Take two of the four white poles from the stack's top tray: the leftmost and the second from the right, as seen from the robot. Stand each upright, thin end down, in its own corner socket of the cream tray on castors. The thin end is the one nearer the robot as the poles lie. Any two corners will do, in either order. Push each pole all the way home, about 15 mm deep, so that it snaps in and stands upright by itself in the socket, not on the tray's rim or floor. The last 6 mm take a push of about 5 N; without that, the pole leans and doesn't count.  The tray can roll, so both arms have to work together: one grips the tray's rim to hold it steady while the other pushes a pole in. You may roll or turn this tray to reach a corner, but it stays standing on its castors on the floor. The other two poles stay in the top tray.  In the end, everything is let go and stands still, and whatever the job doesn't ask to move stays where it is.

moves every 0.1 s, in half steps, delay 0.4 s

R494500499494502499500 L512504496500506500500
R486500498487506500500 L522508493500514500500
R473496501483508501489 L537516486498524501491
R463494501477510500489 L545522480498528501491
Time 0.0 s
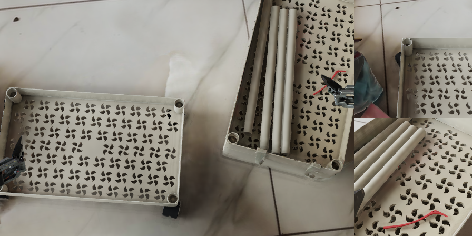C574 R578744344459560569587503549102e633675207 L421743311505557582600499495102e444685163

R456492501472512499482e506514556 L557528476498534501486
R448488502470514500488e568464611 L565532473498540501491
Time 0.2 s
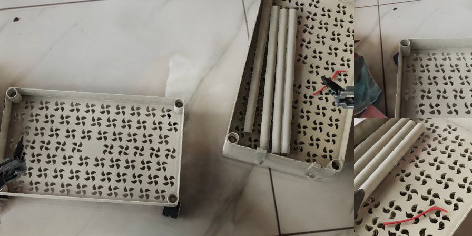C574 R578745344461563568588504547102e633676208 L422743310508556582600499492102e443684163

R450492501468512497483 L566532474498542501487
R452502494464512495489e569430664 L566530474498542501491
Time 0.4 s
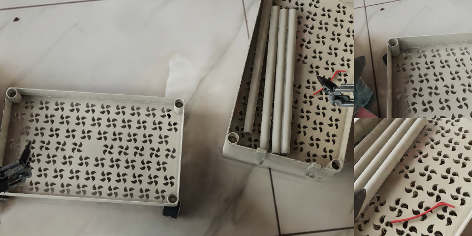C574 R576746343464568563590507543096e632678210 L426744309515556581598499482097e440682163

R451500495462512497483e533450657 L567530476498542501487
R453496498464512495488 L567530476498542501491
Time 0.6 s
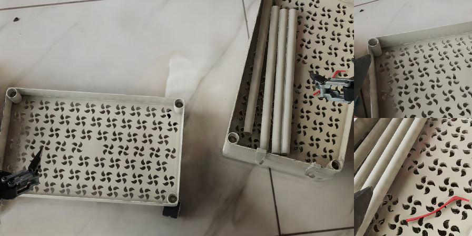C574 R572746343467575558592513536086e634678217 L433746307526556579595499469089e436680163

R456496506466514496483 L567530476498542501487
R454496505468514497488 L567530476498542501491
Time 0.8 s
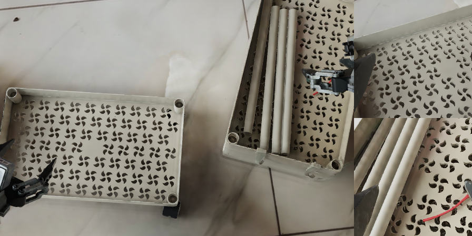C574 R567746342470582549594517528076e642672231 L440749304537557573589500455082e431679164

R455496507466514498483e455510595 L566528477498542501487
R454498505466516498488e448508590 L566528477500542500491
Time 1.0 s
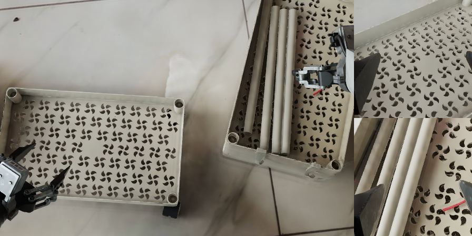C574 R562747340473589538596520520067e644667246 L447752302548557567581500442074e427678167

R459498509466516496483 L567526479501542502487
R456500506465516497489 L567528476498542501491
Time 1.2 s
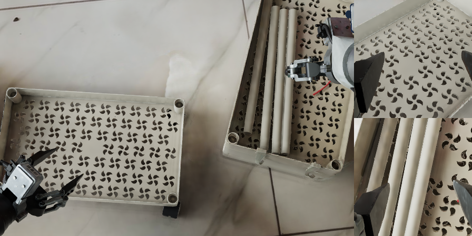C574 R558747339476593527597521512057e641668257 L455755299558557558571500430067e423678172

R462500509470516498486e453490574 L567526479500542500487
R468500507474514500491e466476567 L567528479500542500491
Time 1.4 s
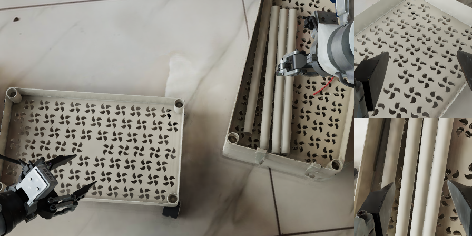C574 R553747338478596515597522504047e637669265 L462758296566558548559500419060e421679177

R482500506480510497491 L567528479498542501487
R485500507485508497495 L567526479501540502491
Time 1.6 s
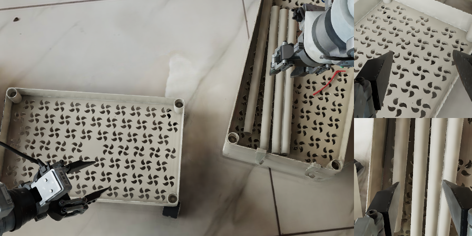C574 R549747338479598503598521495037e631670273 L469761293572558538546500411052e420681182

R491500505492504499500e495476529 L559522482501536502489
R496500505e511464524 L552520482498532501493e500510563
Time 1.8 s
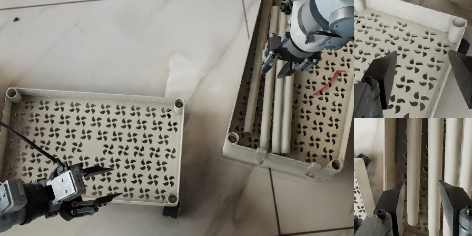C574 R544747337479598493597520488030e626670280 L476763291577558526532500405045e420683188

R509500505 L540514489500526500492e493502556
R504500502 L530512490500520500495
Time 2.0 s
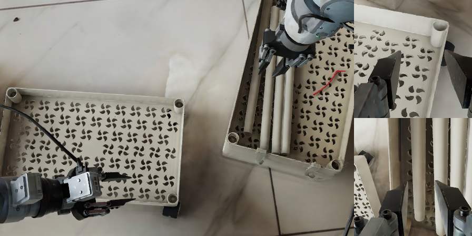C574 R543747338480597487597518483025e623668284 L483766288580559514517500401038e421686195

Re507480509 L515508493500510500500
Re507480509 L504502499
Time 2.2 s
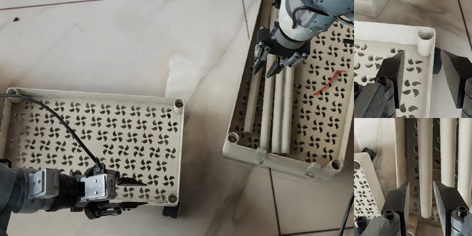C574 R541747338479597485597518482023e622667287 L489768286581559504505500400031e422687200

R505500504
hold
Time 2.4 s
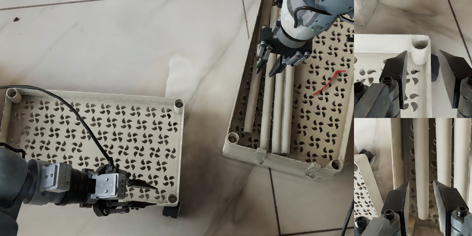C574 R542747338480597485597518482023e623664288 L493770285581559497496500400027e421688205

hold
hold
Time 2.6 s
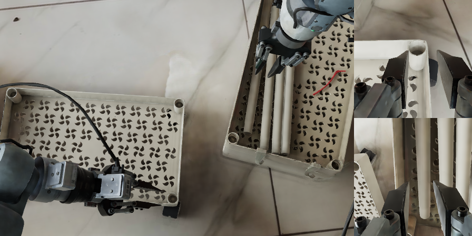C574 R542747338479597485597518482023e624663289 L494770285581559495493500400025e422688207

R502508516 L500512497
R503518530 L502524493
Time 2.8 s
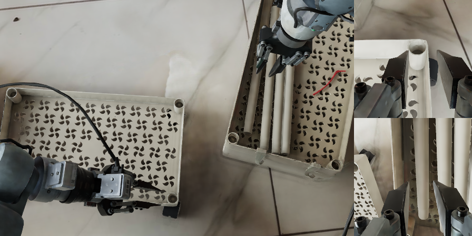C574 R542747338479597485597518482023e624662289 L494770285581559495493500400025e422688207

R503528543 L505526494
R505534549e476484531 L505520496e491494512
R506532544e480478533 L502518499e488492514
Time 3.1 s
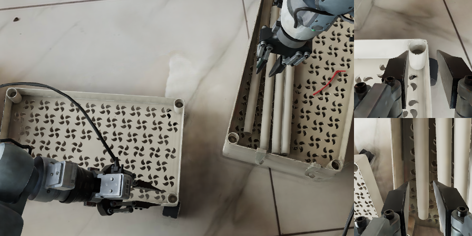C574 R542747338480597485597518482023e624662290 L494770285581559495493500400025e422688207

R508528537 L499520498
R500526520 L500518500
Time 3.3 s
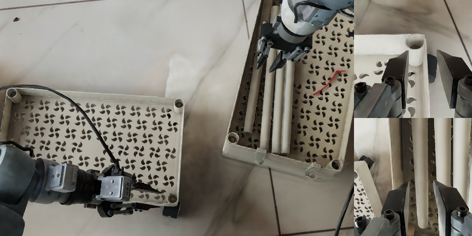C574 R543749342479597485597518482023e622662291 L494773284580559495493500400025e422689207

R496524508 L503516500
R497520502e495492509 L502510503
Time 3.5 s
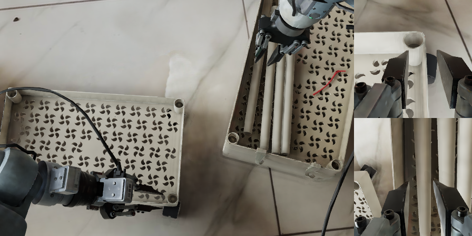C574 R543753347479597485597518482023e620662294 L495775284581559495493500400025e422688208

R496518498e497490510 L502504503
R499516498 Le488492507
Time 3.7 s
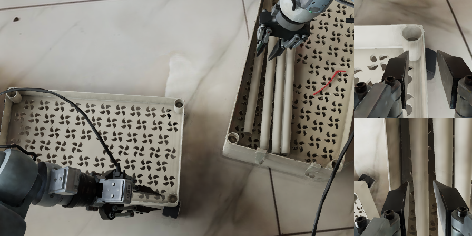C574 R543755350479597485597518482023e618661296 L494777283580559494493500400025e422688209

R496518501 Le486490508
R493520501
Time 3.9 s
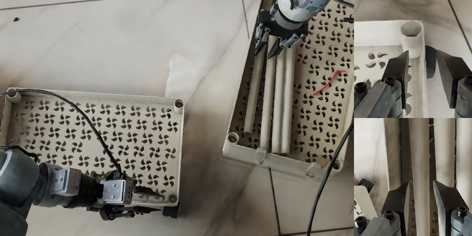C574 R543758351479597485597518482023e617661296 L494778283580559494493500400025e422688210

R495522496
R498516494500500500477 L501500502500498500474
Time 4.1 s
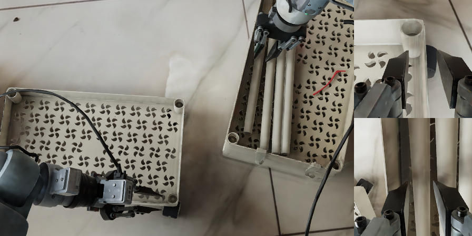C574 R543759351479597485597518482023e616660297 L495778284581559495493500400025e422688210

R498508494500500500477 L501500502500498500474
R496504495500500500485e501490507 L502500499500500500485
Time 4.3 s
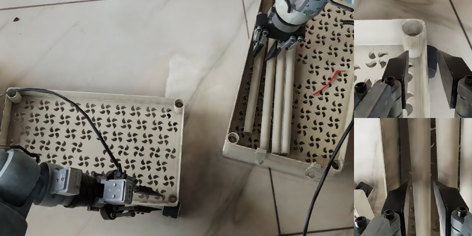C574 R543761351479597486597518482023e616661297 L494778284580559494493500400025e421688211

R498504494500498500485e499490508
R501504494499498498485
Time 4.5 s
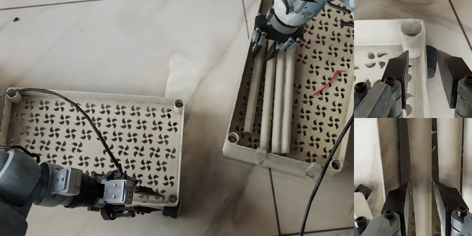C574 R542762351479597486597518481020e615661297 L494779284580559494493500400020e421687211

R501504494
R501504494
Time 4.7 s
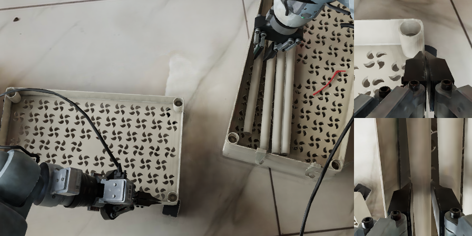C574 R542763351479597486597518481016e615661297 L494779284580559495493500400002e421687211

R499504496
R499504496
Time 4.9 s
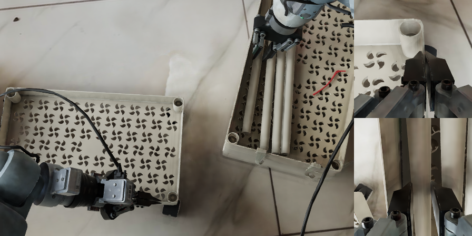C574 R542763351479597486597518481016e615660298 L494779284580559495493500400002e421687211

R499504496
R502484496
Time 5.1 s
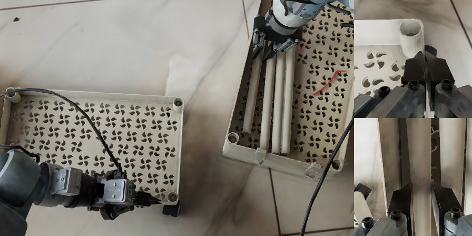C574 R542763351479597486597518481016e615660298 L494779284580559495493500400002e421687211

R504464495502498499490
R492434496515496496490
R475416494524492494490
R448404479532486496490
R438402472536482495490
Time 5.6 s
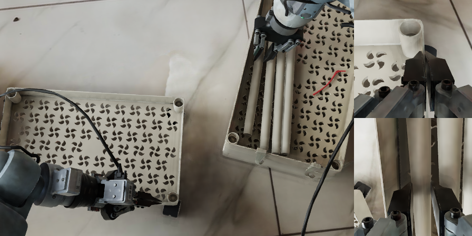C574 R543761350480597485597517482016e616659298 L495779284580559495493500400002e421687211

R425418455538476496490
R417436448536474497490
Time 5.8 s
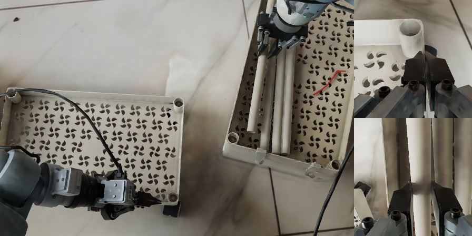C574 R543755351483598491597515483016e619657297 L495779284580559495493500400002e421687211

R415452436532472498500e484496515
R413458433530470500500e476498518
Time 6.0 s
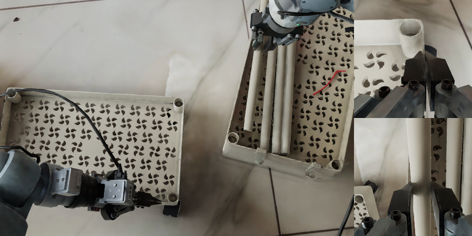C574 R539746350486599503598514489013e622655297 L495779284580559495493500400002e421687211

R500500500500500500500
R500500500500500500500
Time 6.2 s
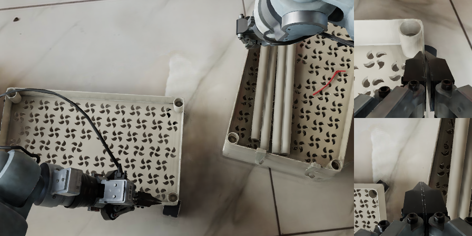C574 R532738347487598516599513498000e623654297 L495779284580559495493500400002e421687211

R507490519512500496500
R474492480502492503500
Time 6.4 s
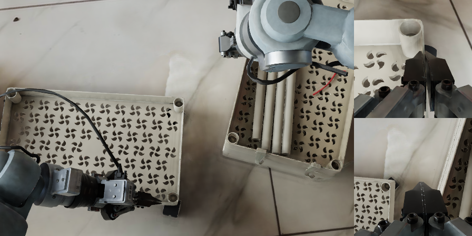C574 R524733342486595526599512509000e621654298 L495779284580559495493500400002e421687211

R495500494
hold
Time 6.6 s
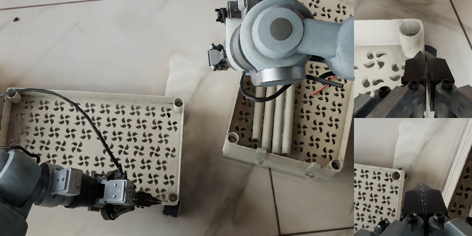C574 R523733340486595526599512510000e620653299 L495779284580559495493500400002e421687211

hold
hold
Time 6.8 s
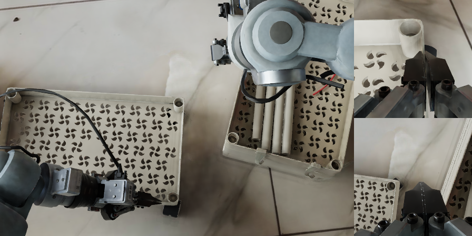C574 R522732341486595529599511511000e621653299 L495779284580559495493500400002e421687211

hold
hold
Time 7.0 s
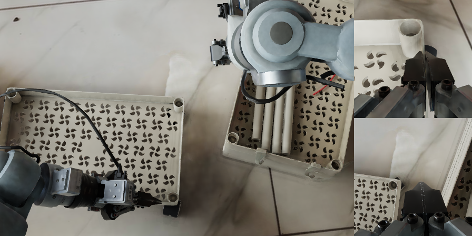C574 R522732340486595529599512512000e621653299 L495779284580559495493500400002e421687211

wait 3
R510506500494504499514
R520514497487506500506
R537524499477510500507
R546532500472514499500
R558538503467518500508e514482499
R563542500463520501507e514482499
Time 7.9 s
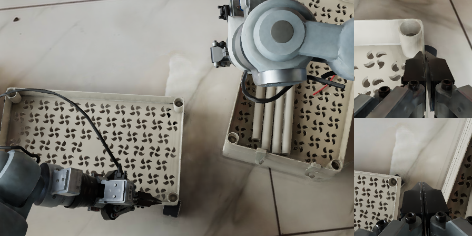C574 R523733339486595526599512510004e621653298 L495779284580559495493500400002e421687211

R563538507466520498509
R555534506470516498506
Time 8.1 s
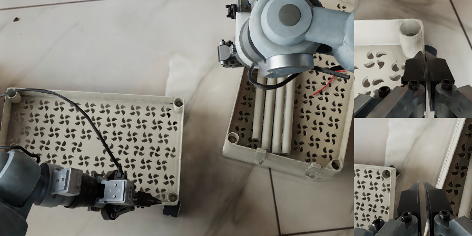C574 R527736338486598517599513506006e622652298 L495779284580559495493500400002e421687211

R542526505479512499506
R532520506483510501500
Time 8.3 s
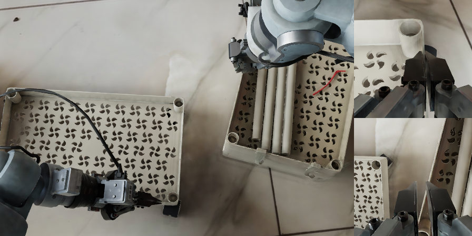C574 R532740336486599504599514498011e624651297 L495779284580559495493500400002e421687211

R517512502490506500500
R509506505
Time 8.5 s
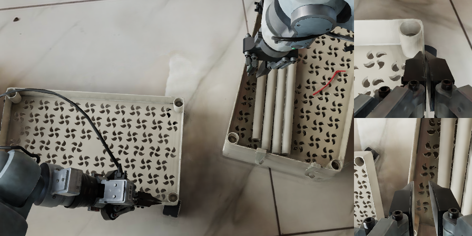C574 R538744336486599493599513490016e625650297 L495779284580559495493500400002e421687211

hold
hold
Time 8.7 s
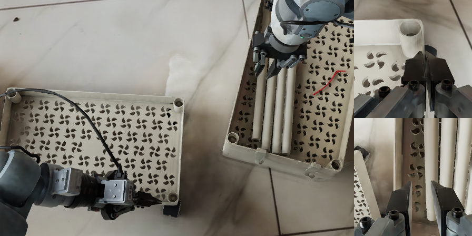C574 R541746336486598486598512486019e625650297 L495779284580559495493500400002e421687211

R501510514
R502518529500498500500
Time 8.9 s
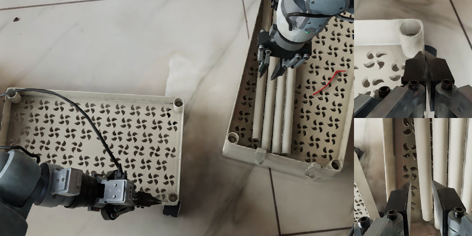C574 R543747336486598484598511484020e625650297 L495779284580559495493500400002e421687211

R507528542
R510534553502496499500
R511532547
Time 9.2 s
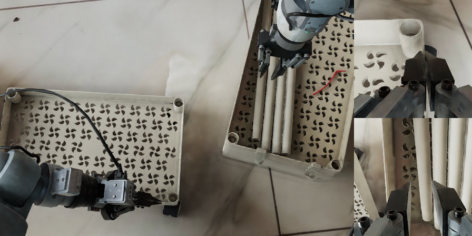C574 R543747337486598484598511484020e624651297 L495779284580559495493500400002e421687211

R505528536
R503524520
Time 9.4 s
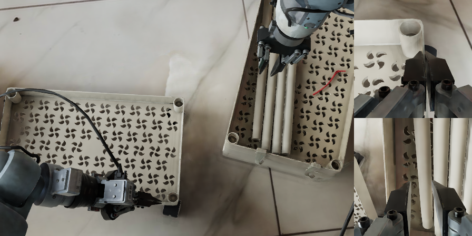C574 R543749340486598483598512485020e622651298 L495779284580559495493500400002e421687211

R500522510
R500520503
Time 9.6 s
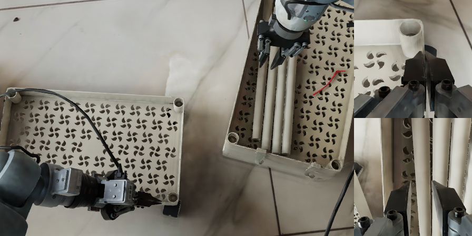C574 R544753344486598484598511486020e620653300 L495779284580559495493500400002e421687211

R499518498
R499518498
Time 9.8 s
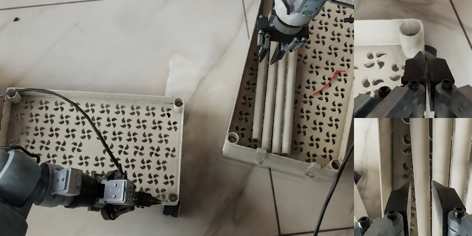C574 R545756348487598484598511486020e618653301 L495779284580559495493500400002e421687211

R499520498
R498522497
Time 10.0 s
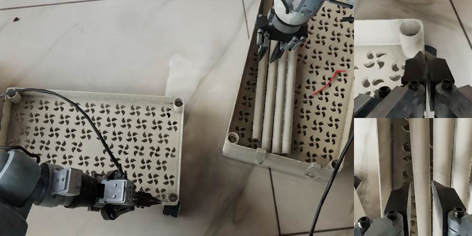C574 R545757349487598484598511486020e617654301 L495779284580559495493500400002e421687211

R498522497
R499514498498498501480
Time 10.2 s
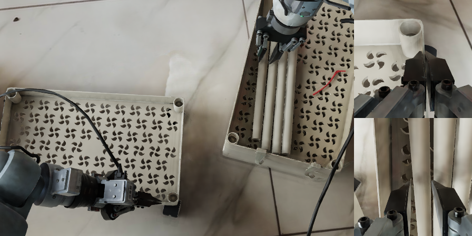C574 R545759349487598484598511486020e616655301 L495779284580559495493500400002e421687211

R500506500498498501480
R500502500500500500485
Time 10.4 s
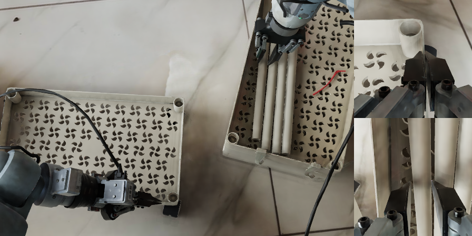C574 R544761349487598484598511486020e615656301 L495779284580559495493500400002e421687211

R500502500502500499485
R500502500502500499485
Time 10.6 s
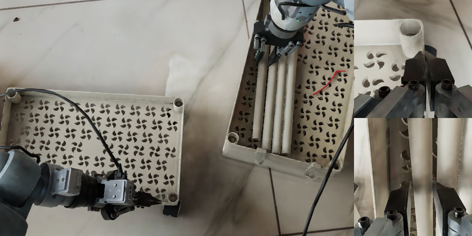C574 R544763348486598484598511486018e614656301 L495779284580559495493500400002e421687211

hold
hold
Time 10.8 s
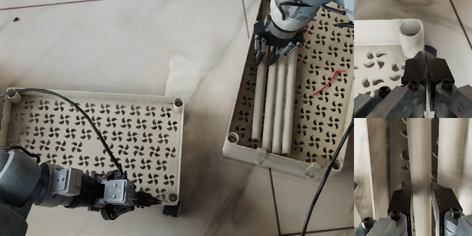C574 R544763348486598483598512487016e614657301 L495779284580559495493500400002e421687211

hold
hold
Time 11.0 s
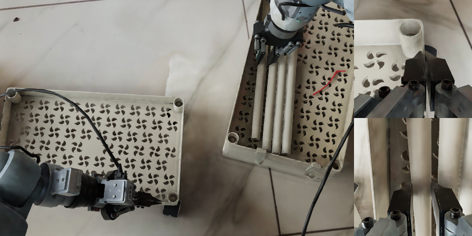C574 R544763349486598484598512487016e614657301 L495779284580559495493500400002e421687211

hold
R503482498
R503462498
R490434500513496497490
R476412501526492498490
R451402485533486500490
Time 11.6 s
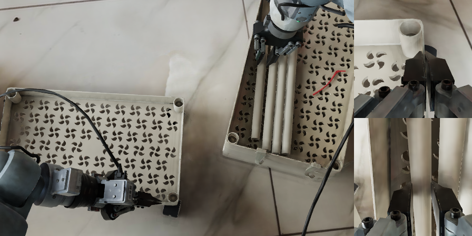C574 R544763348487598484598511487016e615656301 L495779284580559495493500400002e421687211

R439402476537482499490
R422418462537478499490
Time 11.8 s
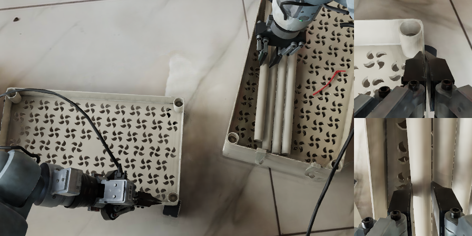C574 R545759348488598485599510487016e617655300 L495779284580559495493500400002e421687211

R415434452536474500490
R413450443531472501490
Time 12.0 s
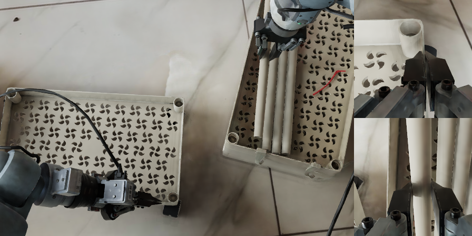C574 R543751348490599495599509490016e620652300 L495779284580559495493500400002e421687211

R414454440530470502490e475498520
R417460438529468505490e475496520
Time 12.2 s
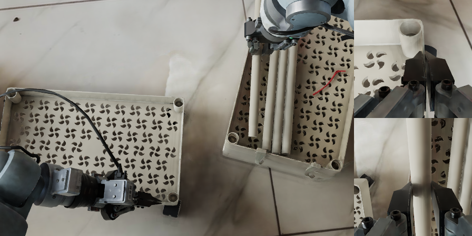C574 R537742346491599509600509497016e622650299 L495779284580559495493500400002e421687211

R421462440529468505490
R428472437526468508490
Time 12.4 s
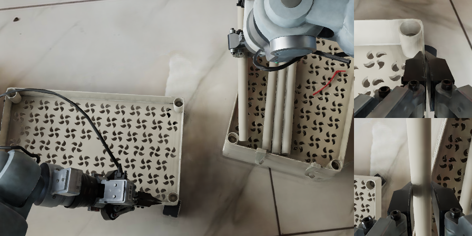C574 R529736342491597521599508507016e621650300 L495779284580559495493500400002e421687211

R434478437525466509490
R445492436520466510490
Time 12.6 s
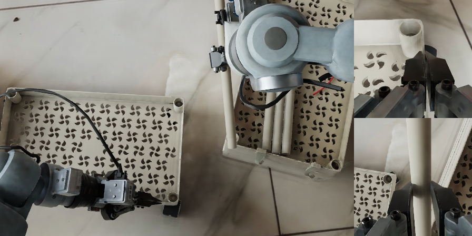C574 R521732337487594530598508518016e619651301 L495779284580559495493500400002e421687211

R448498436518464514490
R460504438518464514490
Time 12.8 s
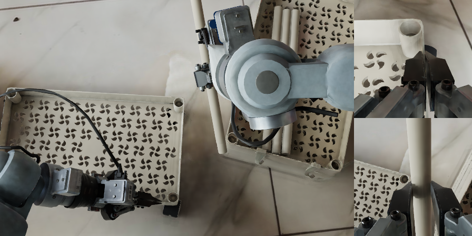C574 R513728332481590539595507529016e617651302 L495779284580559495493500400002e421687211

R468508439517466512490
R470508438515466513490
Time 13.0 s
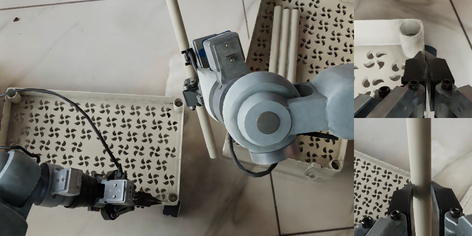C574 R506726327473585545591507541016e616652302 L495779284580559495493500400002e421687211

R472510438515466513490
R478514439515468513490
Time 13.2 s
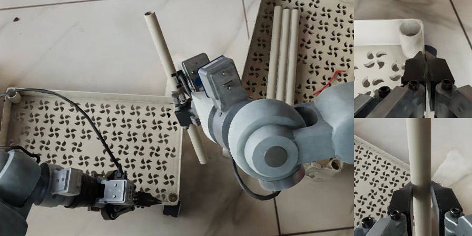C574 R501725322462580547584508553016e617653301 L495779284580559495493500400002e421687211

R480514437517468512490
R484518439516468511490
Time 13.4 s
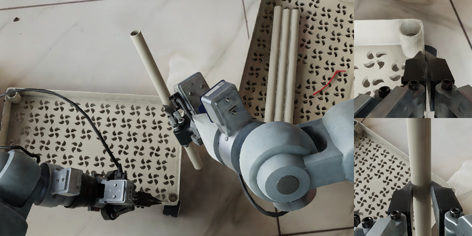C574 R496725316452574548576508564016e619654299 L495779284580559495493500400002e421687211

R486520443517468512490e521506478
R492538453515472509490e516512478
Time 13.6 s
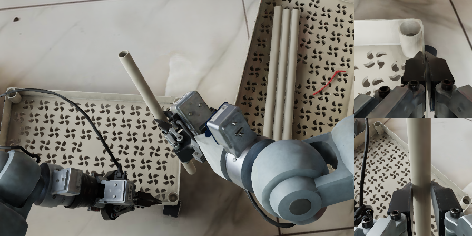C574 R493725310442568546567507574016e622654297 L495779284580559495493500400002e421687211

R495556458511476507490
R500558477506486505490
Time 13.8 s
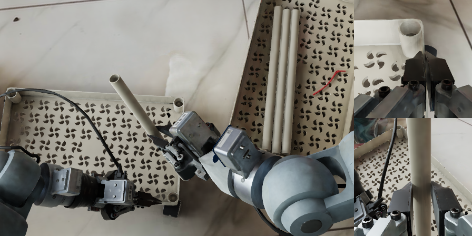C574 R490725304433561542557505582016e623654296 L495779284580559495493500400002e421687211

R501560489501492502490
R500536497
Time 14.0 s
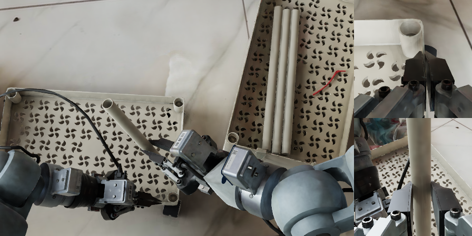C574 R487727298425555538547502588016e625655294 L495779284580559495493500400002e421687211

R501514502
hold
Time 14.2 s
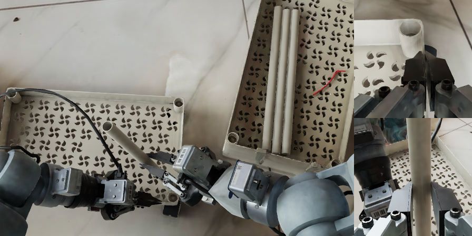C574 R487732294421551534540500592016e625656293 L495779284580559495493500400002e421687211

hold
R497500492
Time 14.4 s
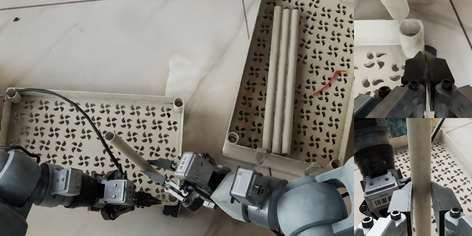C574 R487737293420551532537501593016e624658293 L495779284580559495493500400002e421687211

R496500485
R496502485
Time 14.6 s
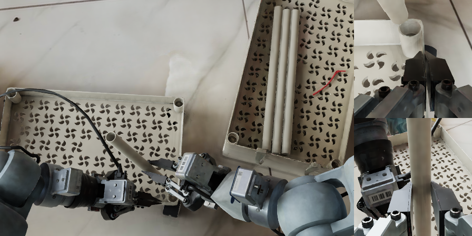C574 R487738293420551532537500593016e624658293 L495779284580559495493500400002e421687211

R497502490
R499506496
R499508498
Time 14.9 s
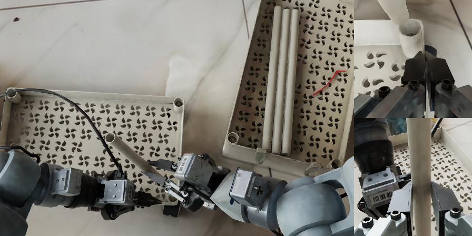C574 R487738292420551532537500593016e624659293 L495779284580559495493500400002e421687211

R500510500
R501508502
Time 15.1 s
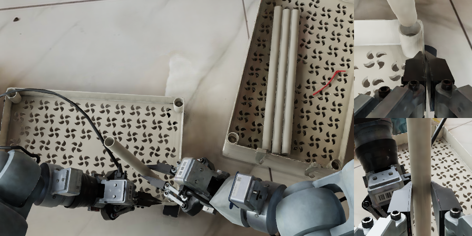C574 R486738291420551532537501593016e623659292 L495779284580559495493500400002e421687211

R501508502
R498506501
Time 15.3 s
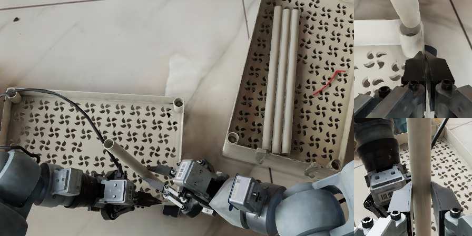C574 R486738290420551532537501593016e623660292 L495779284580559495493500400002e421687211

R498508501
R500508500
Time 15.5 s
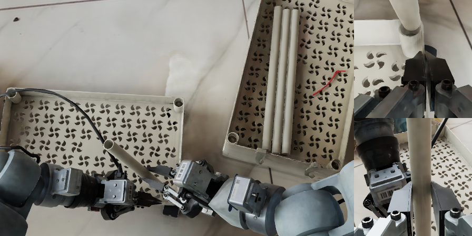C574 R486739290420551532537501593016e623660292 L495779284580559495493500400002e421687211

R501508502
R500508500501500502490
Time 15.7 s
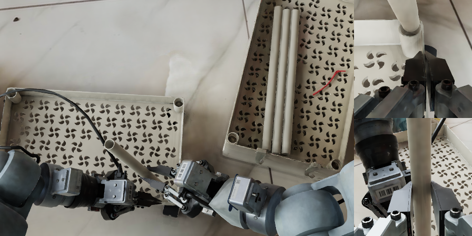C574 R486740291420551532537500593016e623660292 L495779284580559495493500400002e421687211

R506506498503500508490
R514504495506500511490
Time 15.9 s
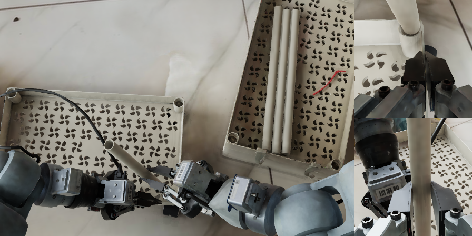C574 R486740291420551532537500593016e623661292 L495779284580559495493500400002e421687211

R524502492507502515490
R528502491506502518490
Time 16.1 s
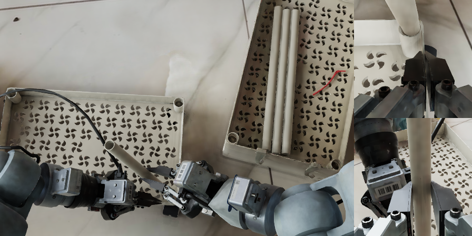C574 R486741291420550532537500593016e623661292 L495779284580559495493500400002e421687211

R533506490506500518490
R532506493509500518490
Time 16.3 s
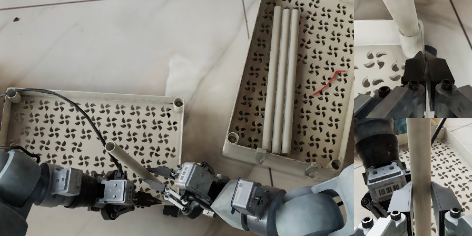C574 R486741290418546533537500593016e623662291 L495779284580559495493500400002e421687211

R532510493509500518490e517518467
R532512493508502517490e515520463
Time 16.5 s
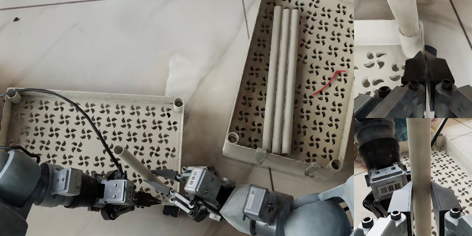C574 R488740289415540534537500593016e625662289 L495779284580559495493500400002e421687211

R528516496504502512490
R522520496503502510490
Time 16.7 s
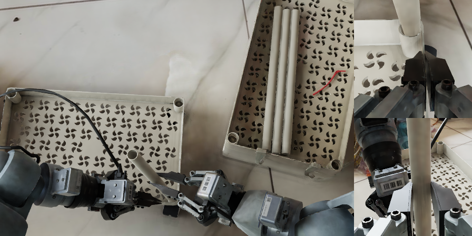C574 R491739288412532535537500593016e626663287 L495779284580559495493500400002e421687211

R515522496
R510528500
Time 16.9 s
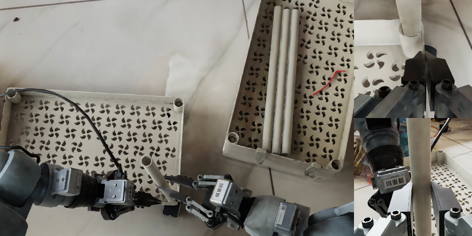C574 R494739287410524536537500593016e628665284 L495779284580559495493500400002e421687211

R510526500e508510478
R510528500e510510474
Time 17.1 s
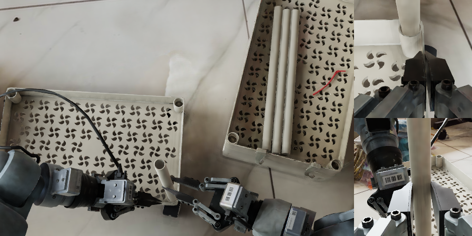C574 R496740287409519537537500593016e628667281 L495779284580559495493500400002e421687211

R513528500499500493490
R513526500499500493490
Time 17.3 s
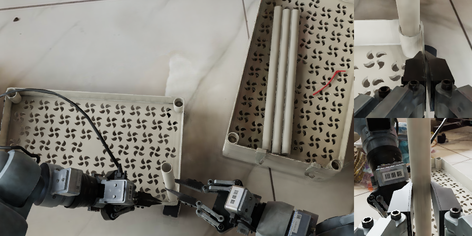C574 R497741286409516537538501593016e628668280 L495779284580559495493500400002e421687211

R516526501499502493490
R516526501499502493490
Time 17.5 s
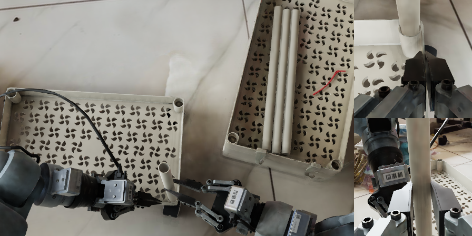C574 R496741286408515537537501593016e628669279 L495779284580559495493500400002e421687211

R514526499499500493490
R513526500499500493490
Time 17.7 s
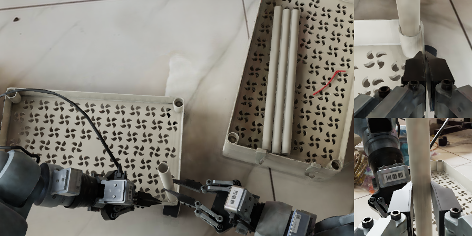C574 R496741286408514536537501593016e629669278 L495779284580559495493500400002e421687211

R514526502499500493490
R514526502499500493490
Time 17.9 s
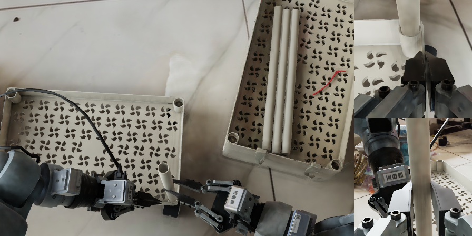C574 R496741286408514537537501593016e629669278 L495779284580559495493500400002e421687211

R511512501499502493523
R507500502499502493523
R508498501499500496518 L500500500500500500524
R503490500500500500506 L500500500500500500524
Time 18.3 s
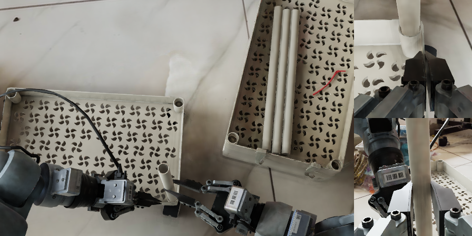C574 R496741286408514536537501593016e629669277 L495779284580559495493500400002e421687211

R523494497e526490478 L493482501500500500518
R539492488e537484469 L488464501500500500505
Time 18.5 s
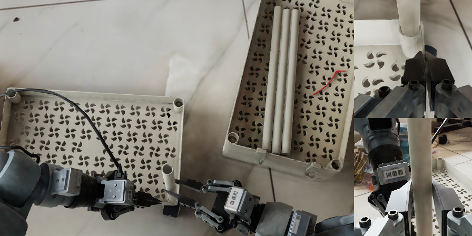C574 R497742286408517537537500593026e629669277 L495779284580559495493500400002e421687211

R561496491494506495500 L486450521
R570492496487510493500 L489444539500500503500e473478521
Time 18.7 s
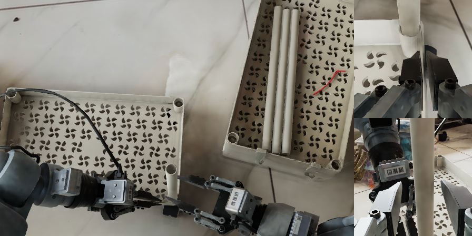C574 R497742285409518537537500593037e630668277 L495779284580559495493500400013e421687211

R558496513477516487500 L498462580501500507500e492492559
R539500528471520482500e538456481 L506488606503502510500
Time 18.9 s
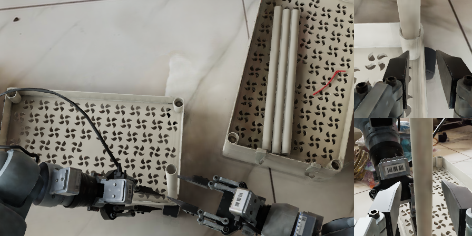C574 R500741285409517536537500593038e633667275 L494776284580559495493500400024e420687210

R525492536471520485500e532460486 L516500619502500509500
R526492540471522485500 L510506618500500510500
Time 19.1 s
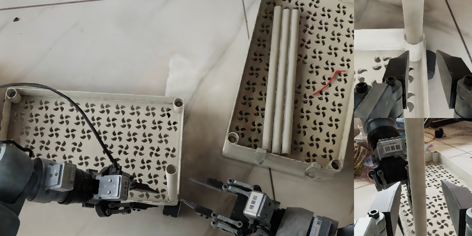C574 R507741284410521538540502592038e637663273 L493772286580559495494499400025e418685211

R526496540472520484495 L508506618500500513500
R524490544473520485495 L508504618500500513500e541480615
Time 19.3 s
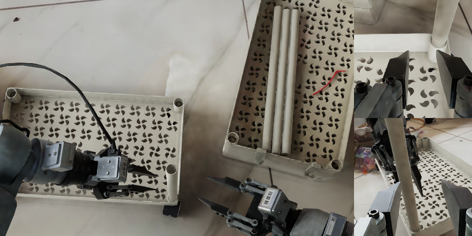C574 R513742286414530542546508588038e641659271 L493768295578562495494500400025e418685218

R526492543472522484494 L505504605500500510500e536474606
R524492544472522484500 L503506592499498508500
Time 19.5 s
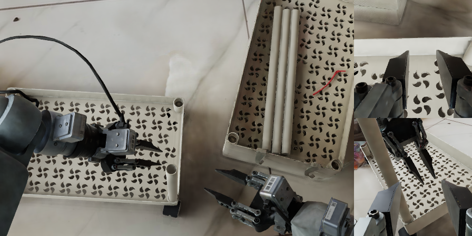C574 R516743289420541544554515583038e644655270 L495768307577564495493500400025e422686228

R524490547473520485500 L500506568499498506500
R527490548472520484500 L499506551499500506500
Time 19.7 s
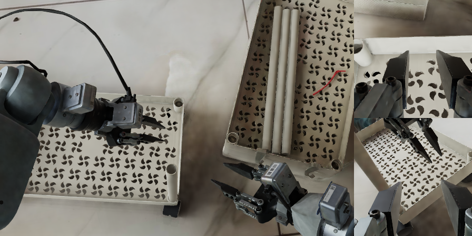C574 R520744293427551545561520577036e646651270 L496769319574567495493500400025e427686239

R528492549474522482500 L494506525
R524490550475522484500e498496507 L495502506
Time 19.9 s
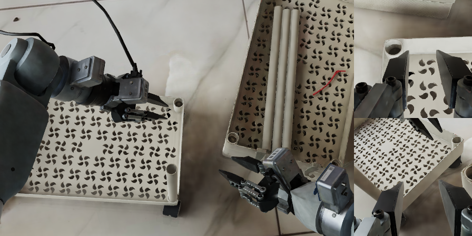C574 R523745296434561544569524568033e647648270 L498769329572569495493500400025e431683249

R524492547473520485495e494500512 L495504496e486488505
R522492548473520485495 L498502497e485488507
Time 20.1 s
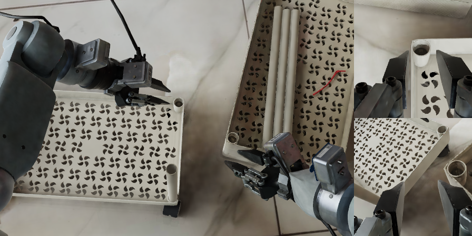C574 R527745300442570541575527560032e648646271 L498769336571571496494500400025e435681256

R526494553474520482495 L493504498
R526494556474522482500
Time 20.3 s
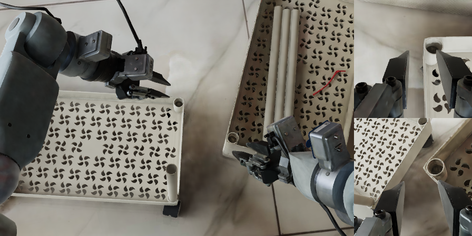C574 R530746304451578538582528550032e648645273 L498769338570571496494500400025e436680259

R527494558475522484500
R528496556475520484500
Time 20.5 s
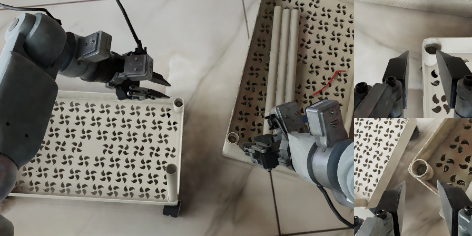C574 R533746306458585531587528540029e647645274 L498769338570571495494500400025e435679259

R531498557475522481500
R531498557474522480500
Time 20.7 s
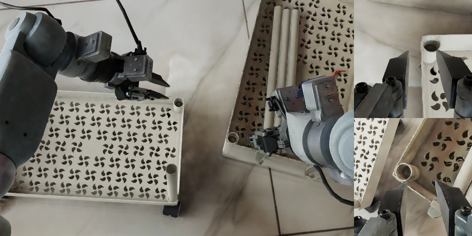C574 R536746310466591524592526530027e645645277 L498770338570571495493500400025e435679259

R529498554474522482495 Le488490504
R531498557474522482495e459510539 Le486488505
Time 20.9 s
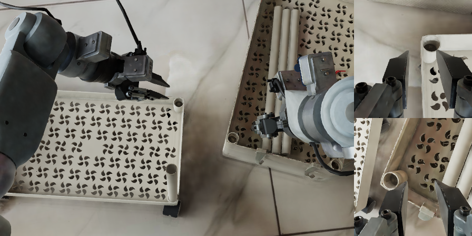C574 R539746313474595516595523521026e642646281 L498770338570571495493500400025e435679259

R529498551475520484495 L496504498
R522498548480518487500
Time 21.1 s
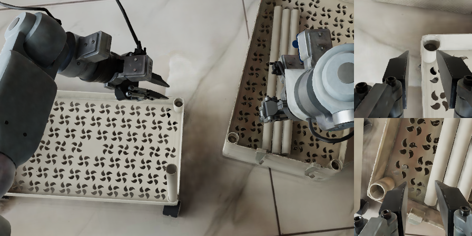C574 R543747317482598507598517511026e639646285 L498770338570572495493500400025e435679259

R519500538486514488500
R516500531488510491500
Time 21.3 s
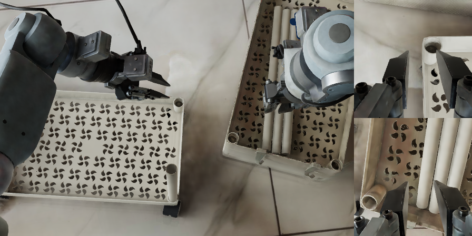C574 R546747321489599497599511502023e635647289 L498769338570571495494500400025e434678260

R506498518495506496500e488488517
R504496512e497486510
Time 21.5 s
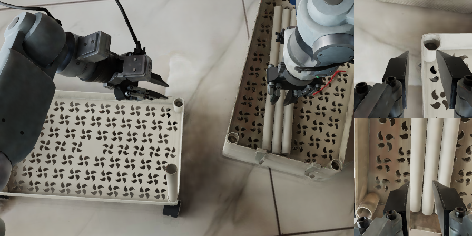C574 R549747324494599489600506494021e631649293 L498770338570572495493500400025e433677260

R501496504
R500498503
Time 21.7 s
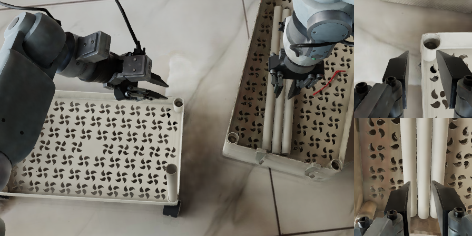C574 R551747327497599483599501490020e628649295 L498770338570572495493500400025e433677260

R500498503
R500496503
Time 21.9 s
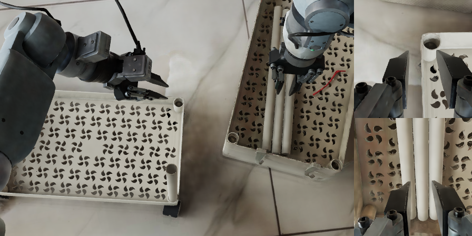C574 R551747328498598482599500488020e627648296 L498770338570572495493500400025e433677260

R500496503
hold
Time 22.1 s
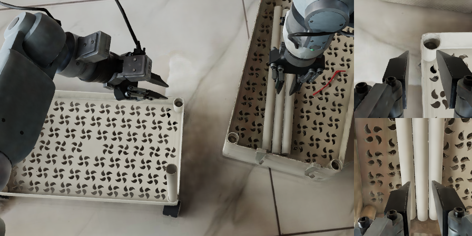C574 R551747329498598482599500488020e627648297 L498770338570572495493500400025e434677260

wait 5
R504510515 L501512502
R505518529 L502524503
R509530544 L500528500
R509536551 L497526500
R510536545 L497524500
R510532535 L497522500
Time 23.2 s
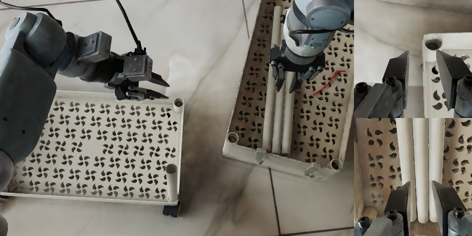C574 R552748330497598482599500488020e626648297 L498771338570571495493500400025e435677261

R506528518 L496520498
R504528505e489500509 L494520499
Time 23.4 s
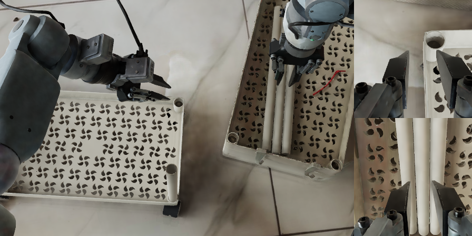C574 R552751335497598483599501488020e624649298 L499774338570571495493500400025e437678262

R500524497e492498506 L497512500
R502518499 L497506500
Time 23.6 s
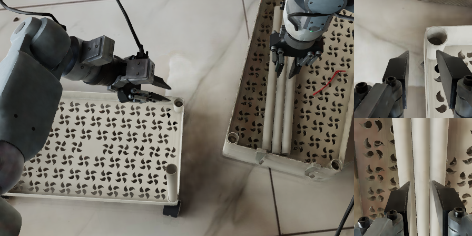C574 R553754340497598483599501488020e622650300 L499776338570571495493500400025e439678263

R500518503 L497502500
R499522498 Le491492505
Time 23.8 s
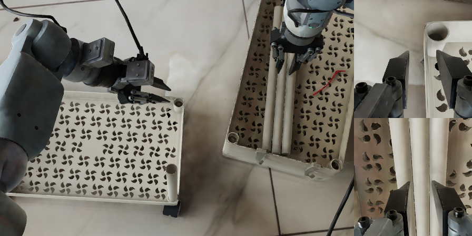C574 R553756341497598483599501487020e621650300 L499777338570571495493500400025e440678264

R499524496 Le491492505
R501524494 L492504496
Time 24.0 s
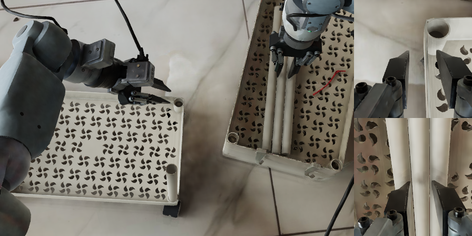C574 R554759341497598482599500487020e620650301 L499778338570571495493500400025e441678264

R500516497498502501480 L496502498500500500475
R502510496497502500480 L497500500500500500475
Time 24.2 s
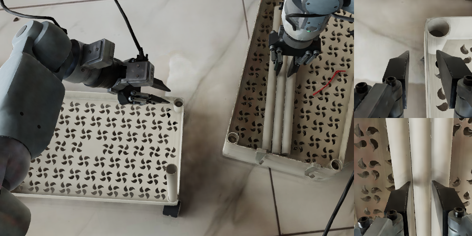C574 R553760342497599483599500487020e619651301 L499778338570571495494500400025e441678265

R500506497499500498485 L497500500500500500485
R500506497500498500485
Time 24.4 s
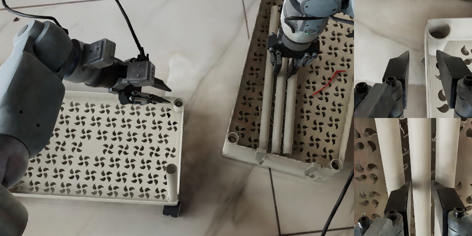C574 R553762342497599483599500487020e619651301 L499778338570571495493500400025e440677265

R502506496500500500485
R502506496
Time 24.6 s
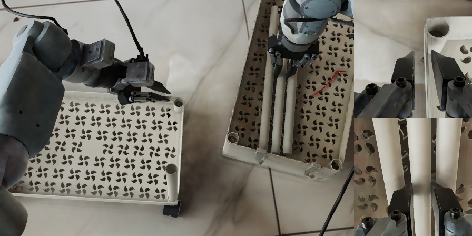C574 R553763342497598483599501487016e618652301 L498779338570571495493500400009e440677265

R502506496
R502506496
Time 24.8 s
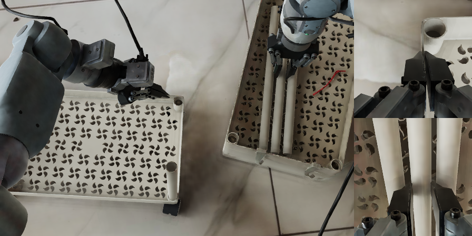C574 R553763342497598482599501487016e618652301 L498779338570571495493500400002e440677265

R502506496
R502506496
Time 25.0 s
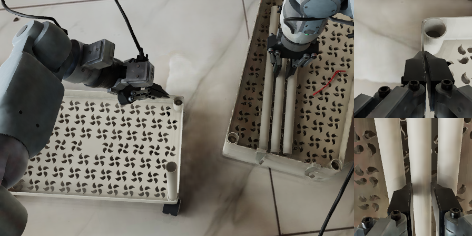C574 R553763342497598483599501487016e618652301 L498779338570571495493500400002e440677265

R502486496
R500466497502498499490
R491434505512498499490
R479412512522498498490
R452402519532492498490
R431402525537488499490
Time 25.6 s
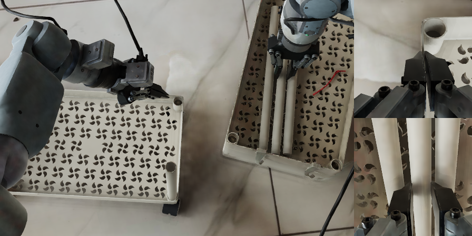C574 R554762341498598482599500487016e619651301 L498779338570571495493500400002e440677265

R411418526540484502490
R402434527541484501490
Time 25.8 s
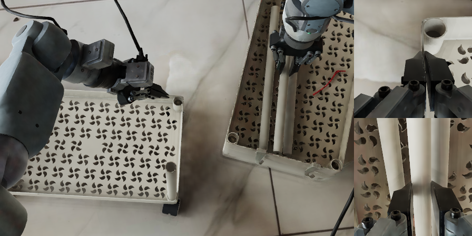C574 R554755342499599487599499486016e622649300 L498779338570571495493500400002e440677265

R399444520538484501490
R399448517538482501490
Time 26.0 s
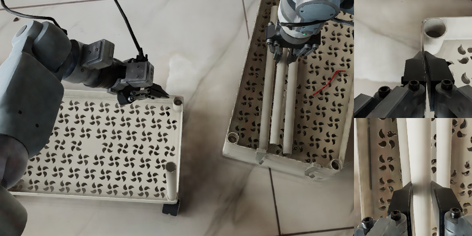C574 R549746345501600500599499488016e623646300 L498779338570571495493500400002e440677265

R405452515538482501490e449488532
R403454509537480502490e447486533
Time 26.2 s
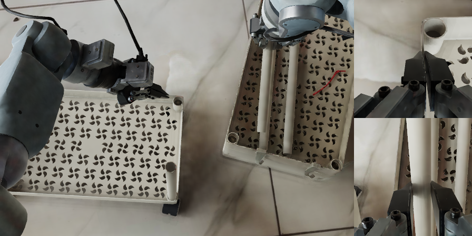C574 R541738349501599515600500493016e621645302 L498779338570571495493500400002e440677265

R409456507535478503490
R413462502535478503490
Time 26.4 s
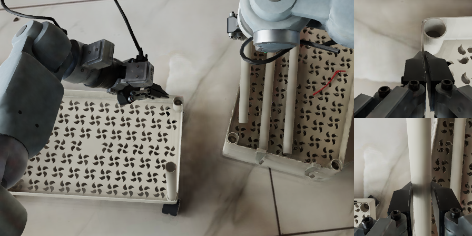C574 R531732352500596530600501498016e617645305 L498779338570571495493500400002e440677265

R424482496535478506490
R430498488535478506490
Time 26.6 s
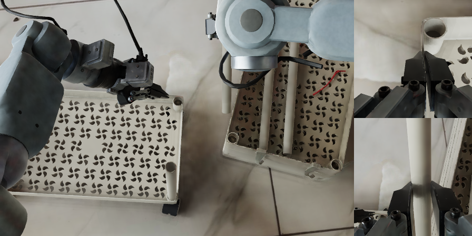C574 R522727354497590543600501504016e612645308 L498779338570571495493500400002e440677265

R452532474532478506490
R459554463530476507490
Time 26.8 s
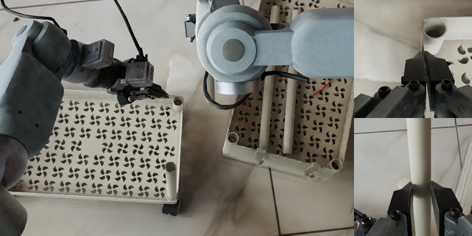C574 R513723355493584555599501512016e607645310 L498779338570571495493500400002e440677265

R481574459525478506490
R491580459521480504490
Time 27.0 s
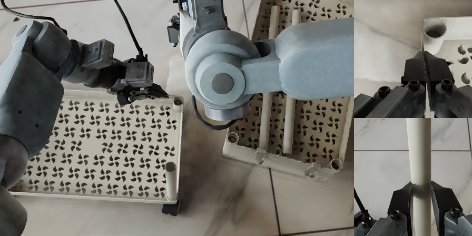C574 R505720356486575565598502519016e603646311 L498779338570571495493500400002e440677265

R502570470515486503490
R504556476511490501490
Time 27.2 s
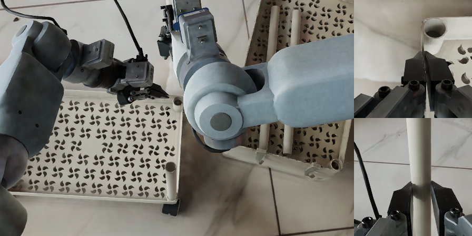C574 R499722355478565573596502527016e602650310 L498779338570571495493500400002e440677265

R501530489506496501490
R501516494e501514492
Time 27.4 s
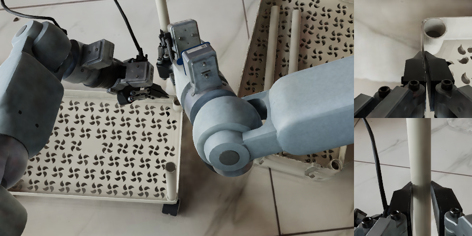C574 R497728351470556577594502535016e602654308 L498779338570571495493500400002e440677265

hold
hold
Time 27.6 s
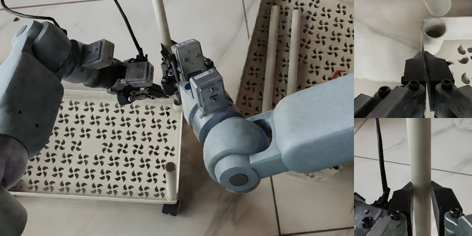C574 R497734349466552578592501540016e602657306 L498779338570571495493500400002e440677265

hold
hold
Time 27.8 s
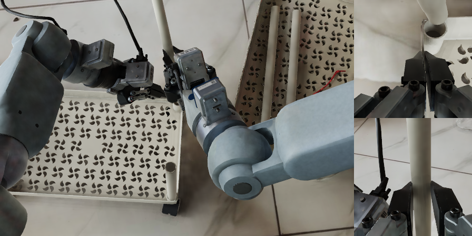C574 R497737347465551579591500540016e602659305 L498779338570571495493500400002e440677265

hold
hold
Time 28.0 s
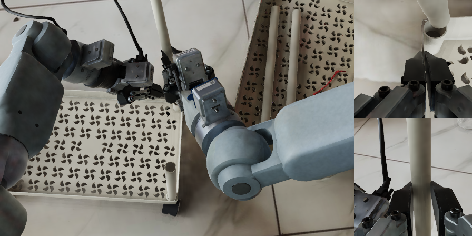C574 R497737347465551579591501541016e602660305 L498779338570571495493500400002e440677265

R500502500
R500504500
R500508500
R499508498
R497508500
R496508498
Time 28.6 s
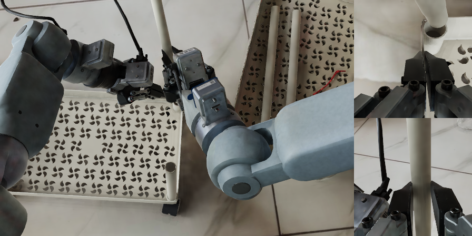C574 R497737348465551579591501540016e602660305 L498779338570571495493500400002e440677265

R498508497
R496506495
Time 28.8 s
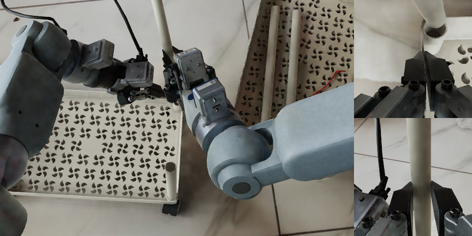C574 R497738348465551579592500540016e602660305 L498779338570571495493500400002e440677265

R495506496
R496508498
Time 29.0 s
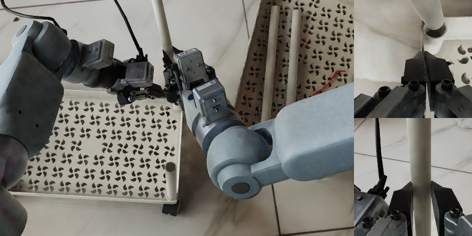C574 R497739348465551579592500540016e602660304 L498779338570571495493500400002e440677265

R498510497
R501510494503500500490
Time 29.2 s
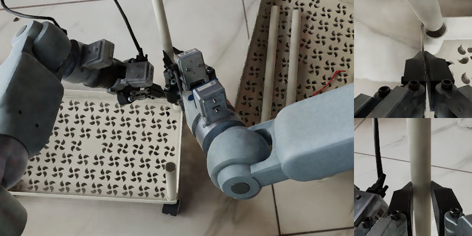C574 R497740348465551579592500540016e602661304 L498779338570571495493500400002e440677265

R503506490507500502490e502520486
R506504485511500504490e505524481
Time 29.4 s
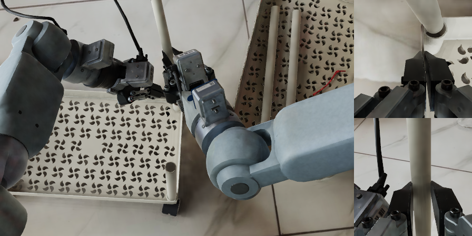C574 R497740348465550579591500540016e602661304 L498779338570571495493500400002e440677265

R511502479516502508490
R513502475519500508490
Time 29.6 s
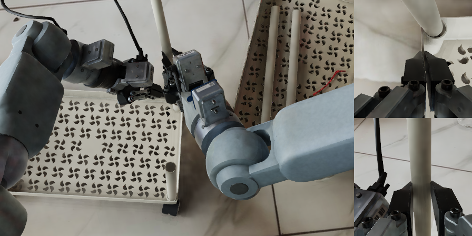C574 R497741348465550579591500541016e601662304 L498779338570571495493500400002e440677265

R514506472519500508490
R515506471519500508490e511544459
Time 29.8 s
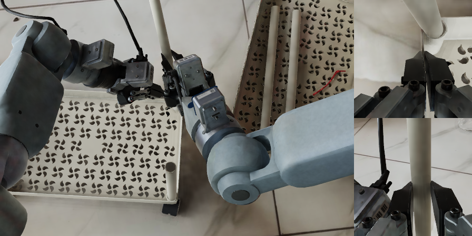C574 R497740347464547581591500541016e602664303 L498779338570571495493500400002e440677265

R514508469518500507490e517550447
R516510472516502508490
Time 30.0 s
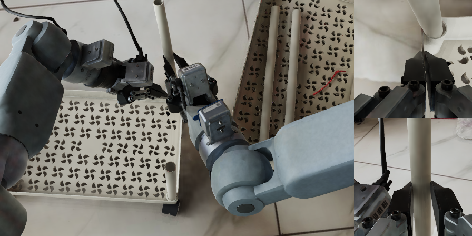C574 R498740345462540584591500541016e602666300 L498779338570571495493500400002e440677265

R514514479512502506490
R511518481509502505490e511540449
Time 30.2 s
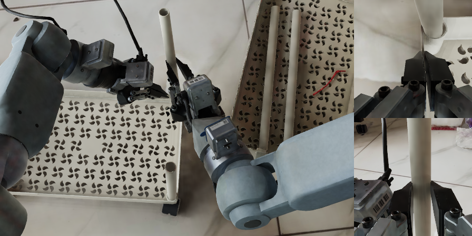C574 R499739342461532586591500541016e602670298 L498779338570571495493500400002e440677265

R507522487e518538445
R510530490
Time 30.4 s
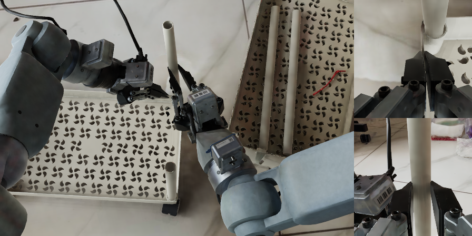C574 R500739339460524588591500542016e604674293 L498779338570571495493500400002e440677265

R508526494
R508530491e512520466
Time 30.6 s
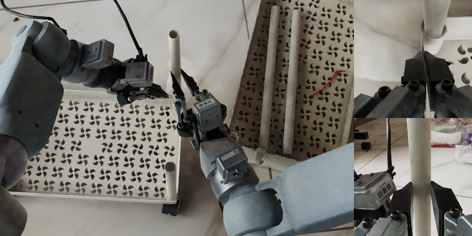C574 R501739338459518589591500541016e604677289 L498779338570571495493500400002e440677265

R510528490e514518466
R514528489494502495490
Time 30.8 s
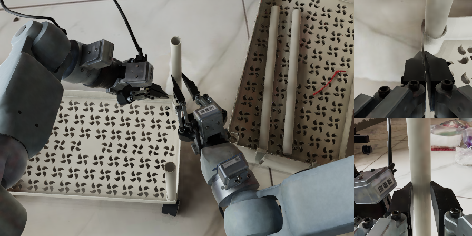C574 R501741337459516590591501541016e605681285 L498779338570571495493500400002e440677265

R511526489495502494490
R511526489494502495490
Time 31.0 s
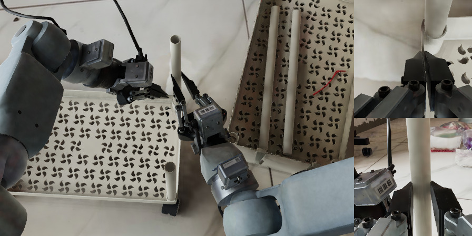C574 R501741337459515590591501541016e606682283 L498779338570571495493500400002e440677265

R511526489495500496490
R511526489495500496490
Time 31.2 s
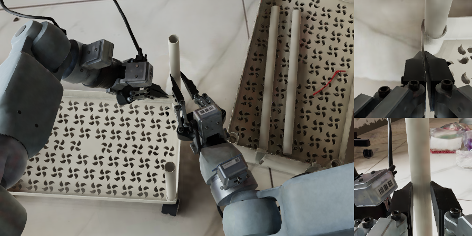C574 R501741337459514590591502541016e607683281 L498779338570571495493500400002e440677265

R511526489495502496490
R511526489495502494490
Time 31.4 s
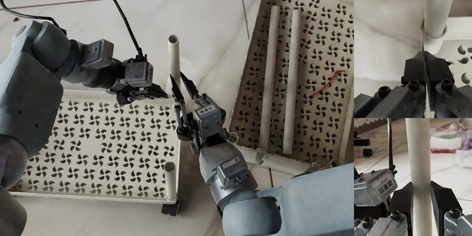C574 R501741337459515590591501541016e607683280 L498779338570571495493500400002e440677265

R511526489495500494490
R511526489495500496490
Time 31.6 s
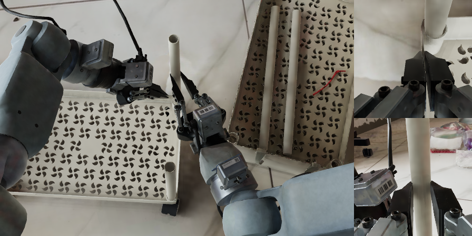C574 R501741337459515590591501541016e607683280 L498779338570571495493500400002e440677265

R511526489495502496490
R511526489495502496490
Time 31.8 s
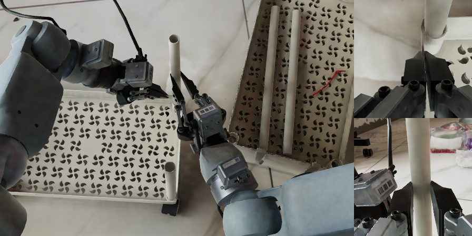C574 R501741337459515590591501541016e607683280 L498779338570571495493500400002e440677265

R510526490495500496490
R510526490495500496490
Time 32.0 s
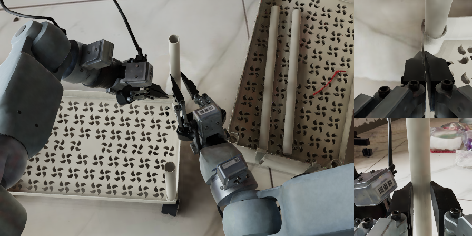C574 R501741337459515590591501541016e607683280 L498779338570571495493500400002e440677265

R511526489495502494490
R510526490495502494490
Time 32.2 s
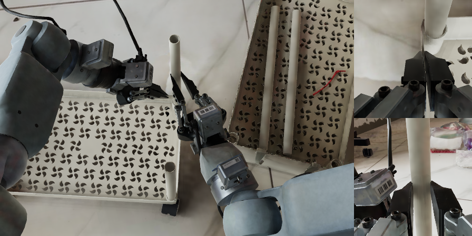C574 R501741337459515590591501541016e607683280 L498779338570571495493500400002e440677265

R510526490495500496490
R510526490495500496490
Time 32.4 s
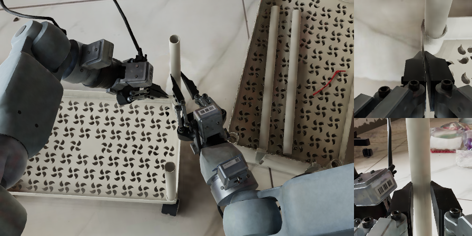C574 R501741337459515590591501541016e607683280 L498779338570571495493500400002e440677265

R511526489495500496490
R511526489495502496490
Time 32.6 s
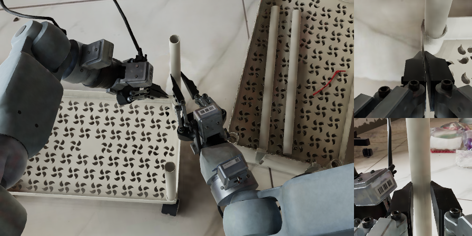C574 R501741337459515590591501541016e607683280 L498779338570571495493500400002e440677265

R510526490495502496490
R507514492495502494523
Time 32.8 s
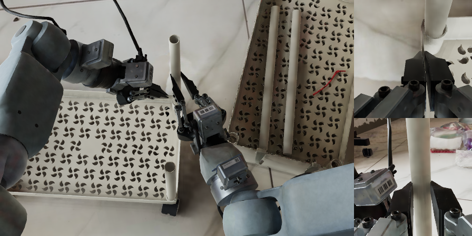C574 R501741337459515590591501541016e607683280 L498779338570571495493500400002e440677265

R505500496495500494523
R504496492496500498519e517504482 L500500500500500500524
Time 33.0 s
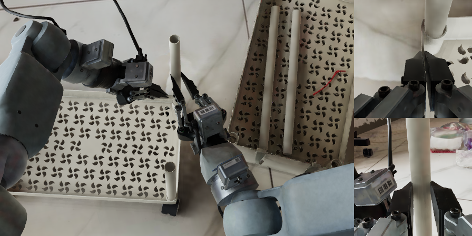C574 R501741337459515590591501541016e607683280 L498779338570571495493500400002e440677265

R498490494500500503506e514510476 L500500500500500500524
R510494477 L490486500500500500518
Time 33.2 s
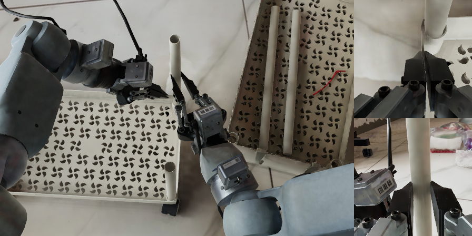C574 R501741337460515590591501541017e607683280 L498779338570571495493500400002e440677265

R516490465 L483470501500500500505
R521484446 L471454502
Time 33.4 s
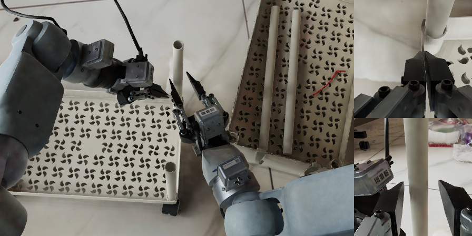C574 R502742337460518590591499541035e608683280 L498779338570571495493500400004e440677265

R525480430e541508445 L470442503
R523484434e542510437 L474446505
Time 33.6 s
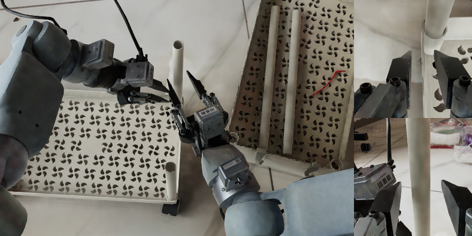C574 R502741336460518590591500541038e610684277 L498778338570571495493500400022e439677265

R522490447 L479454506
R510492474 L490474503e476484498
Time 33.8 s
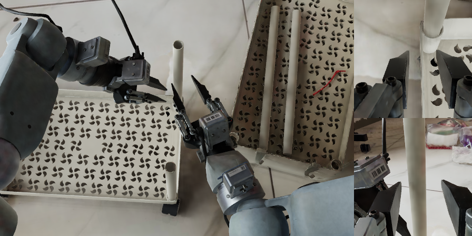C574 R504739332460517590592500540038e612684275 L496775338570571495493499400025e436676264

R503498490 L494490502e486488501
L494502499
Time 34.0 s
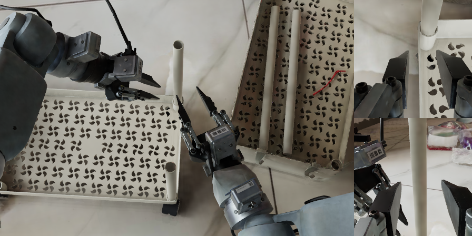C574 R507737325460517590591499541038e616684271 L493770338570571495493499400025e431675262

hold
hold
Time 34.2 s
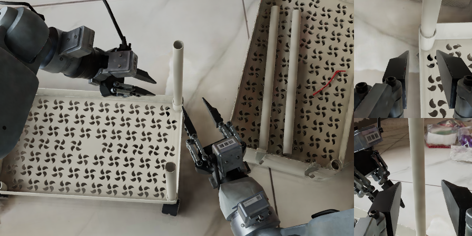C574 R509737321460518590591500541038e618685267 L491765339570571495493500400025e429673261

hold
hold
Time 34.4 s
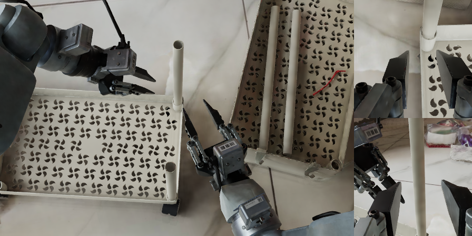C574 R509736321460518590591500541038e618685267 L491765339570571495493500400025e428672261

hold
hold
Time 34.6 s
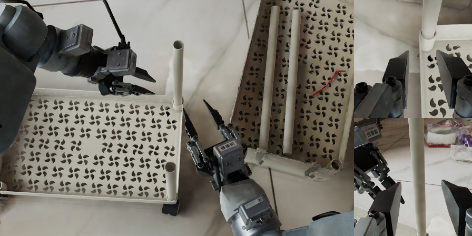C574 R509736321460518590591500540038e618685267 L491765339570571495493500400025e428672261

hold
hold
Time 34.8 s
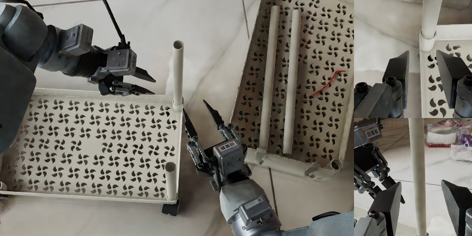C574 R509736320460518590591500541038e618685267 L491765339570571495493500400025e428672261

hold
hold
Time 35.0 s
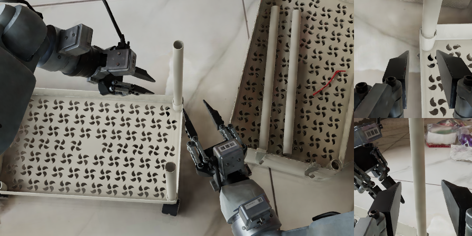C574 R509736320460518590591500541038e618685267 L491765339570571495493500400025e428672261

hold
hold
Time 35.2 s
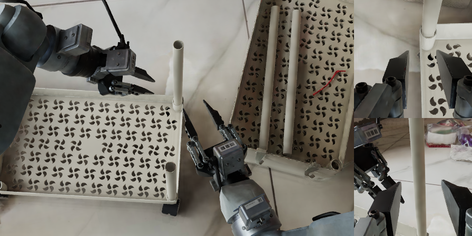C574 R509736320460518590591500541038e618685267 L491765339570571495493500400025e428672261

hold
hold
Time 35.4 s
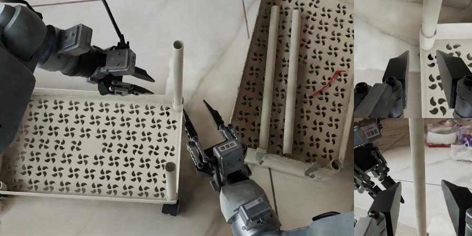C574 R509736320460518590591500541038e618685267 L491765339570571495493500400025e428672261

done
